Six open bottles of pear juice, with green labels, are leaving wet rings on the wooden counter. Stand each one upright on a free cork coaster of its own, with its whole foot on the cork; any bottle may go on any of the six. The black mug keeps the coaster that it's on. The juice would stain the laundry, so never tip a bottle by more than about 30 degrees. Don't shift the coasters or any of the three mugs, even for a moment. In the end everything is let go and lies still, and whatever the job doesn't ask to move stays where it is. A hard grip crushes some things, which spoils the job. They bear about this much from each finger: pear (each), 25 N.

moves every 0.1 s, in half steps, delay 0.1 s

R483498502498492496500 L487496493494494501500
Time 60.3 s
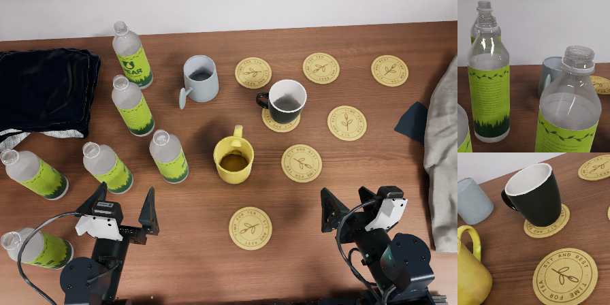C569 R558682300474529592591539514092 L454673301515507599599492485092

R469496505499484494500 L475494486488488502500
R445490511498474488492 L459474479487480505492
R430482512500466482492 L452444473495478507492
R421476512500464479487 L450440470495476507487
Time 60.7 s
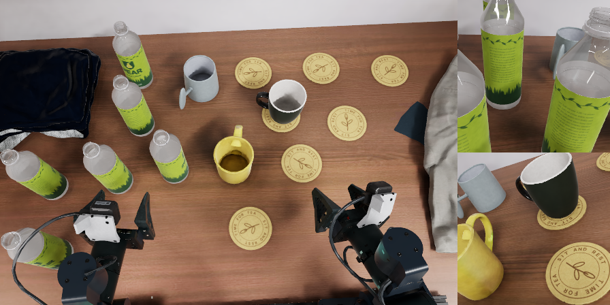C569 R552683301465533588590538522086 L450678298509521597599490493086

R423462516506466481491 L451448467493476508491
R422456519510468481487 L456452464490476507487
R423458520510470481491 L455456462489476506491
R423458520510472481488 L455460462489474506487
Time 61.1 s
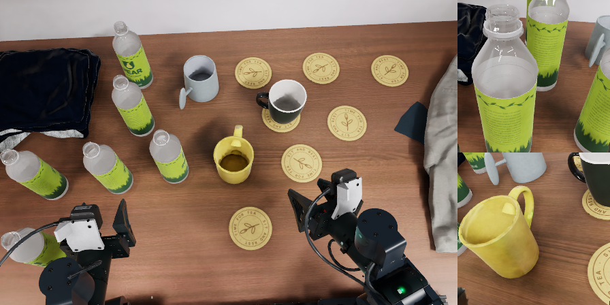C569 R538682303451539578587530540069 L442675292494531595599493509069

R422456523511474483492 L456466464487474505491
R420456524512476485500 L463470465486476503500
R420456524515476485500 L461470464488474502500
R418456525515478485500 L458472463488472504500
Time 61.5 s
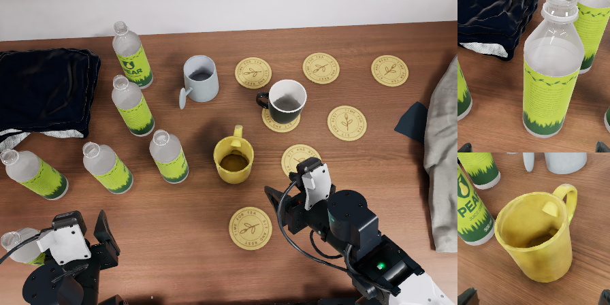C569 R525681305443545569581522554060 L435674286480542589597494525059

R418456525513478486500 L460472462488470504500
R416450526515480490500 L463474465489472501500
R415452527515480490500 L459476465489468501500
R414456525515480490500 L458478463489466501500
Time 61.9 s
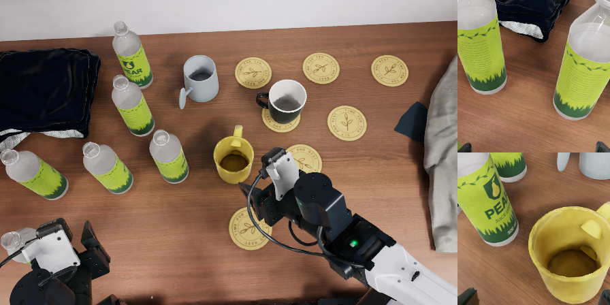C569 R512679307438549561575515564060 L430673279467549581591496540059

R414456525515482490500 L460478462488468499500
R416458524515482490500 L457478462490466498500
R422462523513484491500 L463478468491468500500
R442468519511490494500 L478478480494480501500
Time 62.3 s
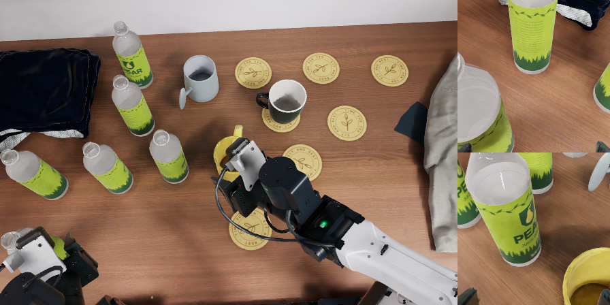C569 R498676310435551556569509572060 L423674273454556569582498557059

R449472515511492494500 L477480478496480500500
R454472515509492495500 L475480479497478499500
R456472514510492497500 L479480482497480499500
R462472513510494497500 L484480486498486501500
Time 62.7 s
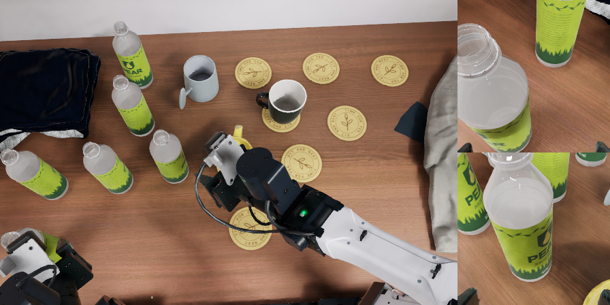C569 R491675312434553553565505576060 L420674270448559562576499565059

R467474511508496498500 L484480486500486500500
R470476511508496498500 L485480488500486500500
R472476510506496499500 L487480489500488500500
R473478510506496499500 L487480489500488500500
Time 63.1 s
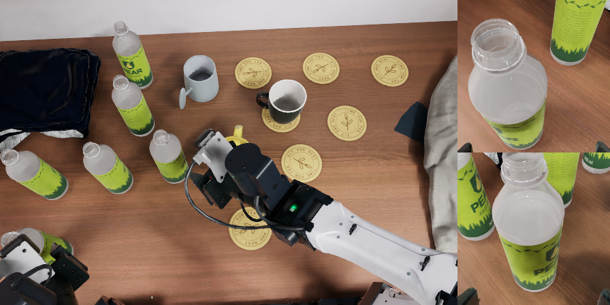C569 R487674313433553552563503577060 L418674268445561557572500569059

R472476510507496501500 L486480487500488500500
R473478510507496501500 L487480489500488500500
R477478508507498501500 L490480494500492500500
R483478507507498501500 L494478497
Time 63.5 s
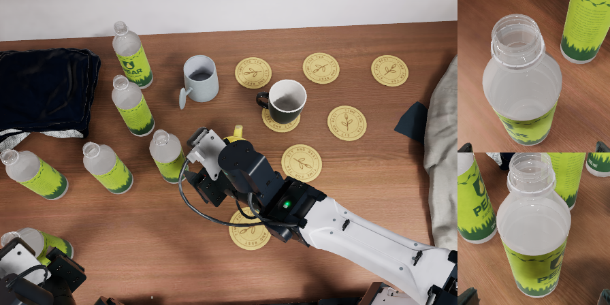C569 R485674314433554552562502578060 L417674266443562554569500573059

R486478507507498501500 L495478498
R489478508507500501500 L496478497
R488478507505500502500 L495480498
R488480507 L497486499
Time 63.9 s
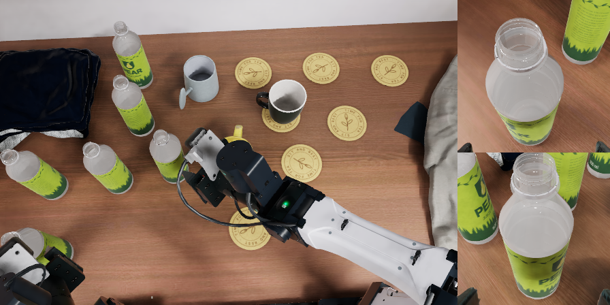C569 R484673314433553552562502578060 L417673266443562553568500573059

R489484506 L497492499
R495494503 L500494500
L500498500
hold
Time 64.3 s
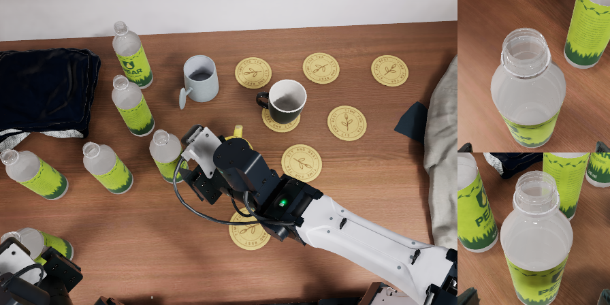C569 R483671314433552553562501579060 L416671266442562553567500574059

hold
hold
R482502514 L486504512
R465508528 L468510521500498500500
R452512537 L458512531
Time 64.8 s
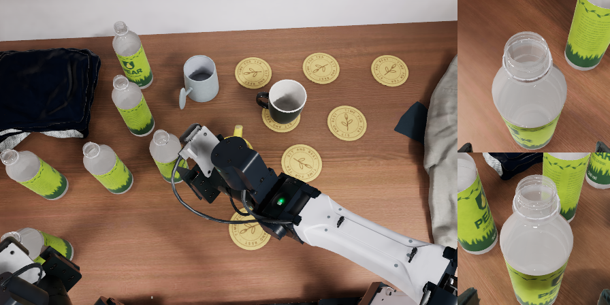C569 R481671316433552553562500579060 L415670267441561553567500574059

R449508540 L459524533
R446500540 L460532532495498496500
R447496541 L460532532495498496500
R455496535 L467530531495498496500
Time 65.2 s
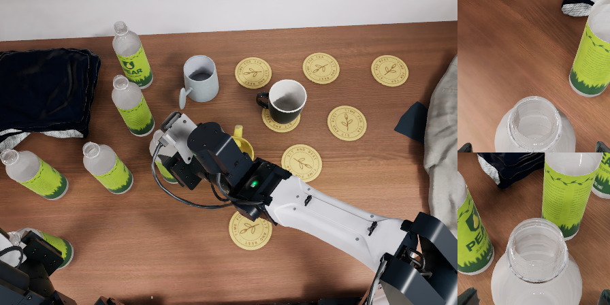C569 R472673322433553552562500579060 L407669273439559553566500575059

R461500529 L470528529497500495500
R478500518500500500495 L484526517497500495495
R490502507500500500495 L497524506497500495495
R500504500499500498493 L503520501498500496493
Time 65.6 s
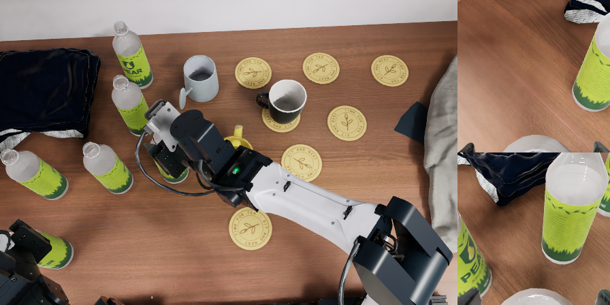C569 R466673327433552553562500579056 L402670277440560552566500575056

R500504500499500498493 L503518501499500498493
R500502500500500500493 L503518501499500498493
R500502500500500500493 L503518501499500498493
R500504500500500500493 L503516501499500498493
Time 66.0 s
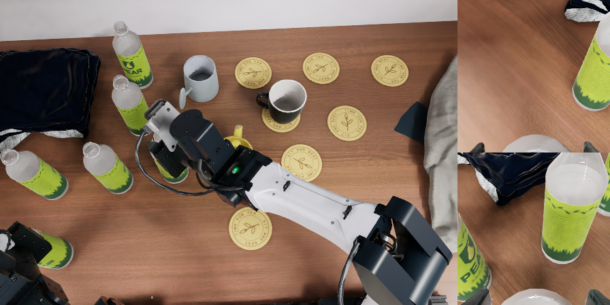C569 R466673327433552553562500579046 L402671277440561552565500576045

R500504500500500500493 L503508501499500498493
R500504500500500500493 L502504499500500500493
R500504500500500500493 L500500500500500500493
R500502500500500500493 L500500500500500500493
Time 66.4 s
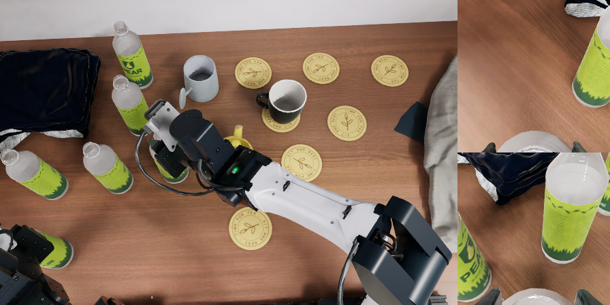C569 R466673327433552553562500579036 L402673277441562552565499576035

R500502500500500500493 L500498500501500502493
R502502499500500500493 L500498500501500502493
R502502499500500500494 L500498500500500500494
hold
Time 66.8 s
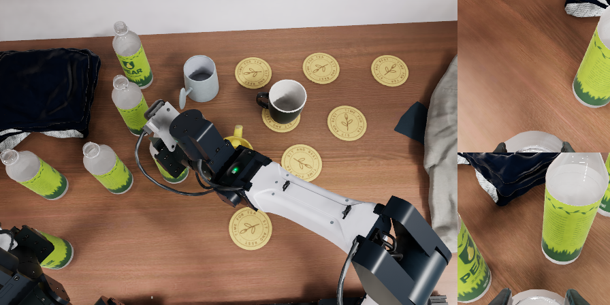C569 R466673327433552553562500579027 L402673277440562552565500576026

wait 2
R502494499 L500490500
R502486499 L500480500
R502458499 L500454500
R500432500 L498428501
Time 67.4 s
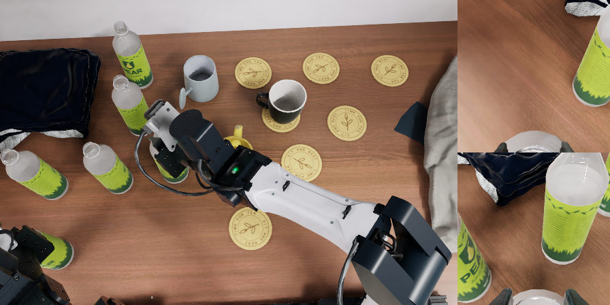C569 R466673327433552553562500579026 L402673277441563551565500576025

R498434501 L494432505503500505500
R496436505506500508500 L492448506506500508500
R496446502506500508500 L497472504
R500452500505500506500 L496476502
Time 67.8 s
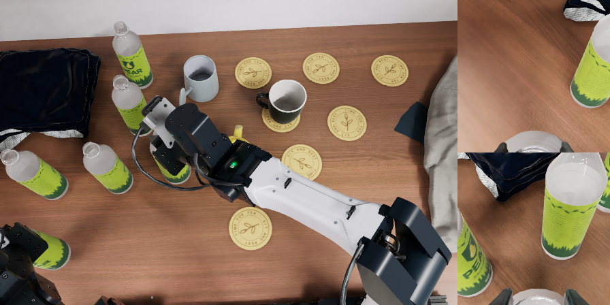C569 R466671327435556551562500579026 L402667277441563551565500576025

R498450501506500508500 L496476502
R498448501506500508500 L496476502
R498452501506500508500 L496480502
R502462499504500507500 L498488501
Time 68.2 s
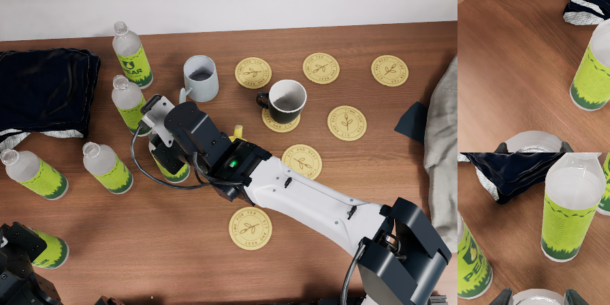C569 R466669327434555552562500579026 L402665277441562551565500576025

R502472499 L500496500
R502486499
hold
R500504500
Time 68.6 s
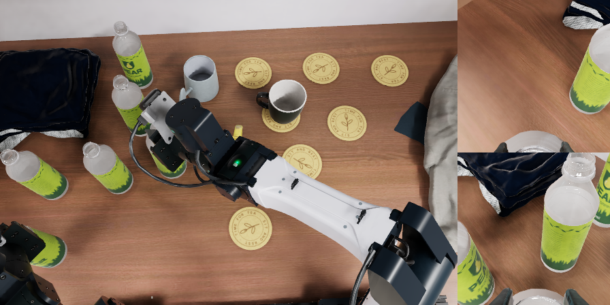C569 R466664327433552553562500579026 L402664277440561552565500576025

R500504500
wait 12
R503494514499502498500 L515498503500506500500
R505484527499504498500 L531496504500512500500
R507464544501508502500 L549490508501522502500
R513458563503512501500 L562482510502526504500
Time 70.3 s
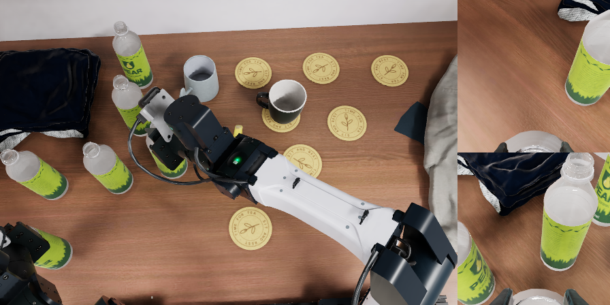C569 R466661328433552553562500578026 L405665277443563553568500574025

R519464574499514498500 L566480513503530505500
R520472577498514496500 L567482512503532505500
R524478576498514496500 L565484508505532504500
R528480574498514496500 L565484508504534503500
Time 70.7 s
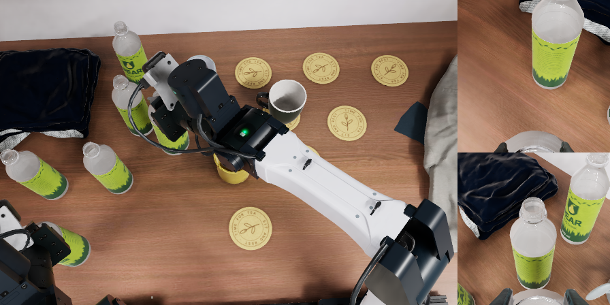C569 R470650338437551558568500574026 L416663279453563562579500561025

R534480573498514496500 L566484510504536503500
R536480572498514496500 L566484510504538503500
R540486572498516496500 L566486510504540503500
R544490572498516496500 L565486508504538503500
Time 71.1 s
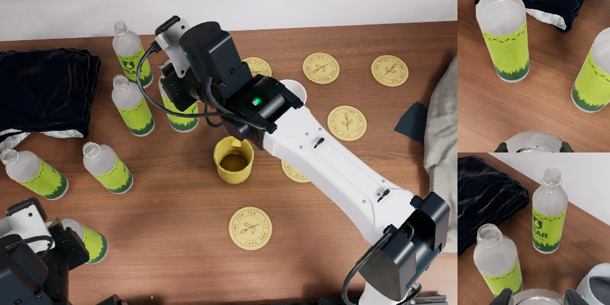C569 R476642348442551564574500568026 L427662280466563570590499545025

R549500571496516497500 L565486508504540503500
R553504571496516497500 L562488506504538503500
R558510571495516496500 L556488504504536503500
R560514568495518496500 L556490504504536503500
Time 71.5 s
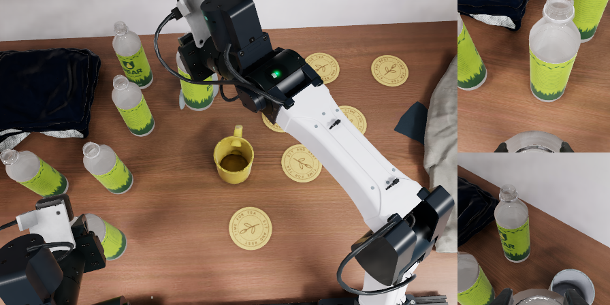C569 R486636358448550569580500560026 L438660282483563576598499522025

R562518567496516497500 L556490502504534503500
R564522566496516497500 L556490502503534501500
R565526567495518496500 L554490503503532501500
R564530566494516497500 L552492504503532501500
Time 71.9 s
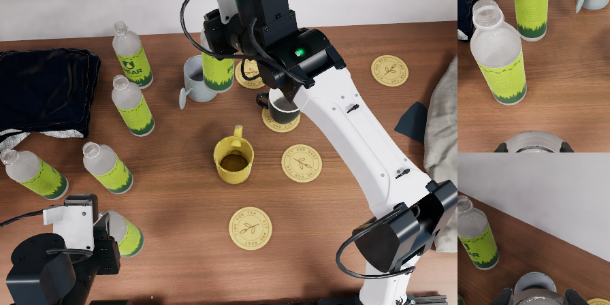C569 R497633367455550574585500552026 L449658283501562579600499499025

R564532566494516497500 L556496507500534500500
R567532567494516497500 L557496510500534500500
R567532567496516497500 L563494512501536502500
R566534565496516497500 L566492510501536502500
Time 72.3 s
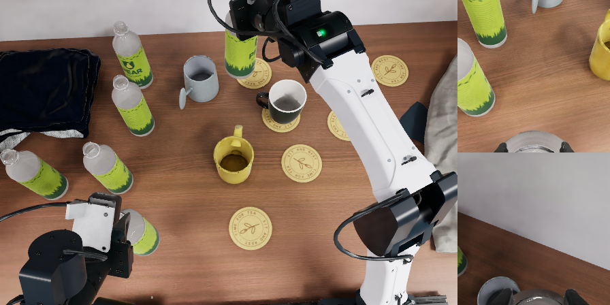C569 R509633376463550578590500543026 L458658284516562577598499480025

R566538565495516498500 L566494510501534502500
R567538567495516498500 L566492510503532501500
R570542565494516497500 L565494511502530499500
R571544562494516497500 L565492511502528499500
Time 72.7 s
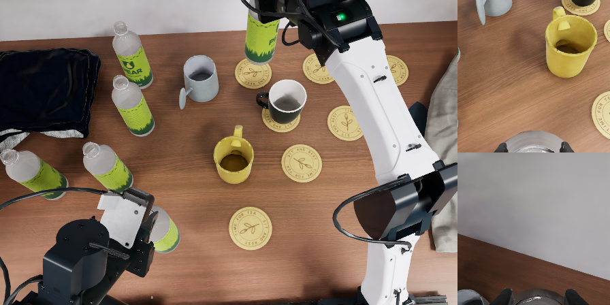C569 R520633385470550582594500535026 L470657285533562571591500459025

R572548559495516498500 L566494510502526499500
R574550558495516498500 L570494508502528499500
R575556556495514498500 L567496508502524499500
R575558556495514498500 L567496508502524499500
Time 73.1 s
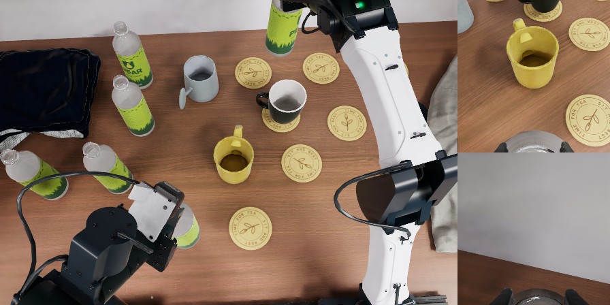C569 R533636392478550584597500526026 L481656287543562565583500445025

R574566549495514498500 L568500505502522499500
R571574544495514498500 L569502507502520499500
R568588534493512499500 L566508506502520499500
R567608524487512498500 L563512508502518499500
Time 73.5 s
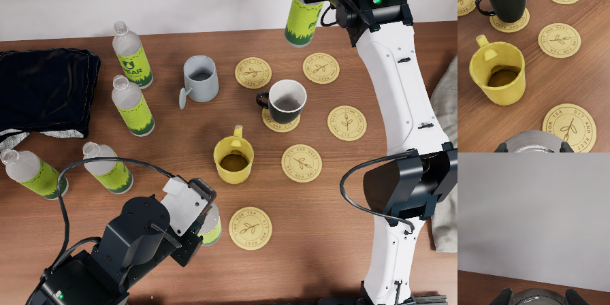C569 R545639399485548586598500517026 L493657288552562559575500434025

R566608513490510498500 L562518506502516499500
R563590503495510498500 L562528501501516502500
R559578492496510500500 L557540501499514503500
R553558485500508500500 L550548501497512504500
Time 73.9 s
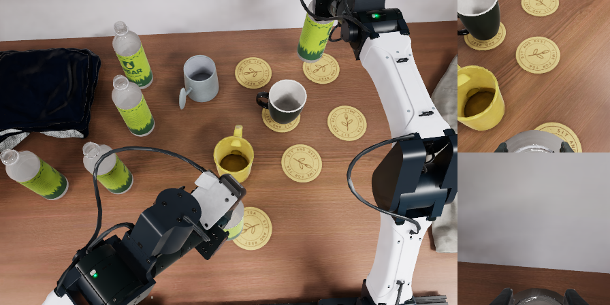C569 R555658402491553584599500511026 L504658290558560555569499427025

R537530485 L530548498497508504500
R531528486500504500500 L524556494497508506500
R525528487 L524554494497508504500
R523530488500502500500 L524558494496508505500
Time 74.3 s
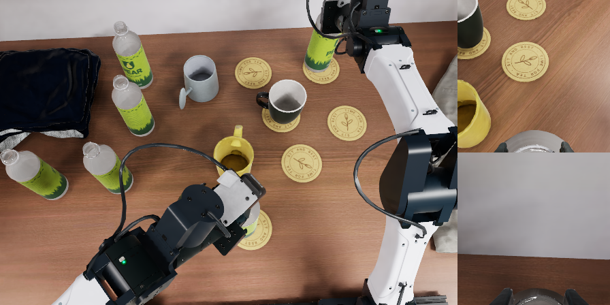C569 R561666402494553585600500508026 L511662291560560552566499424025

R521532489 L516558492497506506500
R517526489 L511552490498506505500
R515522490502502499500 L506548490498504505500
R512520489 L502546490498504505500
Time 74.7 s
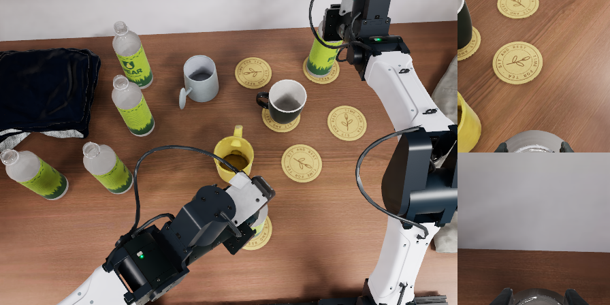C569 R563671401495553585600500506026 L514667292561561551564500423025

R512512489 L500540491497504504500
R512514489 L498540492497502504500
R511520492 L497542490498502505500
R511526492 L495546491497502506500
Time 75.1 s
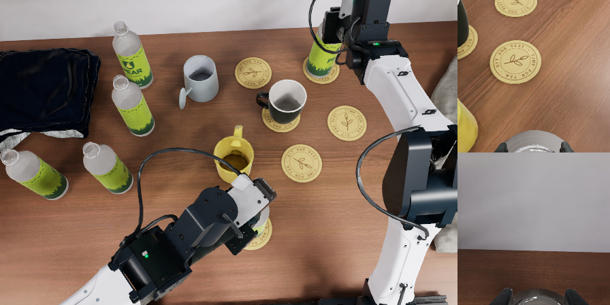C569 R563672401495551586600500506026 L515669292562560550563500423025

R511528490 L495542491497502506500
R512528489 L495534491
R511528490493502499500 L495528491
R511528490493502499500 L495526491
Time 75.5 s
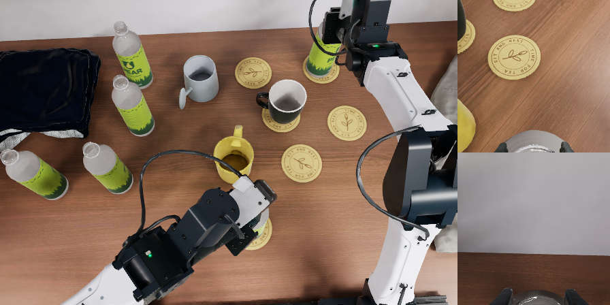C569 R563672401495550586600500506026 L515671291561561550563500423025

R511526490493502499500 L495528491
R511526490493502499500 L495526491
R511526490493500499500 L495522491
R510526493495500498500 L494520492
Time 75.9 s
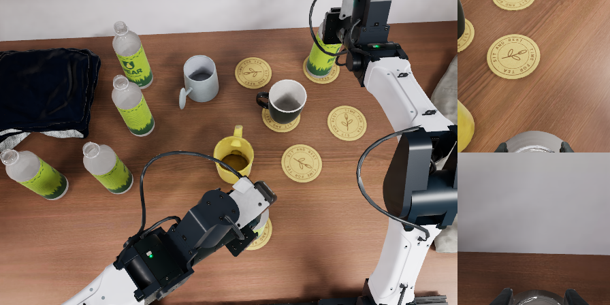C569 R563672401495550586600500506026 L515672291562561550563500422025

R506526495 L495518494
R504524495 L495518494
R504524498495500498500 L495518496
R504524498495500498500 L495518496
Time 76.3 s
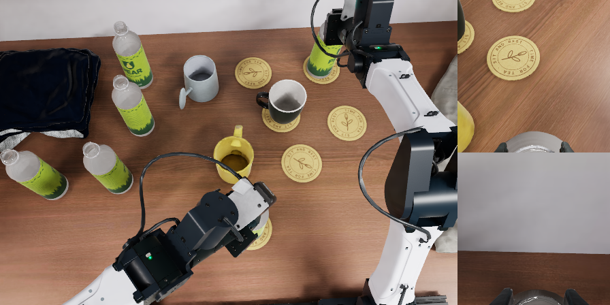C569 R564672400494550587600500506026 L515672291562560550563500422025

R504524498 L495518496
R504522498 L495518496
R504522498495500498523 L495518496496500505523
R504522498495500498523 L495518496496502505523
R500508504499500498512 L500506500498500501512
R496494509 L505482506504500495500
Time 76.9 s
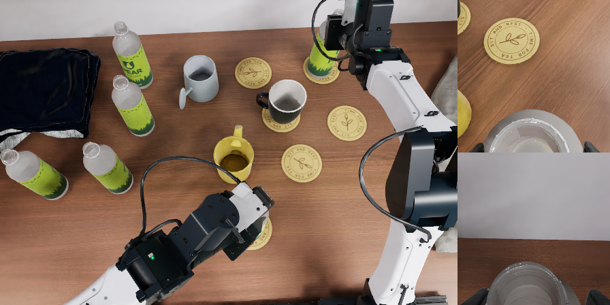C569 R565675399495553584600500506048 L514677290559565548563500422047

R496494509 L505480506504500495500
R496494509 L505480506504500495500
R496480502503500501511 L501466502505500493511
R500464496503502501511 L495452498505500493511
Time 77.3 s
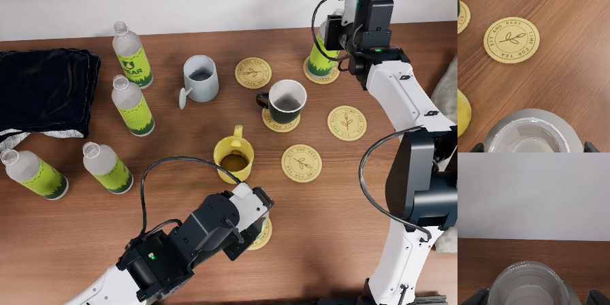C569 R565676399495553584600500506051 L514677290559565548563500422050

R499440476504500500505 L481436490507498492505
R498414462507500501500 L471426484508498489500
R488398443509498500500 L463424481510496488500
R480384432513496502500 L457428482510496488500
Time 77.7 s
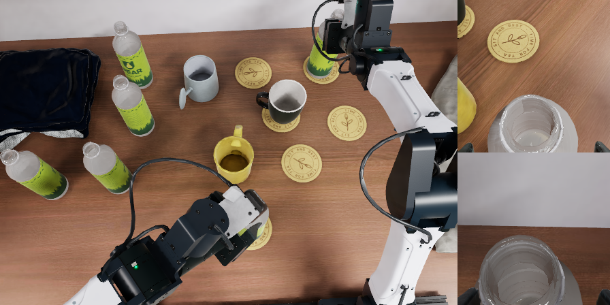C569 R565676396495557582600500506059 L510671287560563549563500422058

R461390430514492501500 L451438485510492488500
R446408431513490502500 L447444490510490488500
R427434434508484503500 L437452497509484491500
R419448436505482502500 L433460501507480492500
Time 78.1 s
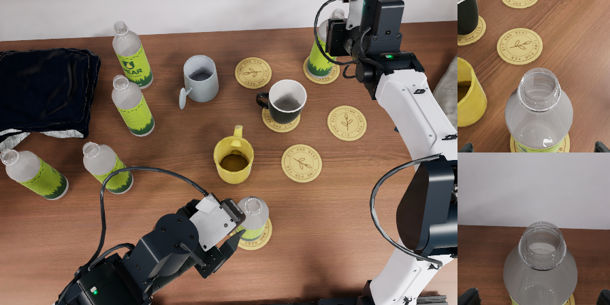C569 R562665387493555583600499508059 L502664283562558553565500424058

R419452441506482503500 L430466505509476491500
R417452445508482503500 L429472510509474491500
R415452445509480504500 L425484512508470494500
R416454447509480504500 L423498513504468495500
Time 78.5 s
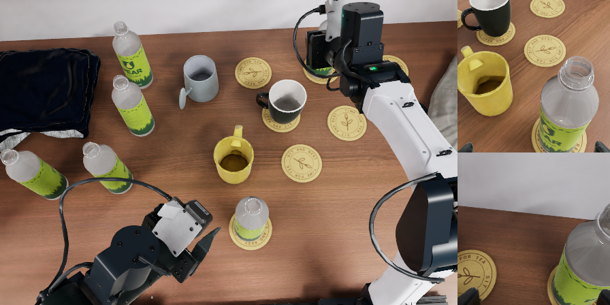C569 R549665379486556582598499518059 L491659283558552562573500432058

R417456449511480503500 L423508513504466498500
R416456452511480503500 L423516513502464499500
R414456453511480503500 L423520513502464499500
R415458454510480506500 L422520514502462499500
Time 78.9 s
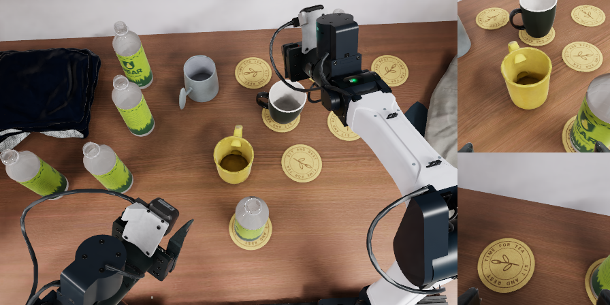C569 R536666374478557579596499528059 L479658285547548574584500446058

R418460455510480506500 L423520513502462499500
R418462455510480506500 L429520510502462499500
R416462456510480506500 L429522508502464499500
R416464456510480506500 L429524508502462499500
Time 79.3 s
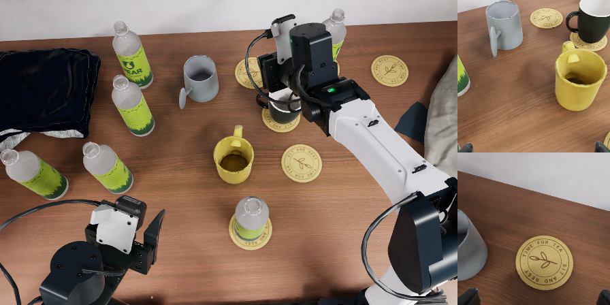C569 R523667369469556577593499537059 L466659288529545584594500467058

R416468456508480507500 L429522508502462499500
R419474457507480505500 L434522508502464499500
R418480460505482506500 L432520509502462499500
R416486461505482504500 L433518510504464500500
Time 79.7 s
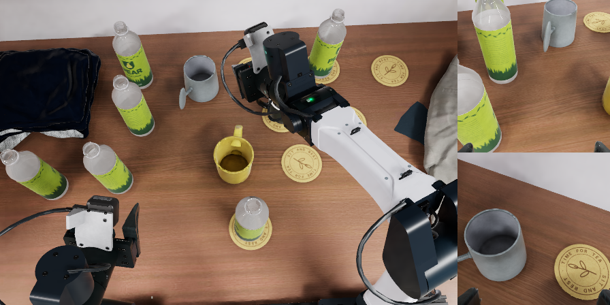C569 R510666364461554574588499547059 L454661289509544590599500490058

R415492463504482503500 L431518511504464500500
R414496466502482504500 L430520510504464500500
R412492470503482505500 L433520510502466499500
R411480472505482506500 L433520510502468499500
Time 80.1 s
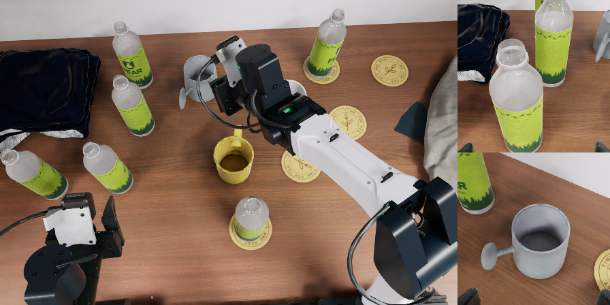C569 R497669358455556569583499555059 L442663291489540591599500512058

R409472473508482507500 L433522510502468499500
R409472473507482510500 L433530510499470498500
R409474473506482508500 L434532512497472499500
R409478473506482508500 L431532511497472499500
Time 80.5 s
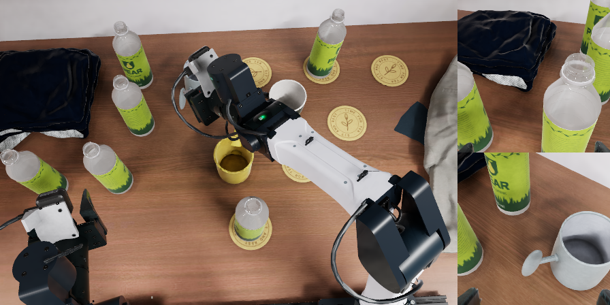C569 R484671354448556565578499563059 L430663293471536589595500531058

R408476472506484508500 L433534510496474497500
R414476471505484506500 L437534509496476497500
R434472478505488506500 L455530505496484497500
R446470483504490507500 L462528504496488497500
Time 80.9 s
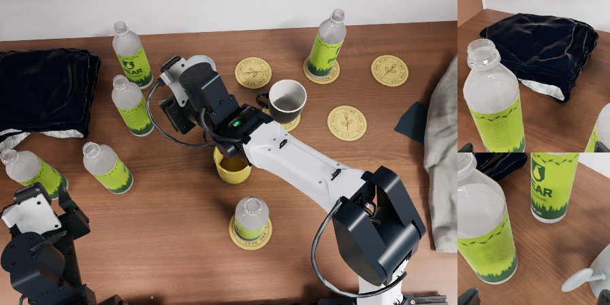C569 R472673350443555560572499569059 L419665295457534584589500545058

R453472484504492507500 L463524503498488496500
R452474482504492507500 L466526504496490497500
R456476480503492505500 L472526503495492496500
R462474484503494505500 L480524501496494497500
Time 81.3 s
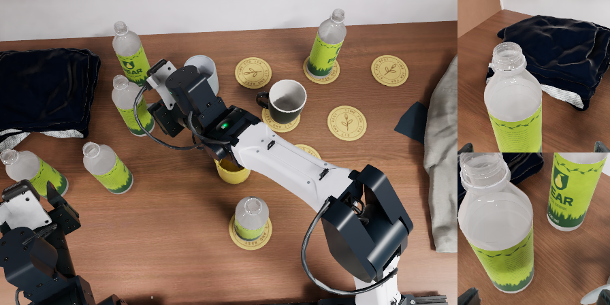C569 R466674348440555559570499572059 L413666296452533581586500551058

R468472487504494507500 L482522500496494497500
R471472488504494507500 L482520500498494496500
R468474487503494505500 L478520498496492497500
R466472486504494507500 L478522498496492497500
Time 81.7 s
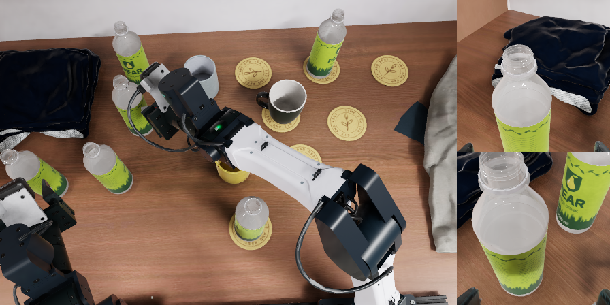C569 R463674347440555558569499573059 L411667297449533580585500553058

R467470484504494507500 L478520498496494497500
R475472486503496505500 L485520497496494497500
R479470491504496507500 L491520496
R485470492504496507500 L496516497
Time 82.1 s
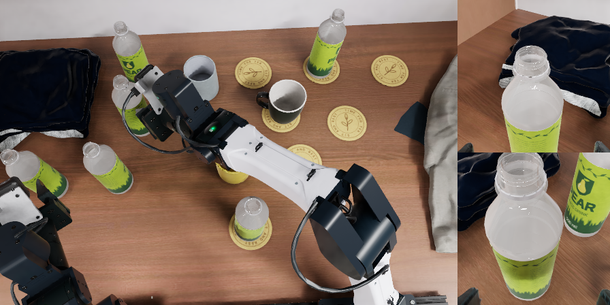C569 R460675347439555557567499574059 L408668297447533578583500556058

R485470492503498505500 L496516497
R485472492503498505500 L496516497
R485470492503498505500 L496516497
R487476493503498505500 L496514497
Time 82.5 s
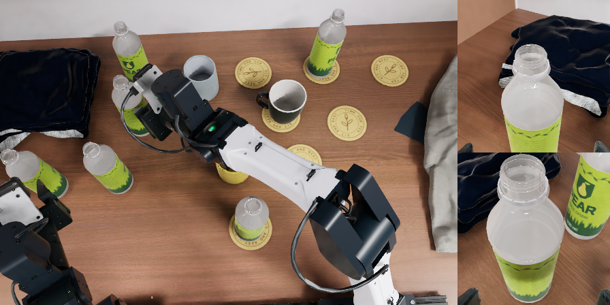C569 R460673346438554557567499574059 L408669297447533578583500556058

R493482495 L496508497
R498488496 L496502497
R499488498
R499488498
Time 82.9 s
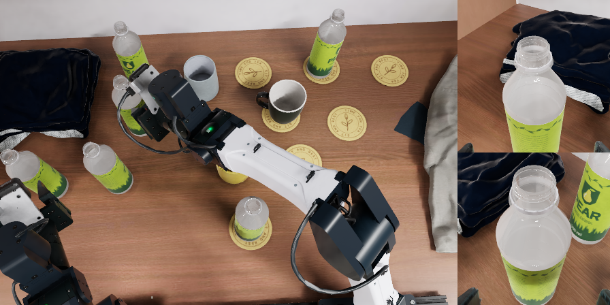C569 R459672346437553557567499575059 L408670297447534578583500556058

R499488498
R499490498
R500490500
R500490500
R500490500
R500490500
R500490500
R500490500
R500490500
R500492500
R500492500
R502492499
R502494499
R502494499
hold
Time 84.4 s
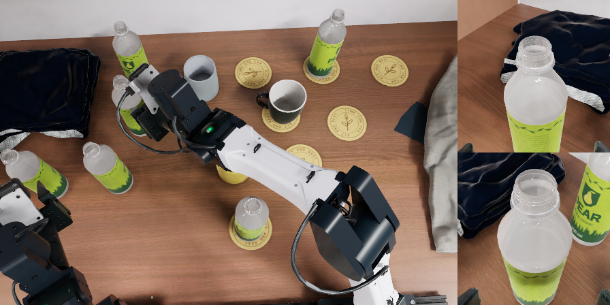C569 R458672346437553557567499575059 L408670297447534577583500556058

hold
hold
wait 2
R487506509 L489506517
R474510518 L477510534
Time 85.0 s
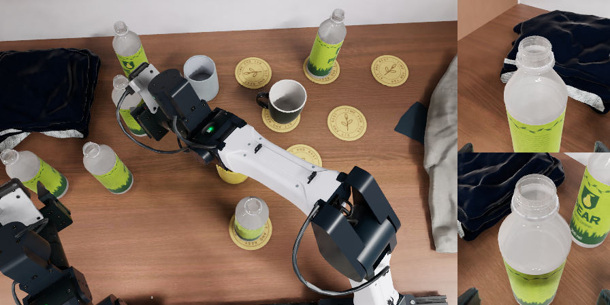C569 R458671346437552557567499575059 L407670297447534578583500556058

R463514529 L468518546
R459546533495498494500 L469518548
R459580533489498488500 L467506549
R459588533489498488500 L466492552
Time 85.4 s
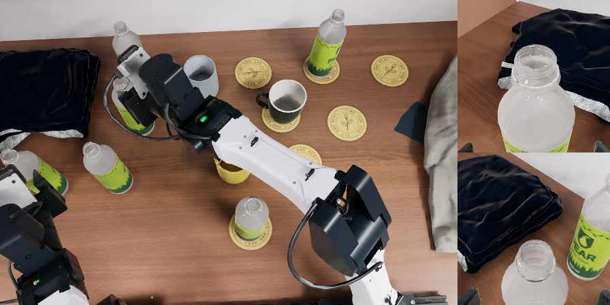C569 R453662350434546559567499575059 L402674305447537577583500556058

R457574534490500489500 L462476556506500503500
R457564534491500491500 L461472559506500503500
R459560533492500493500 L465470554506500503500
R460564532492500493500 L469470548506500503500
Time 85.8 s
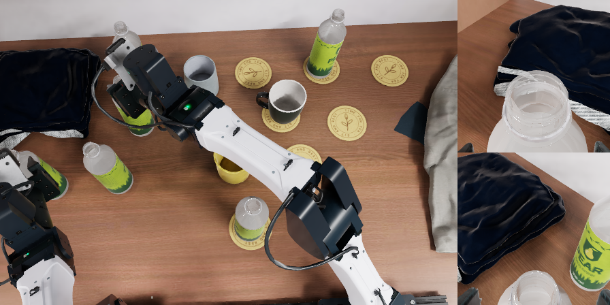C569 R447664356435548559567499575059 L397677313448539576583500556058

R473570521491500491495 L480468531507500505495
R483572511491498491495 L490468519507500505495
R491572505492498489493 L495468512507500505493
R493568504493498490493 L495468512507500505493
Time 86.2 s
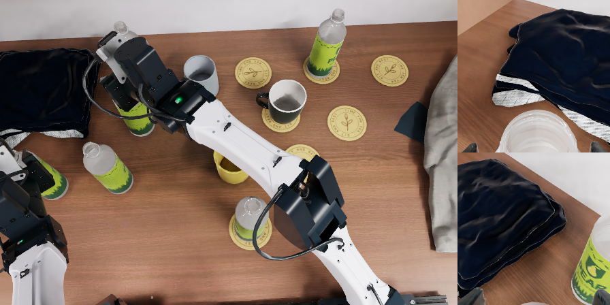C569 R444664359434547559567500574053 L394677316448539576583500556053

R493572504492498489493 L495468512507500505493
R493574504490500489493 L495468512507500505493
R494566501491500491493 L496474509506500503493
R496544500495500494493 L498486505503500501493
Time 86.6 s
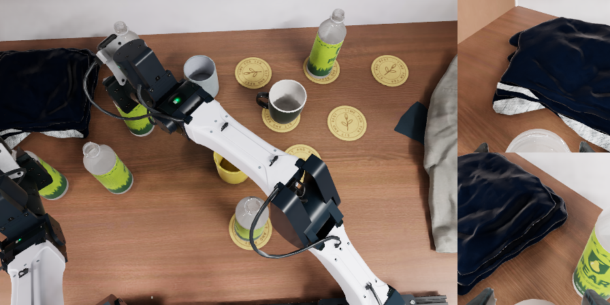C569 R443669359436550558567500574043 L394675317447537577583500556042

R499514498499498498493 L501494502503500501493
R501500497500500500493 L501496502502500499493
R501500497500500500493 L500500500500500500493
R501500497500500500493 L502502499499500498493
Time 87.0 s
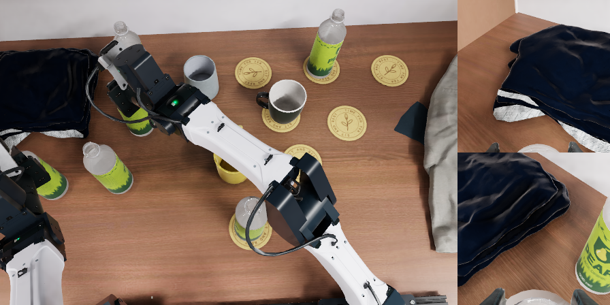C569 R443673359436552557567500575032 L393673318447535577583500556032

R501500497500500500493 L502502499499500498493
R502500499500500500495 L500502500500500500495
hold
hold
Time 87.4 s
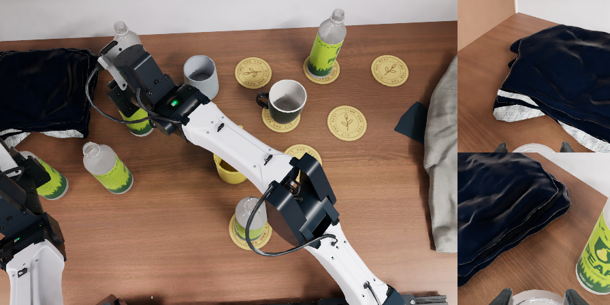C569 R443673359436552557567500575026 L393673318447535577583500556026

hold
R502490499 L502492499
R502482499 L500482500
R502454499 L500456500
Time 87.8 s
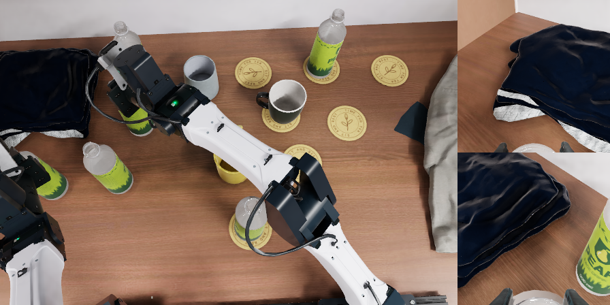C569 R443673359436552557567500575026 L393673318447536577583500556025

R500430500 L500432500
R494432505505500504500 L498432501506500503500
R489448510506500508500 L497444504510500506500
R492478506505500504500 L499472503506500503500
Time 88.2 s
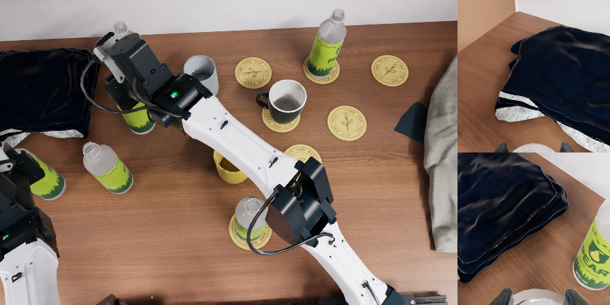C569 R444666358437554556566500575026 L393667318448538576583500556025

R492498506 L500486500
R494500505 L500486500
R494496505 L500486500
R496492505 L500484500
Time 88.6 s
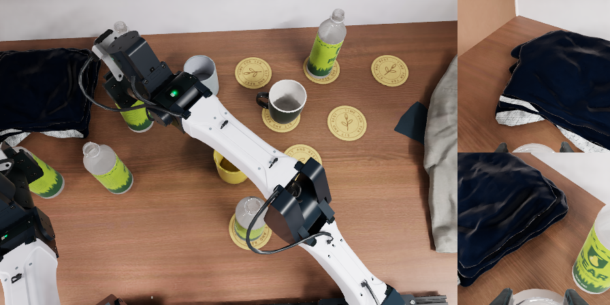C569 R443666359437554556566500575026 L393666318448537577583500556025

R497488504 L500486500
R498488501 L500490500
R498492501
hold
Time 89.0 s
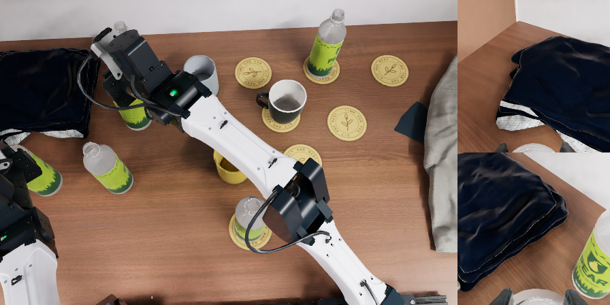C569 R443664359437553557566500575026 L393665318447536577583500556025

hold
R501504502
R501504502
hold
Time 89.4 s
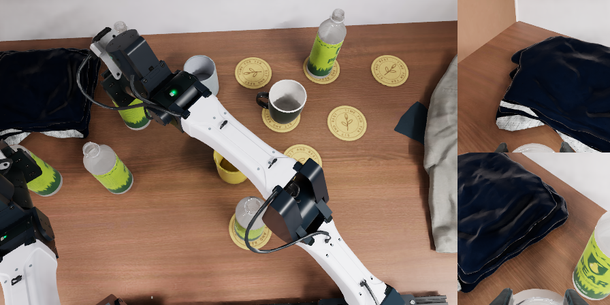C569 R443664359437553557566500575026 L393664318447536577583500556025

hold
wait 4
R514490497 L510496511500504500500
R526482493 L521490523500508500500
R550466487500504500500 L537484539500516500500
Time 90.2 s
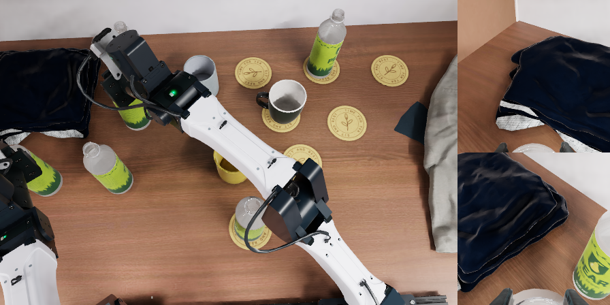C569 R443666359437554556566500575026 L394664318448536577583500556025

R569424482505506504500 L548480552500520500500
R583380481510506511500 L553484558499522498500
R566376492511506512500 L537498539497514499500
R573388498510508511500 L537502539496514497500
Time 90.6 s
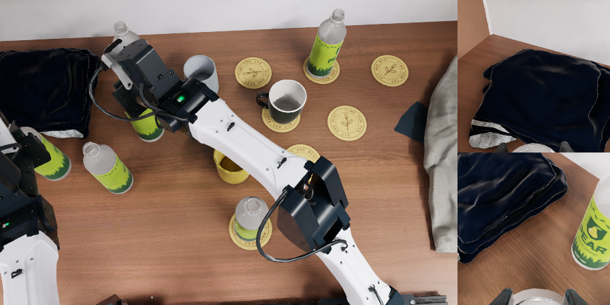C569 R449666355439557555567500574026 L401659326456533583588500547025

R579418495505508506500 L544500545495516498500
R589434489502510504500 L554492555496520497500
R596426493505510504500 L558488555497520499500
R600416492505512506500 L558490553497520499500
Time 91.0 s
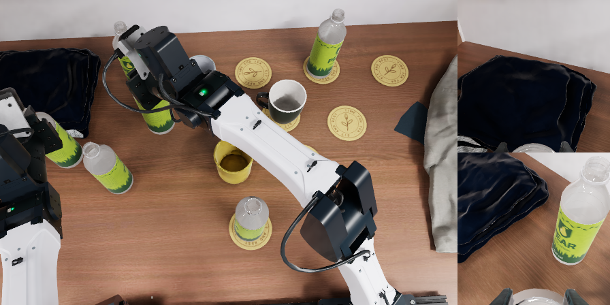C569 R459657354441556558570500572026 L409656333464534587592500538025

R602414492505512506500 L559492552497520499500
R602422492505512506500 L561494551496520500500
R602434492505512504500 L564494548495520498500
R602444492504514503500 L565492547496520500500
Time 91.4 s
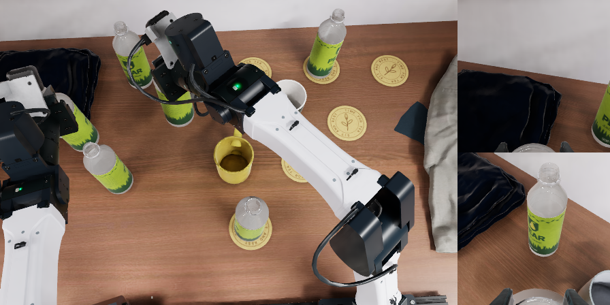C569 R472648354444554563574500567026 L419651341474534591596500527025

R603450493504514503500 L566492544497518499500
R605454492504514503500 L568494543497518499500
R606456496504516503500 L569496541496518500500
R606460496504516503500 L568496539496518500500
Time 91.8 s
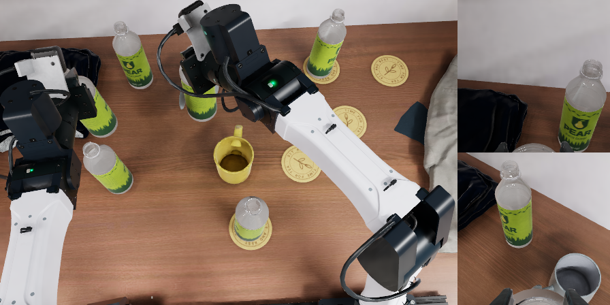C569 R486643355448554567579500561026 L430647348485533593599500516025

R605466497504516503500 L570496538496518500500
R605472497501518502500 L570498538496518500500
R605478497501518502500 L571498537496518500500
R603480498503518501500 L573500536496518500500
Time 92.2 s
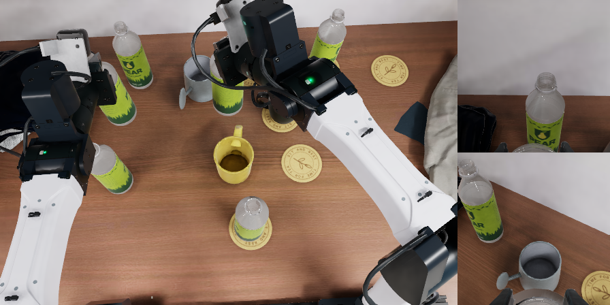C569 R501640357455553572585500553026 L442644353495534594600499505025

R604482500504518503500 L575500535496518500500
R602482501504518503500 L575500535496516500500
R600484501504520503500 L575502535496516502500
R598484502504520503500 L574502533496516502500
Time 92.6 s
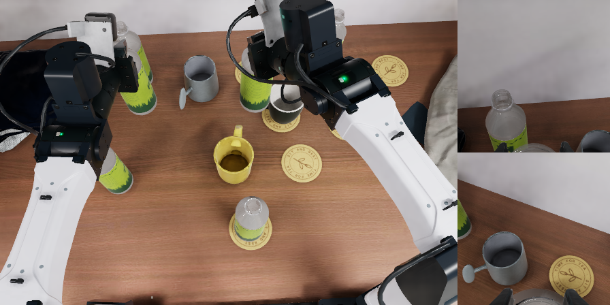C569 R516640360463554576590500544026 L454640358505533594600499495025

R597486503504520503500 L572504534495514503500
R598486505505520502500 L572506534495514503500
R598488505505520502500 L573506536496514502500
R596488506505520502500 L573508536496514502500
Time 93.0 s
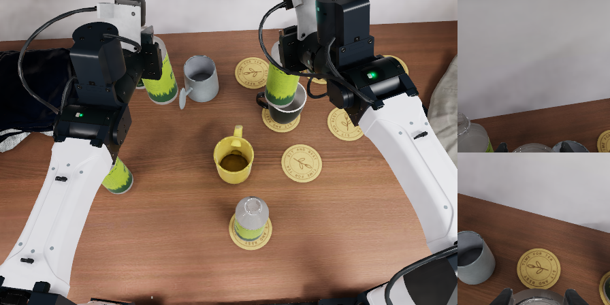C569 R531640363472554579594500533026 L466637363514533593599499486025

R596488506505520502500 L574508538495514503500
R594488507505520502500 L574510538495514503500
R594488507505520502500 L575510540496514502500
R592490508505518502500 L575512540496512502500
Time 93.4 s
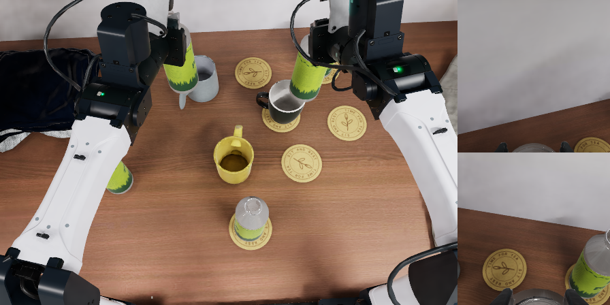C569 R546641367482554582598500522026 L478634368521533592597499478025

R590494512505518502500 L578516540495512503500
R589500514503518501500 L578518540495512503500
R586506518503518501500 L575520544495510503500
R586510525500518500500 L573522545496510502500
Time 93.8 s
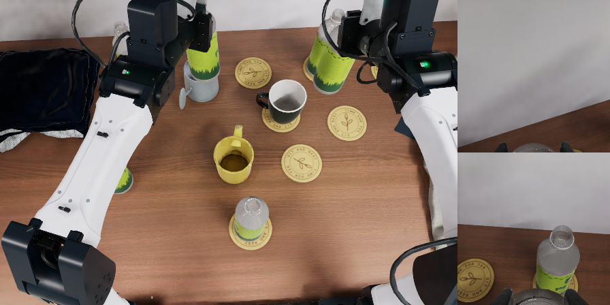C569 R560640370491552585599500510026 L490632374528534590596499470025

R584514530500518500500 L573526548496510502500
R585512532502516499500 L572530550495508503500
R585508532504516500500 L571536553495508503500
R584502535504516500500 L571540553495508503500
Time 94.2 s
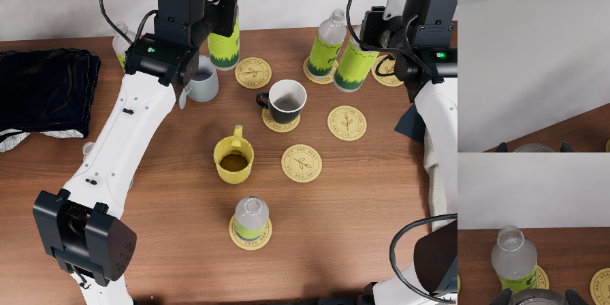C569 R573644375500554584600500500026 L502632381533533588594499465025

R580506537504516500500 L567548555495506503500
R579512538504514500500 L564554557495506503500
R579520538504514500500 L558564555495504503500
R579522535504514500500 L554574555495504503500
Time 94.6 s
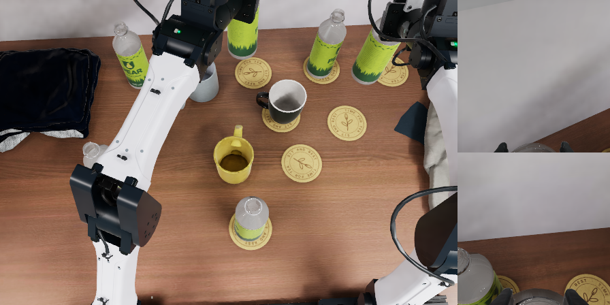C569 R586648382507554584600500491026 L511634390536533587592499462025

R575526535503512501500 L548588547495504503500
R573528536503512501500 L541598539495502503500
R569532536504510500500 L531606529
R568536534504510500500 L526610520
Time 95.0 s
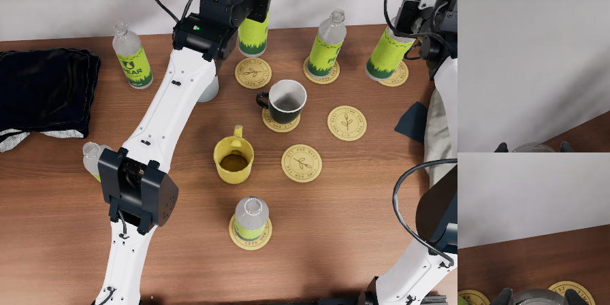C569 R597654388513554583599500484026 L517642397538533587592499460025

R565544533503510501500 L515628508491502505500
R562544533503508501500 L509640500488500507500
R545528521503506501500 L506608495488500507500
R537522514504504500500 L503578489493500504500
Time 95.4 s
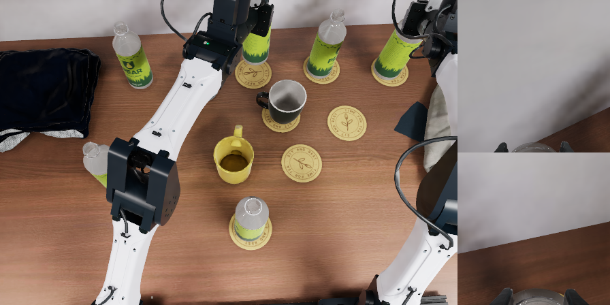C569 R606664394518554582598500479026 L519658399538534586592499460025

R533514515506504499500 L503560489
R533516515504504500500 L501568486495500503500
R530526509 L501554486
R526524507 L501536488
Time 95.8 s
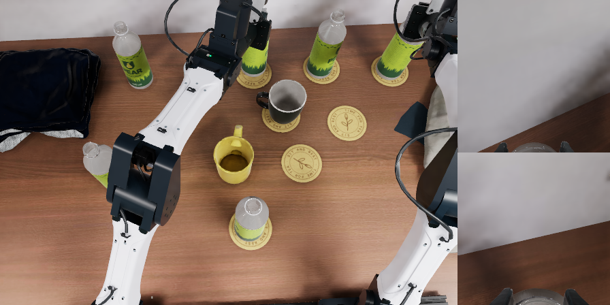C569 R609668397519554582597500478026 L519667399538535586592499460025

R522514504 L501530488
R519512501 L501530488
R518510500 L501524488
R516518496 L501524488
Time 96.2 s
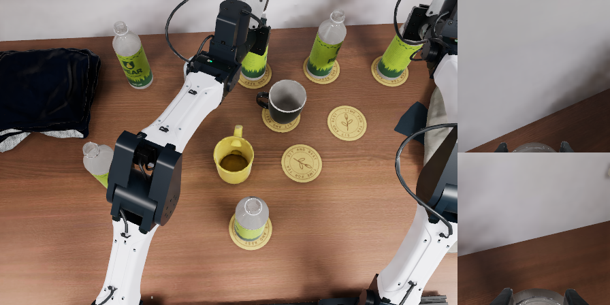C569 R611670398519553583597500477026 L519671398538535586592499460025

R514522497 L501526488
R513526495 L501528488
R513530491 L502526490
R512532489 L502522490
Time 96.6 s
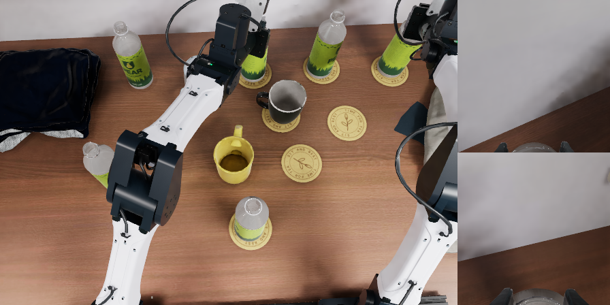C569 R611670399520551584597500477026 L519672398538535586592499460025

R512530489 L502522490
R512526489 L503522489
R512524489 L502522490
R512524489 L502522490
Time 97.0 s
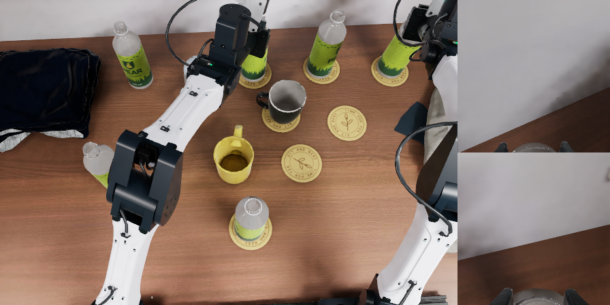C569 R611671399520551584597500477026 L519672398538534586592499460025

R511520490 L501522488
R507518492 L502522490495500503500
R504518491 L501520493495500503500
R504516491 L503520496
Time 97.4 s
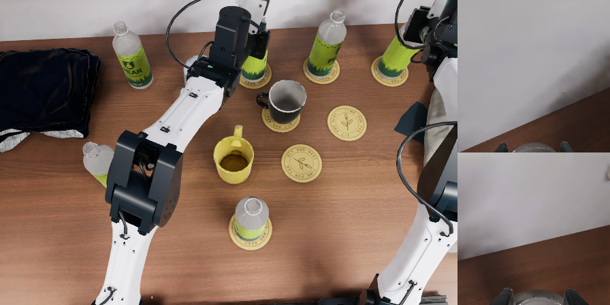C569 R612672399519550584597501478026 L519672398538533586592500460025

R504516491 L501520497
R503516492 L501518497
R503516492 L501518497
R503514494 L501518497
R503514494 L501518497
R503514494 L501518497
R503514494 L501516497
R503512494 L502516499
R503512494 L502514499
R503512494 L502514499
R504514495 L500514500
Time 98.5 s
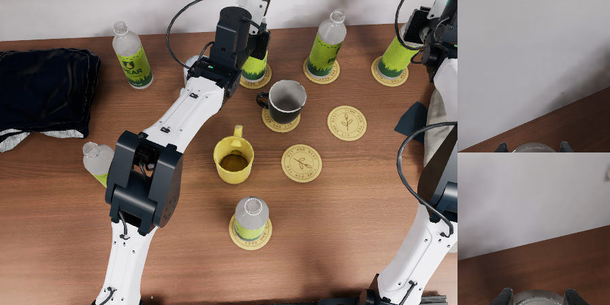C569 R612672399519550584598501478026 L519672397538534586592500460025

R504512495 L500514500
R504512495497504499523 L500512500498500501523
R504512495497504499523 L500512500498500501523
R503500501499502498512 L500496504502500499512
R502482508 L501476511507500496500
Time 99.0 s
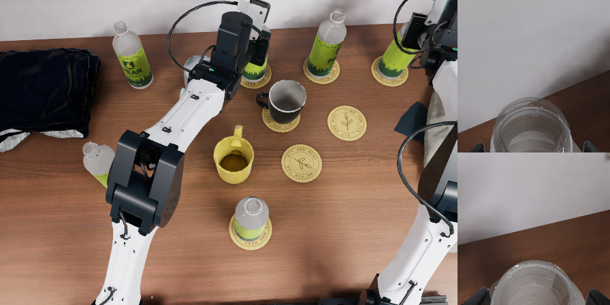C569 R612676397519554582597501477048 L519677396537539585592500460047

R502480508 L501476511508500498500
R502482508 L501478511508500498500
R496468502506500499511 L496464505505500497511
R493454495506500499511 L492450497505500497511
R481436476506498499513 L481434485504498498505
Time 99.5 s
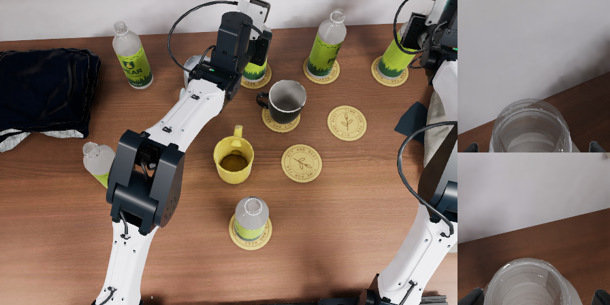C569 R613677397520555581597500476056 L519677396537539585592500460055

R472416460506498499508 L468418474
R461398444511496499513 L456400464505496497500
R455386436515494499509 L448390457508496498500
R454398429513494500513 L439400457508494498500
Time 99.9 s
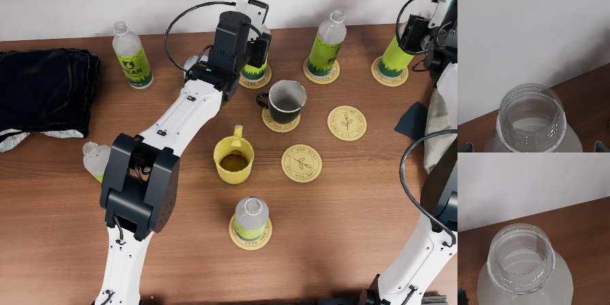C569 R611672390520556580597499476073 L517674392536541584592500460058

R452418426509494500509 L428418459505492497500
R450436422507494501513 L420440463502490499500
R449446421507494501509 L417448467502490499500
R453454419507494501500 L414454471502488499500
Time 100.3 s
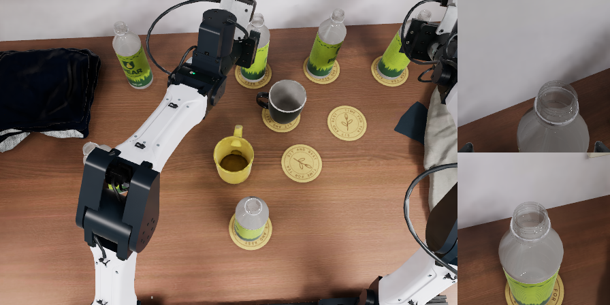C569 R608662378520555581597499476089 L509666386534540585593500463058

R455458415507494501500 L413458471504488498500
R459464413507496501500 L414464473504488498500
R461470412507496501500 L413466476504486500500
R461472414507496501500 L414466478506486499500
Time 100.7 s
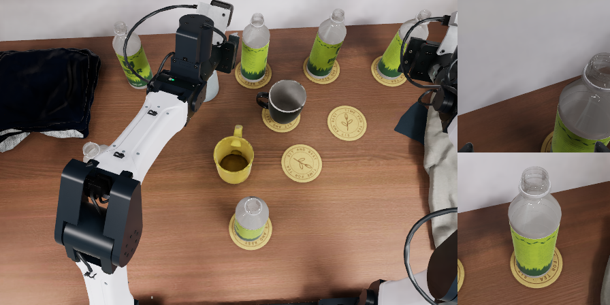C569 R604659365520554581597499476091 L498666383528543586595500469058

R461474414505496502500 L414466478506486499500
R463478413505496502500 L414468478506486499500
R463478413507496501500 L414468478506486499500
R464480415507496501500 L414470478506486499500
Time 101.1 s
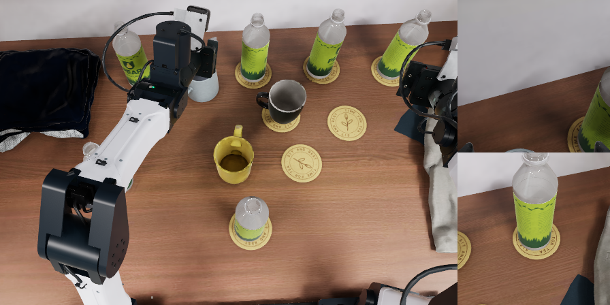C569 R600657350521554581597499476091 L486667380522544587597500475058

R466484414505496502500 L414472478506486499500
R467486416505496502500 L416474479506486499500
R469488415505496502500 L418478478504486500500
R470490417507496501500 L418478478504486500500
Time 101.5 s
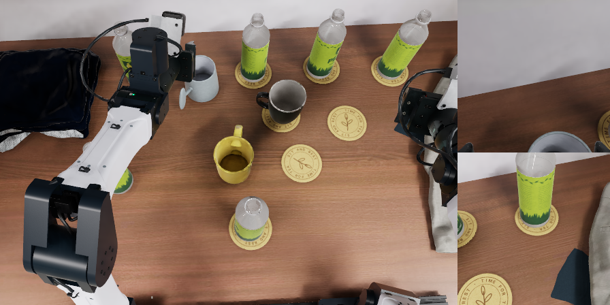C569 R596656336521554582597499476091 L474668378516544588598500483058

R470494417507496501500 L419478479506486499500
R470496417505496502500 L419478479506486499500
R472496417505496502500 L420480477506486499500
R473496419505496502500 L423482477504486500500
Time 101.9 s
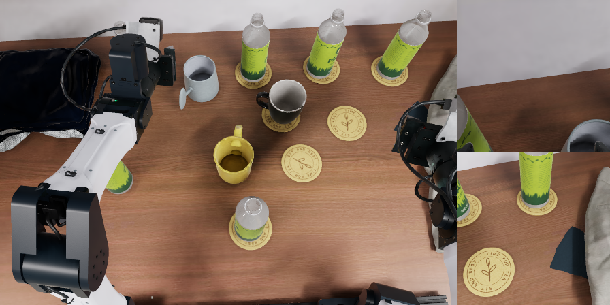C569 R593655322521553582597499476091 L463670377508545589600500491058

R475498427505496502500 L428480479506486499500
R479500448505496502500 L443476482506490499500
R480502458 L450476481506492499500
R482504462 L454474481507492501500
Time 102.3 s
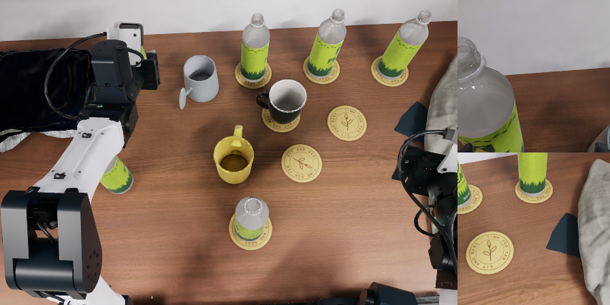C569 R591654310522552583597499475091 L454673375503546589600500497058

R483506464 L454474481507492501500
R483504473 L459474483507494501500
R483506480502494504500 L465472485507494501500
R484506482502494504500 L469472485507496501500
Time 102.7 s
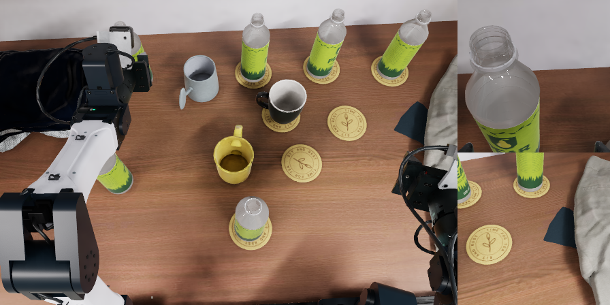C569 R590653304523551583597498474091 L449674374499546589600500501058

R484504482504496503500 L471470484507496501500
R484502482504496503500 L468472483507494501500
R484504483504496503500 L469470485507494501500
R485506485504496503500 L469470485507496501500
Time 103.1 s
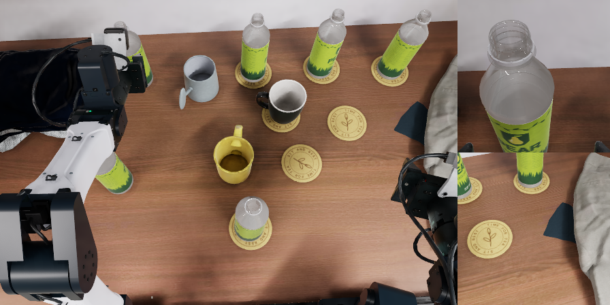C569 R589653301523551583597498474091 L446674374498546589600500503058

R488504490504496503500 L475470486507496501500
R490506494502496504500 L479470486507498501500
R489506497502494504500 L485468485507498501500
R487504498502494504500 L486470487507498501500
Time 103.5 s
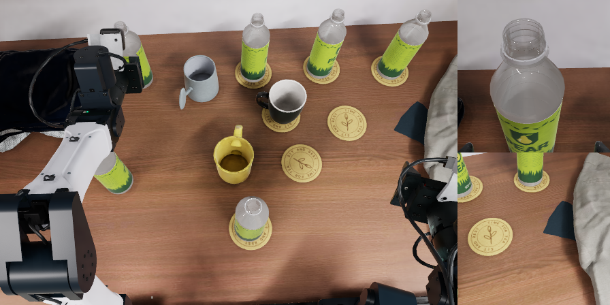C569 R589654300523551583597498474091 L444674374497546589600500504058

R488504499504494503500 L486470487507498501500
R487504500504494503500 L486468487507498501500
R488502499504494503500 L488472490
R492500502 L493484495
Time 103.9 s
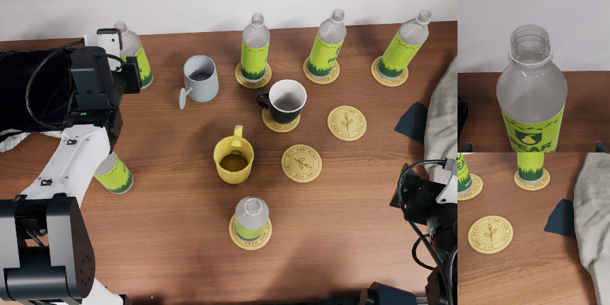C569 R588654299522551583597499474091 L443672373496544590600500505058

R494498501 L498498496
L499506498
hold
hold
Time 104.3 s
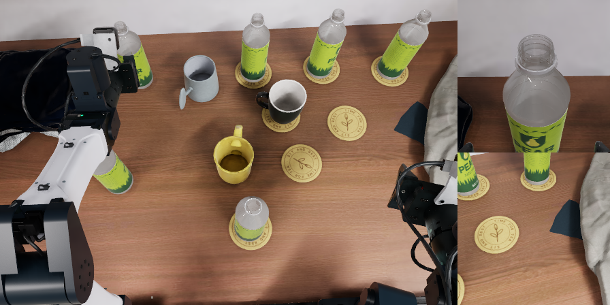C569 R587654299520551584597500476091 L442670372495543590600500505058

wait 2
L500508525
L499514550
L499514575
L498516587
L498512587
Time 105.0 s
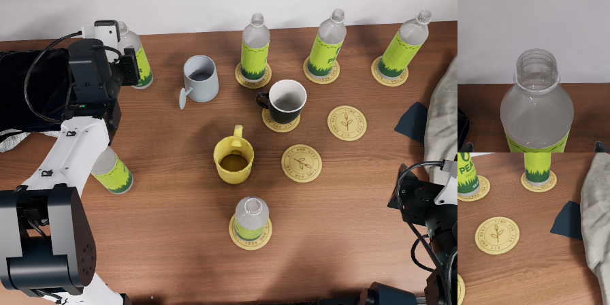C569 R587654300520550584597500477091 L442671379496543590600500505058

L498508587
L500508561
L500508552
L501510549
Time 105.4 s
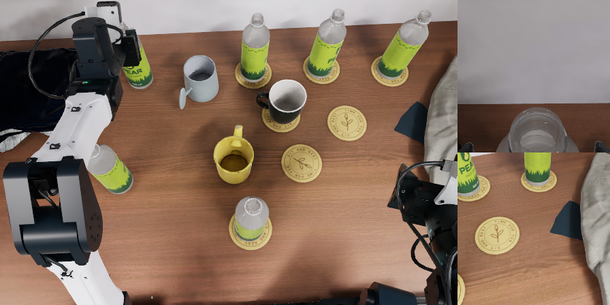C569 R587654300520550584597500477091 L442672389496543590600500505058

L501510540497502499495
L502514526496502500495
L502514517497500499493
L499510516500500500493
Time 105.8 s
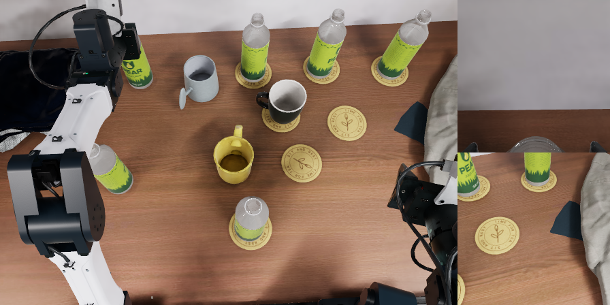C569 R587654300520550584597500477091 L442672393496543590600500504053

L501512515498500501493
L501512515498500501493
L499512512498500501493
L501508506498500501493
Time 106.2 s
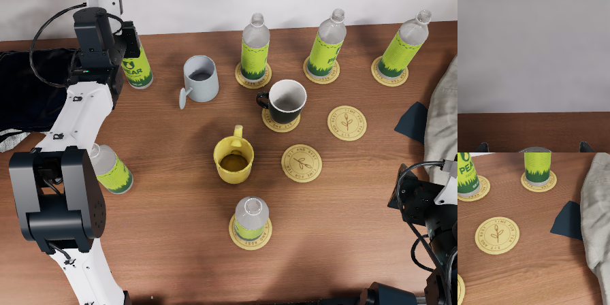C569 R587654300520550584597500477091 L442672395496543590600500504042

L501502502500500500493
L501498502500500500493
L500498500500500500493
L500498500500500500493
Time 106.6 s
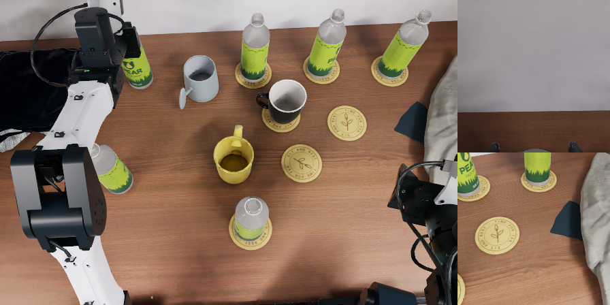C569 R587654300520550584597500477091 L442673395496544590600500504032

L500502500500500500493
L500502500500500500495
hold
hold
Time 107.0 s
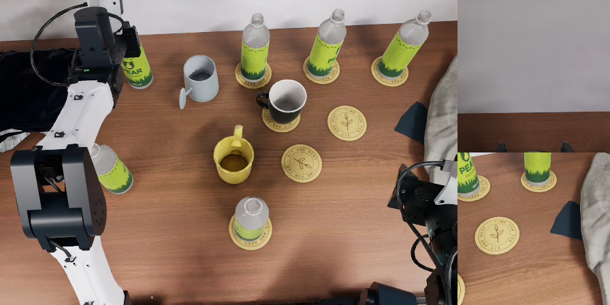C569 R587654300520550584597500477091 L442673395496544590600500504026

hold
L500492500
L500484500
L500458500
L500432500
L501434502
L500440504509500500500
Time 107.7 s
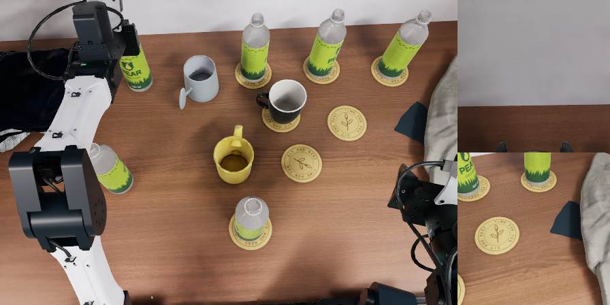C569 R587654300520550584597500477091 L442671395496547588600500504026

L500456500509500500500
L500460500509500500500
L500462500509500500500
L500462500509500500500
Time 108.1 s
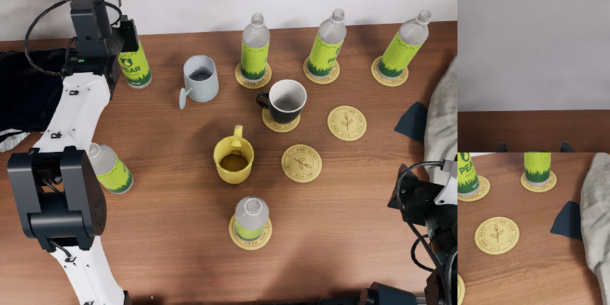C569 R587654300520550584597500477091 L442669395496547588600500504026

L500462500509500500500
L500462500509500500500
L501464497507500501500
L501468497507500501500
L501474497
L500488500
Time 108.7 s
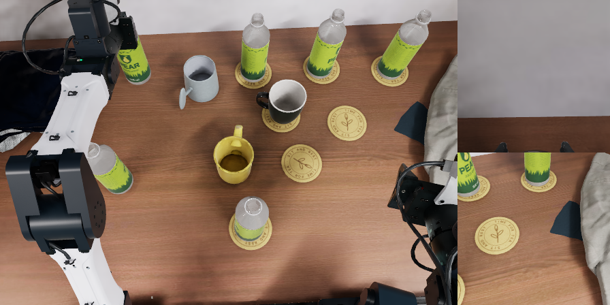C569 R587654300520550584597500477091 L442665395496544590600500504026

hold
L500508500
L500508500
L500508500
L500508500
L500508500
L500508500
L500508500
L500508500
L500508500
L500508500
L500508500
L500506500
L503494492
L506482481
L511460465
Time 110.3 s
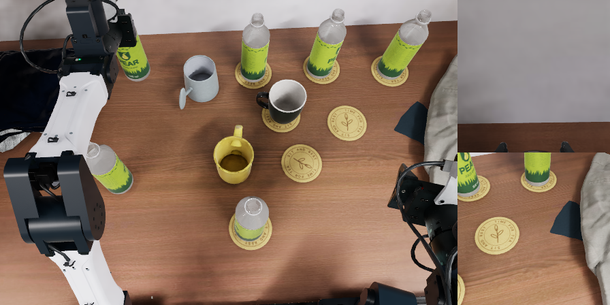C569 R587654300520550584597500477091 L442664395496543590600500504026

L517436450500502500500
L524420442502504499500
L532424440
L543442441500508500500
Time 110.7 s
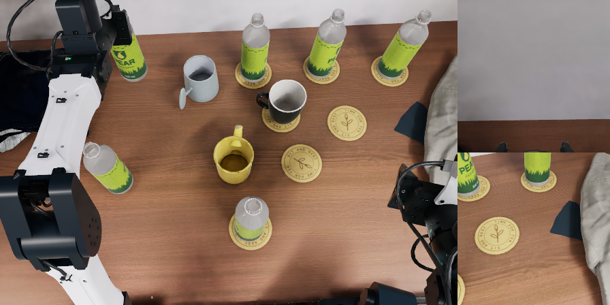C569 R587654300520550584597500477091 L442653389496543590600500504026

L551458442496510500500
L555468442494510501500
L559468444496510500500
L566470445497512499500
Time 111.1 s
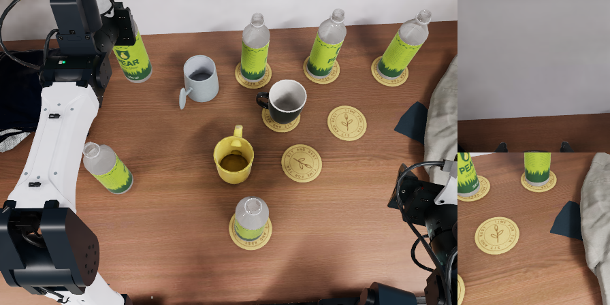C569 R587654300520550584597500477091 L449643381501543590600500499026

L569474446497514499500
L571484447496516500500
L575490449496516500500
L580496454496518500500
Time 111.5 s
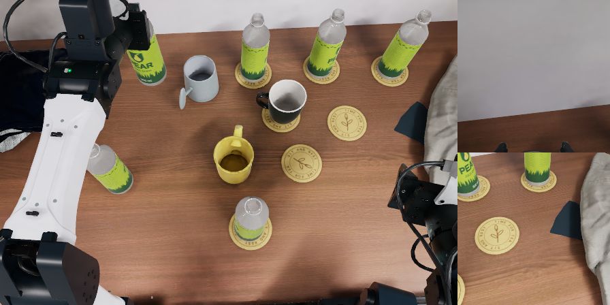C569 R587654300520550584597500477091 L460636373508541591600500492026

L582500454494518501500
L581506457494518501500
L582508459494518501500
L583512461496518500500
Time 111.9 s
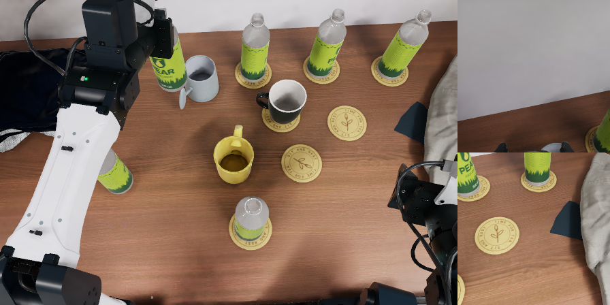C569 R587654300520550584597500477091 L473633368517542589598500481026

L583514461494518501500
L584518462494518501500
L583516465494520501500
L582516466496518502500
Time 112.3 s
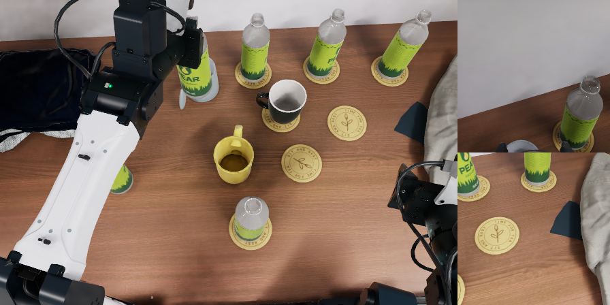C569 R587654300520550584597500477091 L487633363527542587596500470026

L583516468496518502500
L585516469496518502500
L585516473496518502500
L585516478496518502500
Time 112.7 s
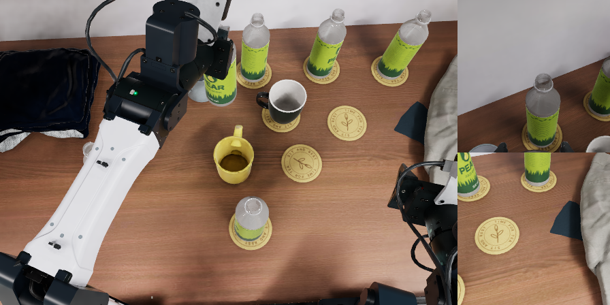C569 R587654300520550584597500477091 L500633358536542583592500460026

L587516481496518502500
L589516485496518502500
L592518486496518502500
L592518486496516502500
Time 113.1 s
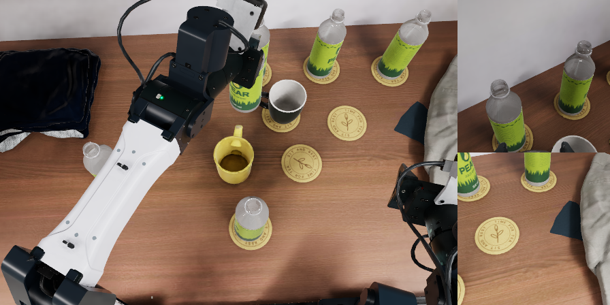C569 R587654300520550584597500477091 L514632354545542579587500451026

L592518486495516503500
L593520487495516503500
L591520488496516502500
L591522488496514502500
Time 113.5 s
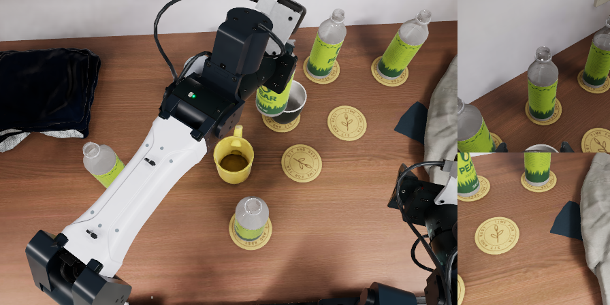C569 R587654300520550584597500477091 L528632351552542574582500442026

L591522488495514503500
L592524490495514503500
L593526492496514502500
L594534494495512503500
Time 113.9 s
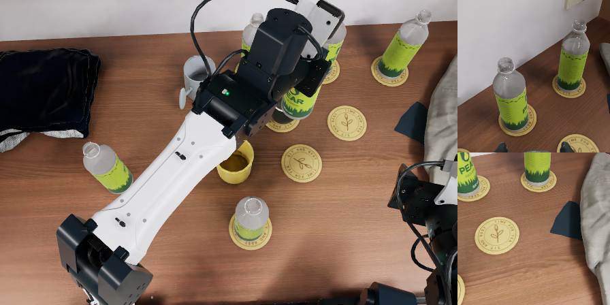C569 R587654300520550584597500477091 L542632349559541570577500436026

L594540494496512505500
L591548497496512505500
L588552499496510505500
L582562505496508505500
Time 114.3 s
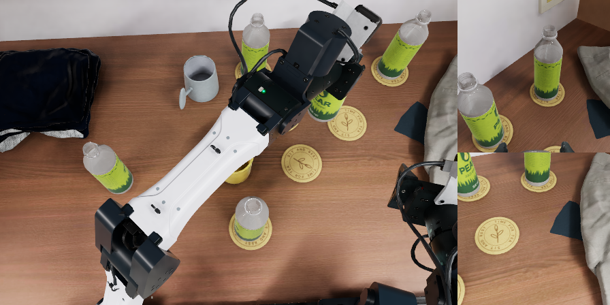C569 R587654300520550584597500477091 L556635349563541565572500430026

L580570505496508505500
L572580512496506505500
L567584516496504502500
L559586518
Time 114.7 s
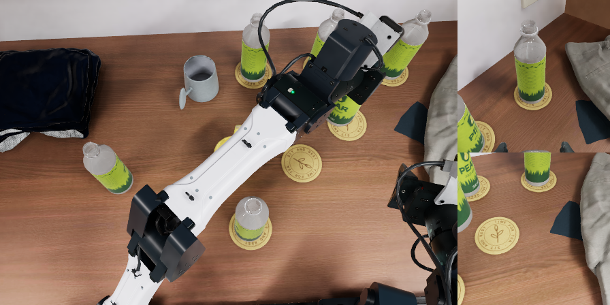C569 R587654300520550584597500477091 L567644351566543562569500427026

L555588519
L549592520
L543592518
L532572510
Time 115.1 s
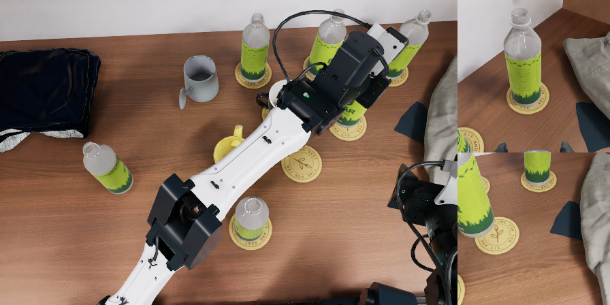C569 R587654300520550584597500477091 L574655355566542562568500427026

L526568507
L526558507
L525560505
L522570502496500505500
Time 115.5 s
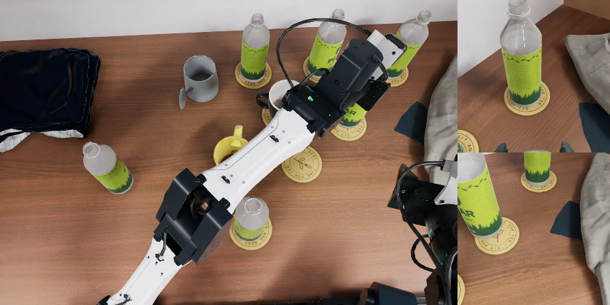C569 R587654300520550584597500477091 L576661357567541562568500427026

L519568501496500505500
L515562499496500505500
L514564497494500505500
L512566496492500506500
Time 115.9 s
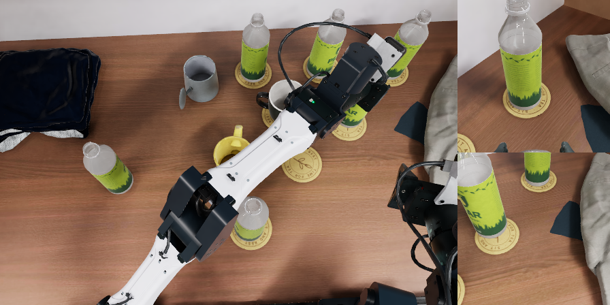C569 R587654300520550584597500477091 L578664358567540562568500427026

L511572494493500508500
L511572494493500508500
L508576494493500508500
L507578492491500509500
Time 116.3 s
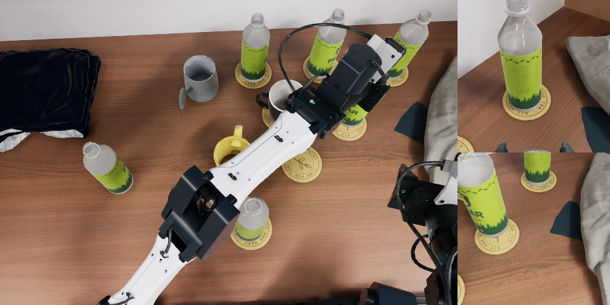C569 R587654300520550584597500477091 L578665359567539563568500427026

L506578490489500510500
L507570492491500509500
L507566492491500509500
L507566492491500509500
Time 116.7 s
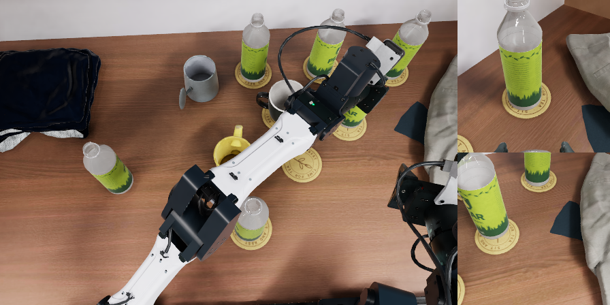C569 R587654300520550584597500477091 L578666359567539563568500427026

L507566492491500509500
L507558492493500508500
L505538493496500505500
L502522495
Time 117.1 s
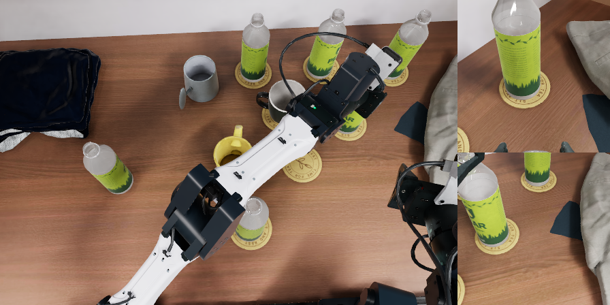C569 R587654300520550584597500477091 L579672359566542562568500427026

L502522495
L500520496
L500520496
L500520496
L500520496
L500518496495502503523
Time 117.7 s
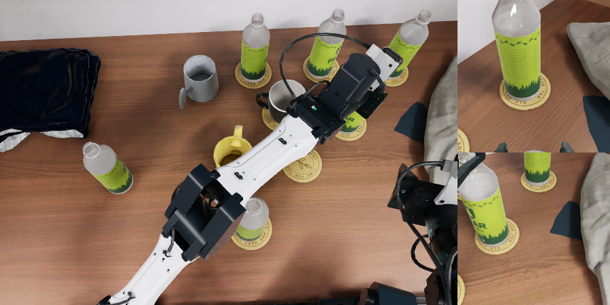C569 R587654300520550584597500477091 L579672359566541562568500427026

L500518496495502503523
L501506497498500501512
L500480504
L500476504
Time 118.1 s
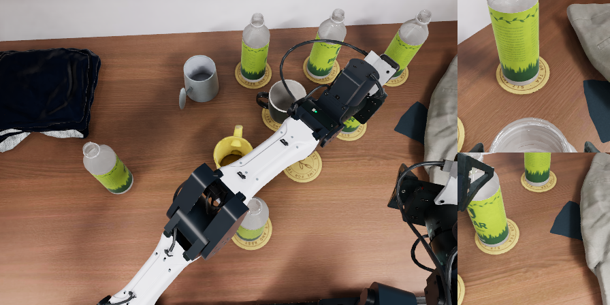C569 R587654300520550584597500477091 L579677358565546561568500427048

L499476503
L490466498503500496511
L479454495503498496511
L457442487503498496505
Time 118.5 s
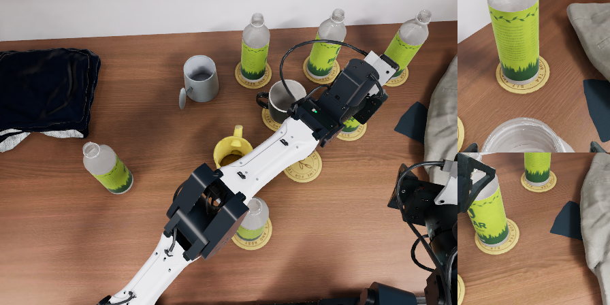C569 R587654300520550584597500477091 L579678357564547560568500427056

L437420479504496495500
L426408476505494493500
L421400478509494491500
L415404484509492491500
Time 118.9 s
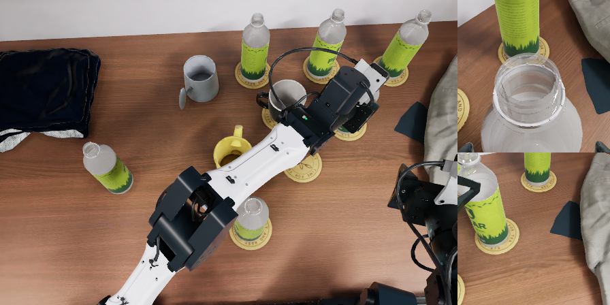C569 R587654300520550584597500477091 L571677351563550559569500427058

L408416488507492492500
L406426489506490495500
L408432485506490495500
L409432482506492495500
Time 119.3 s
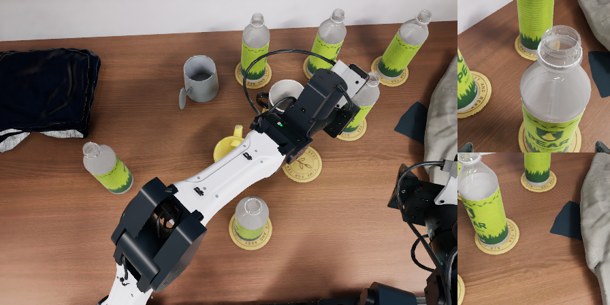C569 R587654300520550584597500477091 L559670346561550561571500429058

L409434482508490494500
L407438483508490494500
L407446483508490494500
L407456483506490495500
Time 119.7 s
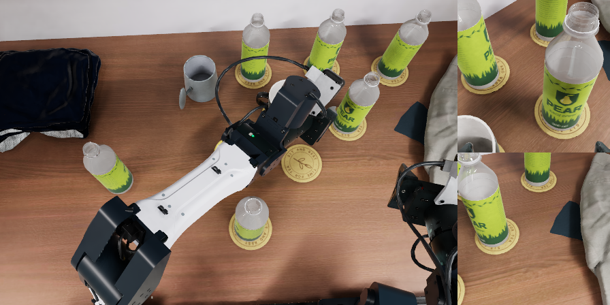C569 R587654300520550584597500477091 L546667341559550564574500432058

L407462481506488495500
L408468480506488495500
L410472480506488495500
L410474480506488495500
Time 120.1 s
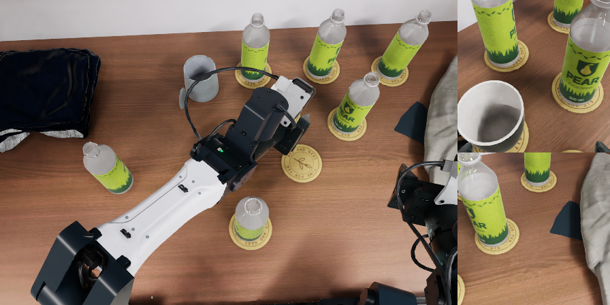C569 R587654300520550584597500477091 L533666337555551566577500436058

L410476480507488496500
L410476480507486496500
L410474480507486496500
L409476478507486496500
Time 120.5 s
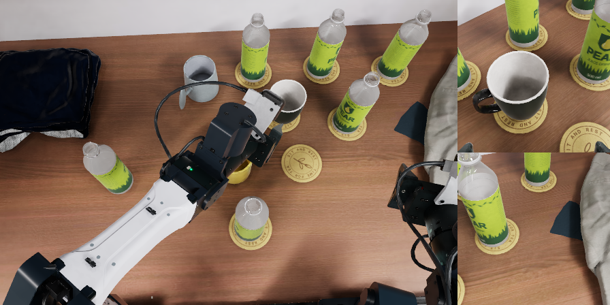C569 R587654300520550584597500477091 L520667332551551569580500440058

L407478479505486497500
L409482478505484497500
L410484475504484498500
L411488472504484498500
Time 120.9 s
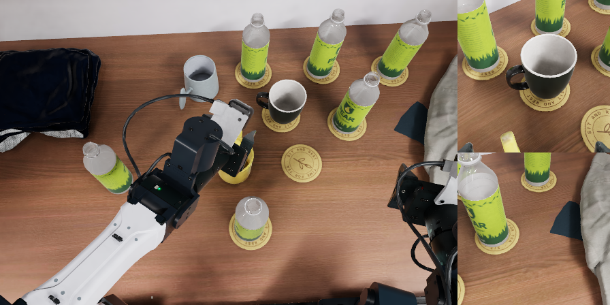C569 R587654300520550584597500477091 L506666327546550573585500447058

L412488474504484498500
L412492474504482498500
L414494473502482499500
L414496471502480499500
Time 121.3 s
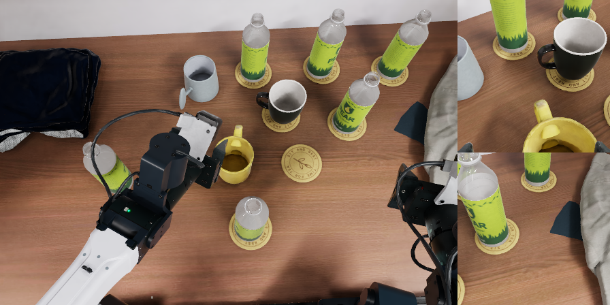C569 R587654300520550584597500477091 L492666322539550577589500455058

L415494472504480498500
L414496473504478498500
L414498473503478501500
L414500471503476501500
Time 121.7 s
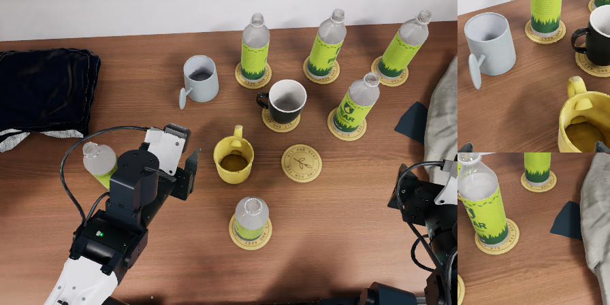C569 R587654300520550584597500477091 L479667317530551581594500465058

L415500472503476501500
L414500471503474501500
L414502471503472501500
L416502470503472501500
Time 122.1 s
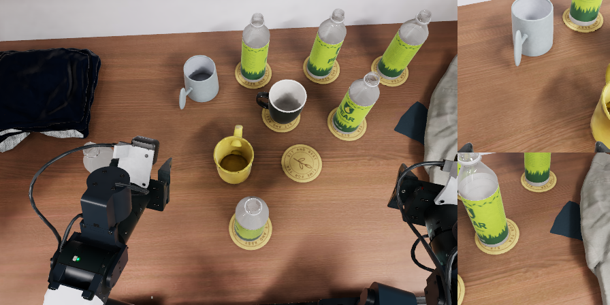C569 R587654300520550584597500477091 L466668312519551584598500478058

L414502471503470501500
L415504472503470501500
L424502472503472501500
L446504479501480502500
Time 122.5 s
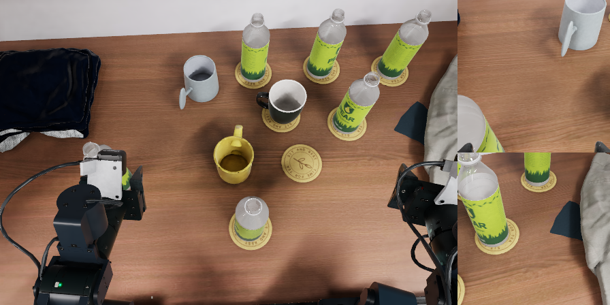C569 R587654300520550584597500477091 L452669307504551586600500496058

L457500482503484501500
L459502483503484501500
L461502482501484502500
L467500484501488502500
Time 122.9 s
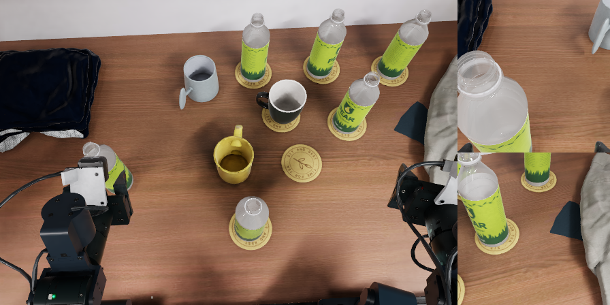C569 R587654300520550584597500477091 L445670305495551586600500506058

L473500487503490501500
L477498490503492501500
L481500490501492502500
L478500489501492502500
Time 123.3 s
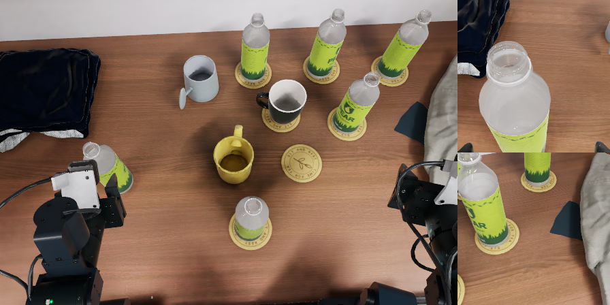C569 R587654300520550584597500477091 L441670303490551585599500512058

L477498487503492501500
L478498489503492501500
L486500491
L493500495
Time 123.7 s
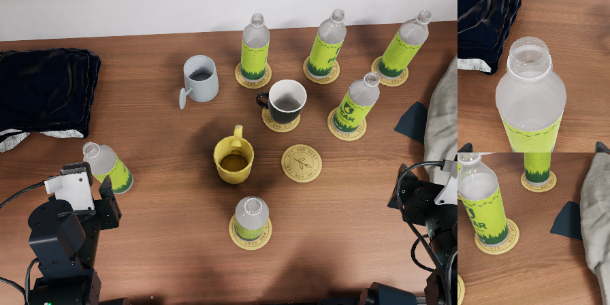C569 R587654300520550584597500477091 L438670302486551585599499516058

L495498494
L495498496
L495498496
L495498496
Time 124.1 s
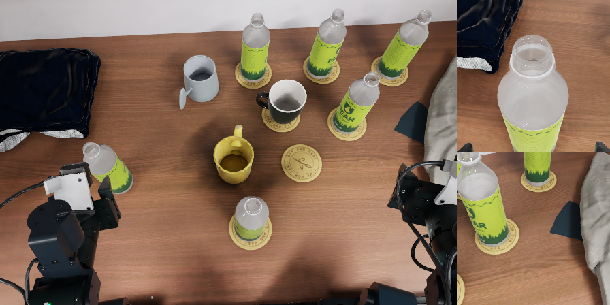C569 R587654300520550584597500477091 L438670302486551585599499517058

L498498496
hold
hold
hold
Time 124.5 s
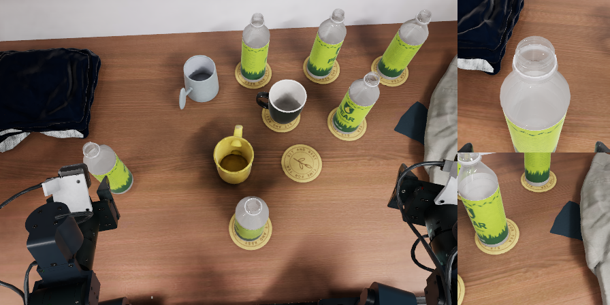C569 R587654300520550584597500477091 L437670302486550585599499517058

hold
L497506520
L493512542
L491516559
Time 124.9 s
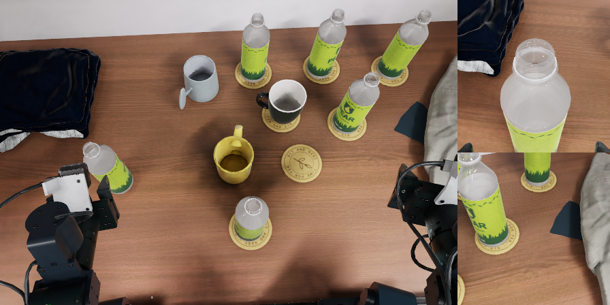C569 R587654300520550584597500477091 L437670303486549586599500517058

L490522562
L490514562
L491504564
L491490559
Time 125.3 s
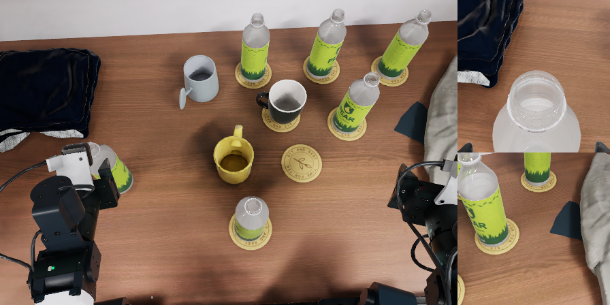C569 R587654300520550584597500477091 L435675313486552584599500517058

L491474559505500502500
L494466544508500503495
L495462530511500503495
L497464520510500502493
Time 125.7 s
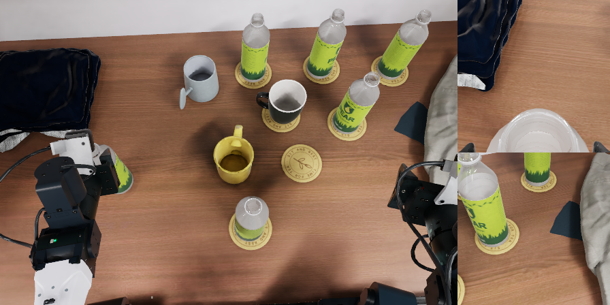C569 R587654300520550584597500477091 L434678319486555582599500517055

L499464519510500502493
L499466519510500502493
L499466519510500502493
L499472514507500501493
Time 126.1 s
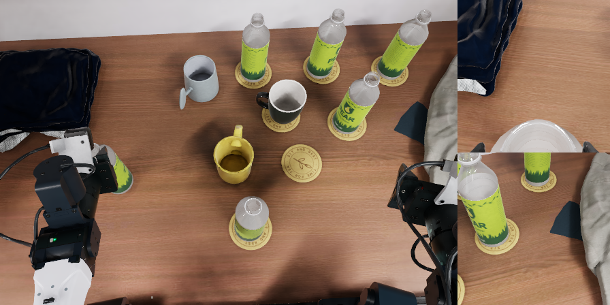C569 R587654300520550584597500477091 L434676320486553584599500517045

L499484507503500501493
L500494504501500502493
L501500502500500500493
L502500499500498500493
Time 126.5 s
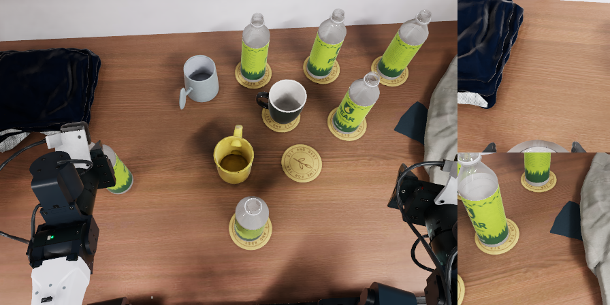C569 R587654300520550584597500477091 L434673322486551585599500517035

L500500500500498500493
L499500498500498500493
L500500500500500500494
hold
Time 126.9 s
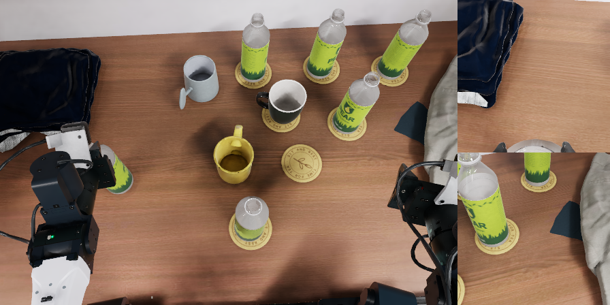C569 R587654300520550584597500477091 L434673322486551585599500517026

hold
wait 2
L500490500
L500482500
L500454500
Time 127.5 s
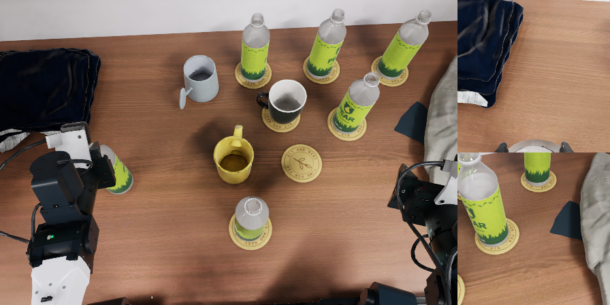C569 R587654300520550584597500477091 L434673321486552584599500517025

L501430502
L500438504507500501500
L500458504508500503500
L502484499
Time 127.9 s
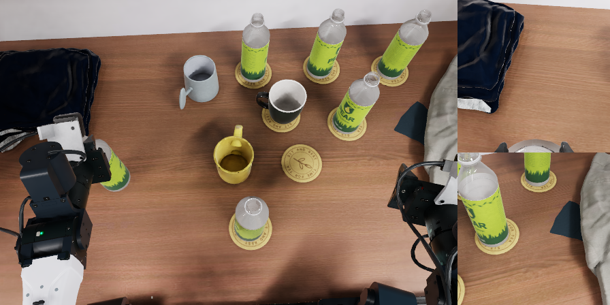C569 R587654300520550584597500477091 L434666322486552584599500517025

L501490497
L501490497
L502490499
L502490499
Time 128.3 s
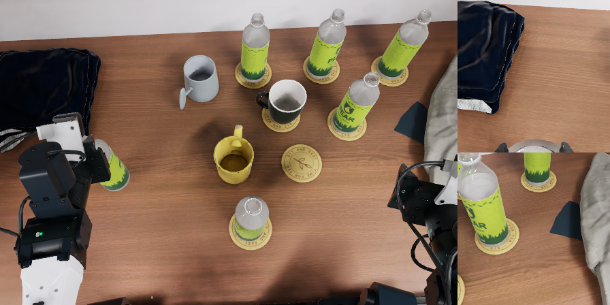C569 R587654300520550584597500477091 L434666322486552584599500517025

L502492499
L500494500
hold
hold
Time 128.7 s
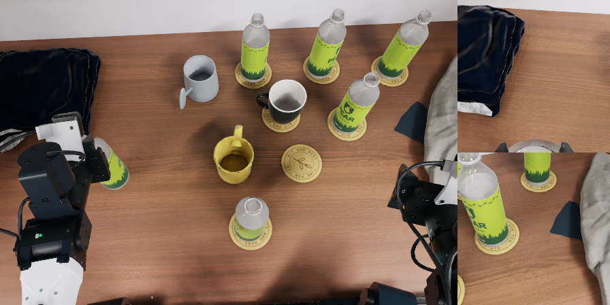C569 R587654300520550584597500477091 L434664322486551585599500517025

hold
hold
L512494498499504498500
L528484497499508498500
L548466497502516499500
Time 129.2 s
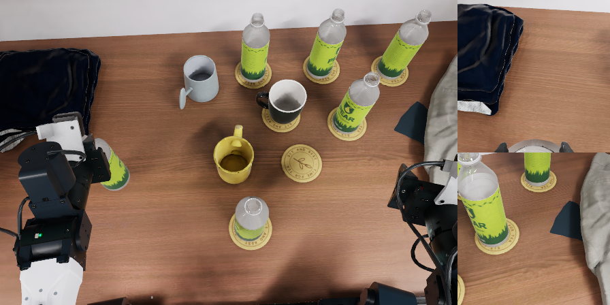C569 R587654300520550584597500477091 L435664321487552584599500515025

L562452497504520500500
L568446496504522500500
L568448496502522499500
L568452496502522499500
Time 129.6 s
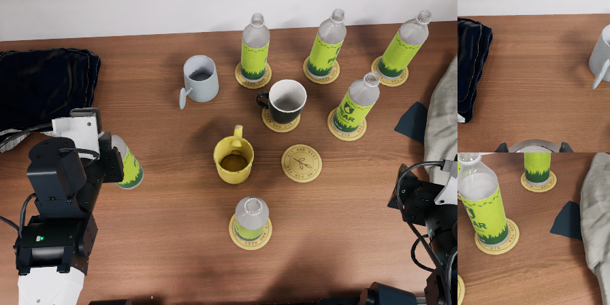C569 R587654300520550584597500477091 L446657320497552585600500503025

L568452496502522499500
L571456497502524499500
L569458498501524497500
L571466501499524498500
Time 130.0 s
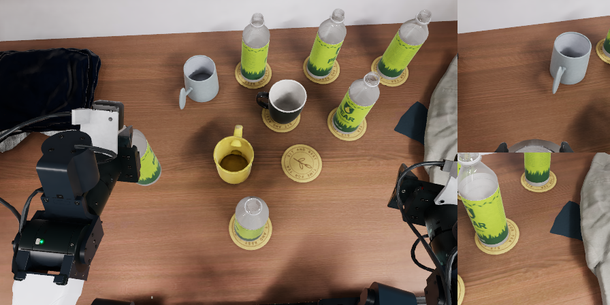C569 R587654300520550584597500477091 L458648319510550586599501488025

L575472501497524499500
L580474501497524499500
L578476502497524499500
L577478505497522499500
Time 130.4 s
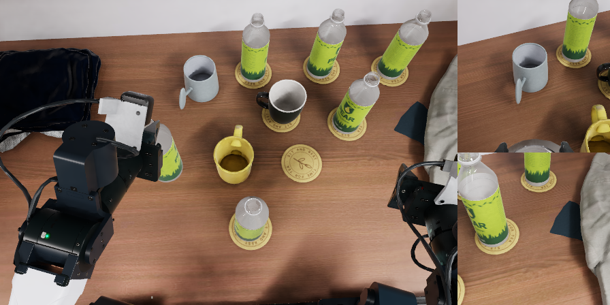C569 R587654300520550584597500477091 L471641319524550583596501472025

L579482504497522499500
L582486505497522499500
L580490505497522499500
L581494507496520500500
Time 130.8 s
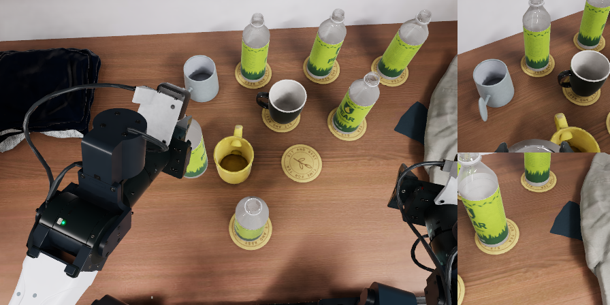C569 R587654300520550584597500477091 L485637319536550579591501458025

L582496506496520500500
L585500507496520500500
L585502507496518500500
L586504509497518499500
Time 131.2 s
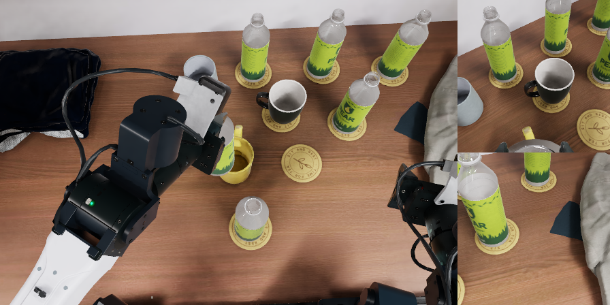C569 R587654300520550584597500477091 L500634319546551573585501447025

L585504512497516499500
L586508513498516496500
L586510513498514496500
L586516513497514499500
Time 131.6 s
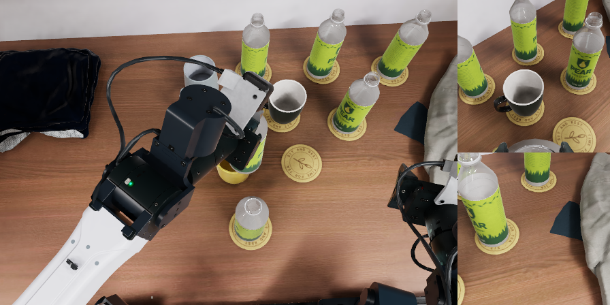C569 R587654300520550584597500477091 L514634320553551568578501438025

L587518515497514499500
L586522518497512499500
L585530516497512499500
L582540518497510499500
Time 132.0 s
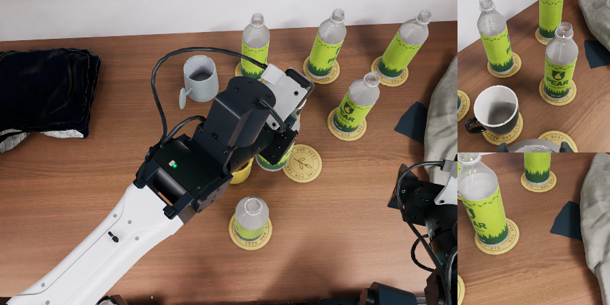C569 R587654300520550584597500477091 L528636322559551563573501431025

L576550521497508499500
L566562522497506499500
L560572523
L547584520
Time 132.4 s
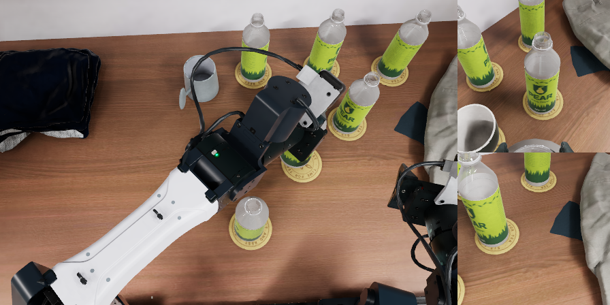C569 R587654300520550584597500477091 L540642325563549561569501428025

L537606519493502504500
L525626516490500507500
L517634516489500508500
L508610507489500508500
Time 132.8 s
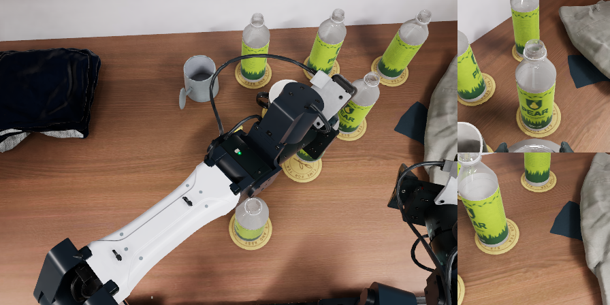C569 R587654300520550584597500477091 L547650329564546561568501427025

L505598504489500508500
L502588504491500505500
L502588504491500505500
L498594501489500508500
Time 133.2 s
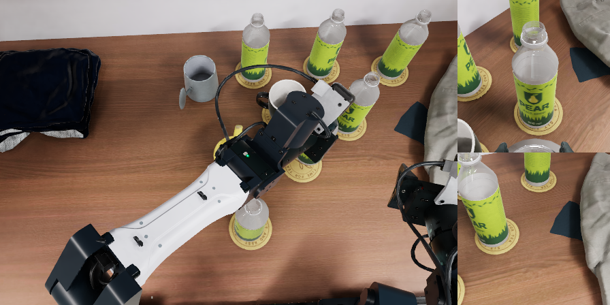C569 R587654300520550584597500477091 L549659330564546561568501427025

L496586500489498508500
L495576498489498506500
L495570498491500505500
L494564497491500505500
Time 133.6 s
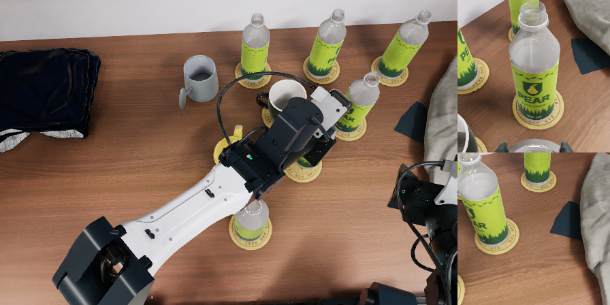C569 R587654300520550584597500477091 L549664331564548560568501427025

L492566497489500506500
L492566497489498506500
L492568497491498505500
L491568496490498507500
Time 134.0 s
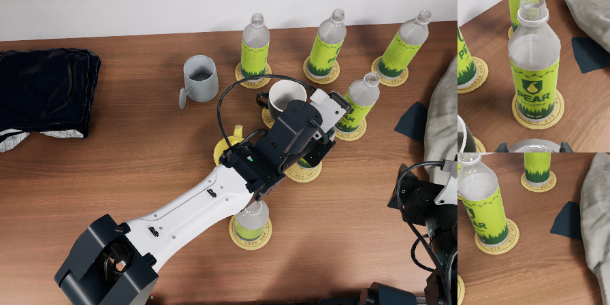C569 R587654300520550584597500477091 L550666331564547561568501427025

L491564496490500507500
L491556496489500506500
L491554496491500505500
L491552496491498505500
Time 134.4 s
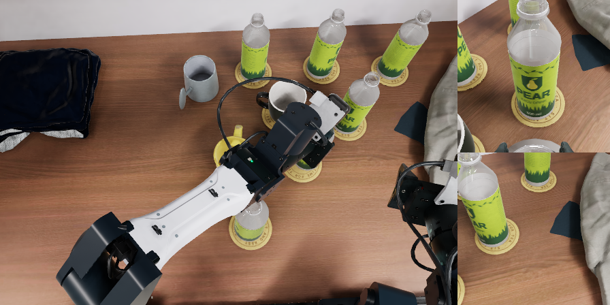C569 R587654300520550584597500477091 L550668331564547560568501427025

L489552497490498507500
L492544497491498505500
L495526498495500503500
L496516497
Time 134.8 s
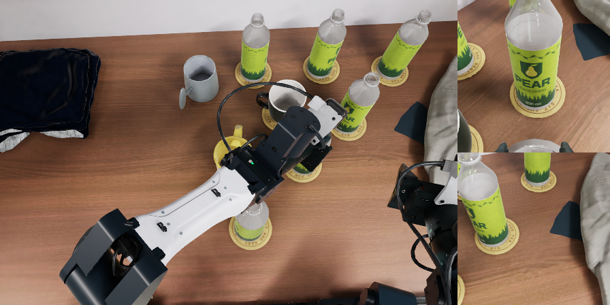C569 R587654300520550584597500477091 L549672331563550560568501427025

L496516497
L496514497
L496514497
L496514497
L496514497
L496514497
L496514497496500502524
L496514497496500502524
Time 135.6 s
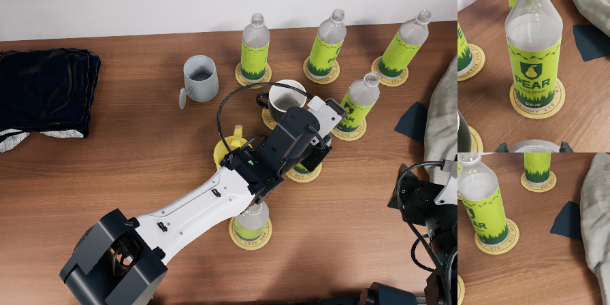C569 R587654300520550584597500477091 L549673330563550559569500427030

L500502500500500500512
L505476506504500495500
L505472506504500495500
L505474506504500495500
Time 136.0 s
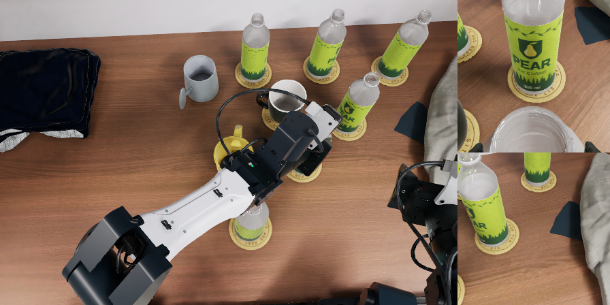C569 R587654300520550584597500477091 L548678330561554558569500427048

L502458504504500495510
L496444502504500495510
L480428497506498495514
L467408493510496493509
L454404481511496490513
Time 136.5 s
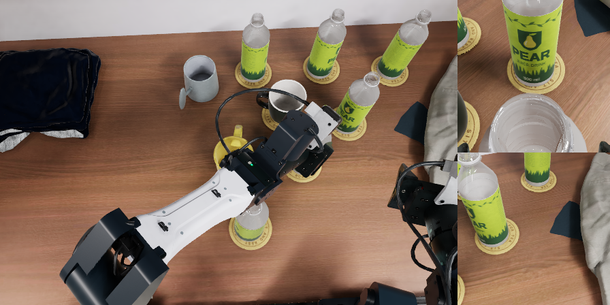C569 R587654300520550584597500477091 L546676328560556557569500427064

L446422470510496493509
L441460457505498497513
L444488453501500502509
L459498465
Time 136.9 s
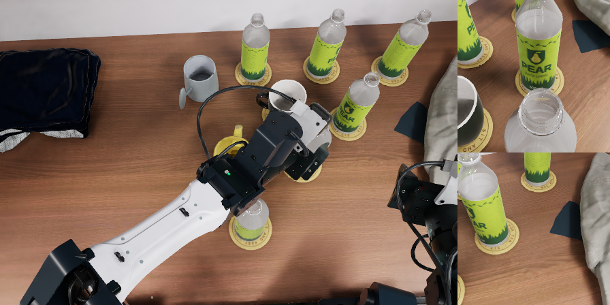C569 R587654300520550584597500477091 L539665323562551559569499428081

L466498470502500499509
L471498470502500499509
L471498470
L477490474
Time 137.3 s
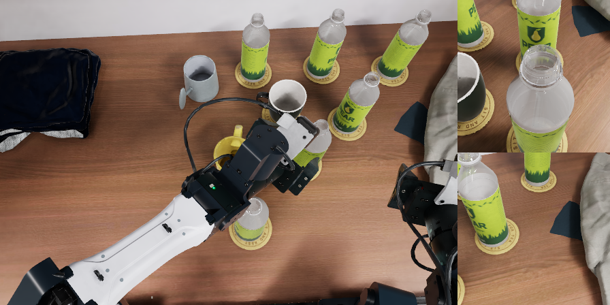C569 R587654300520550584597500477091 L534667318561553559569499428091

L484490479
L487494480
L488496481
L485494481
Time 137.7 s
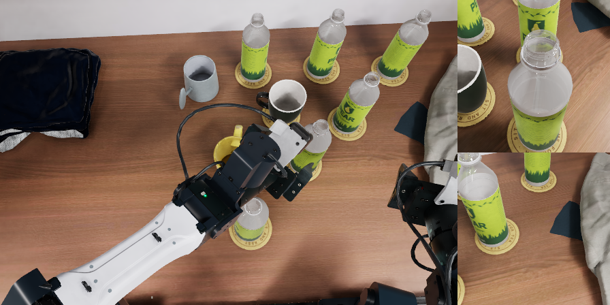C569 R587654300520550584597500477091 L532667316561553559569499428091

L485492481504502498500
L488490481
L493492486
L496494488
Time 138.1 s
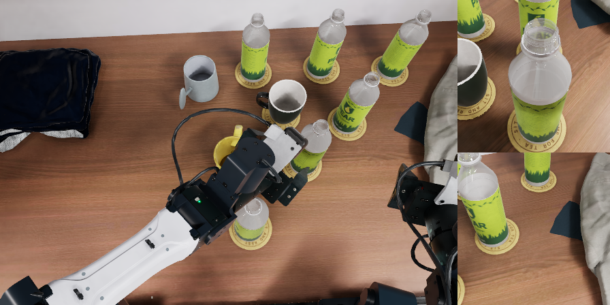C569 R587654300520550584597500477091 L530667314561553559569499428091

L497494490
L497492490
L497492490
L499492494
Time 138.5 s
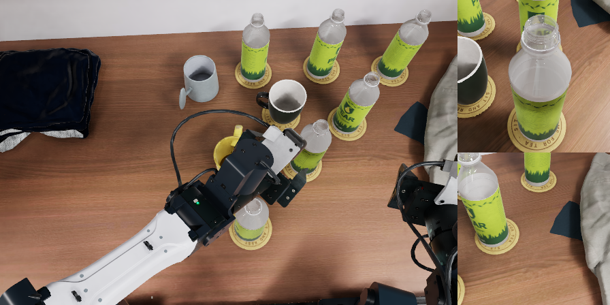C569 R587654300520550584597500477091 L529667314561553559569499428091

L502496495
L503498496
hold
hold
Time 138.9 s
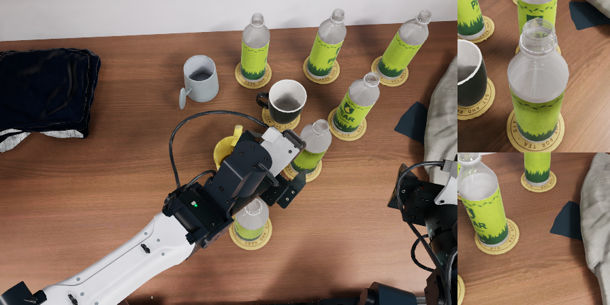C569 R587654300520550584597500477091 L529667313562552559569499428091

hold
hold
hold
hold
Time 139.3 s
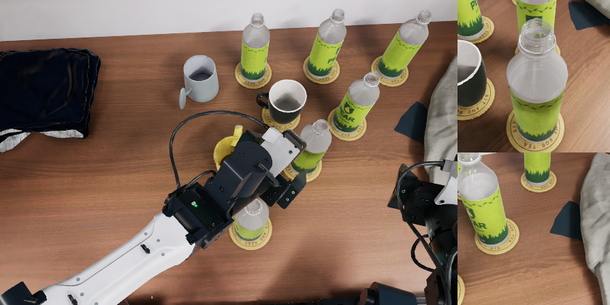C569 R587654300520550584597500477091 L529667313562552559569499428091

hold
hold
hold
hold
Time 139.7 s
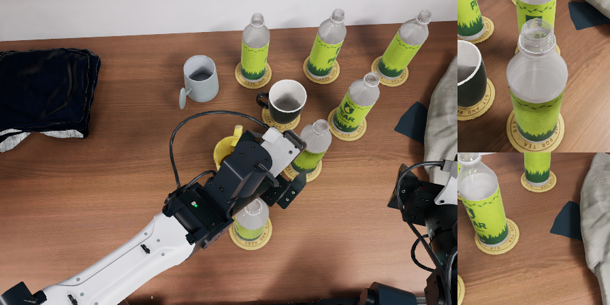C569 R587654300520550584597500477091 L529667313562552559569500428091

hold
hold
hold
hold
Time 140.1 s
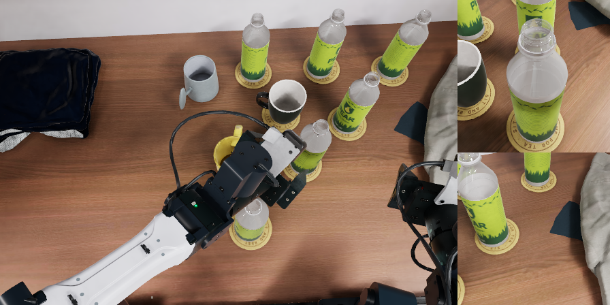C569 R587654300520550584597500477091 L529667313562552559569500428091

done
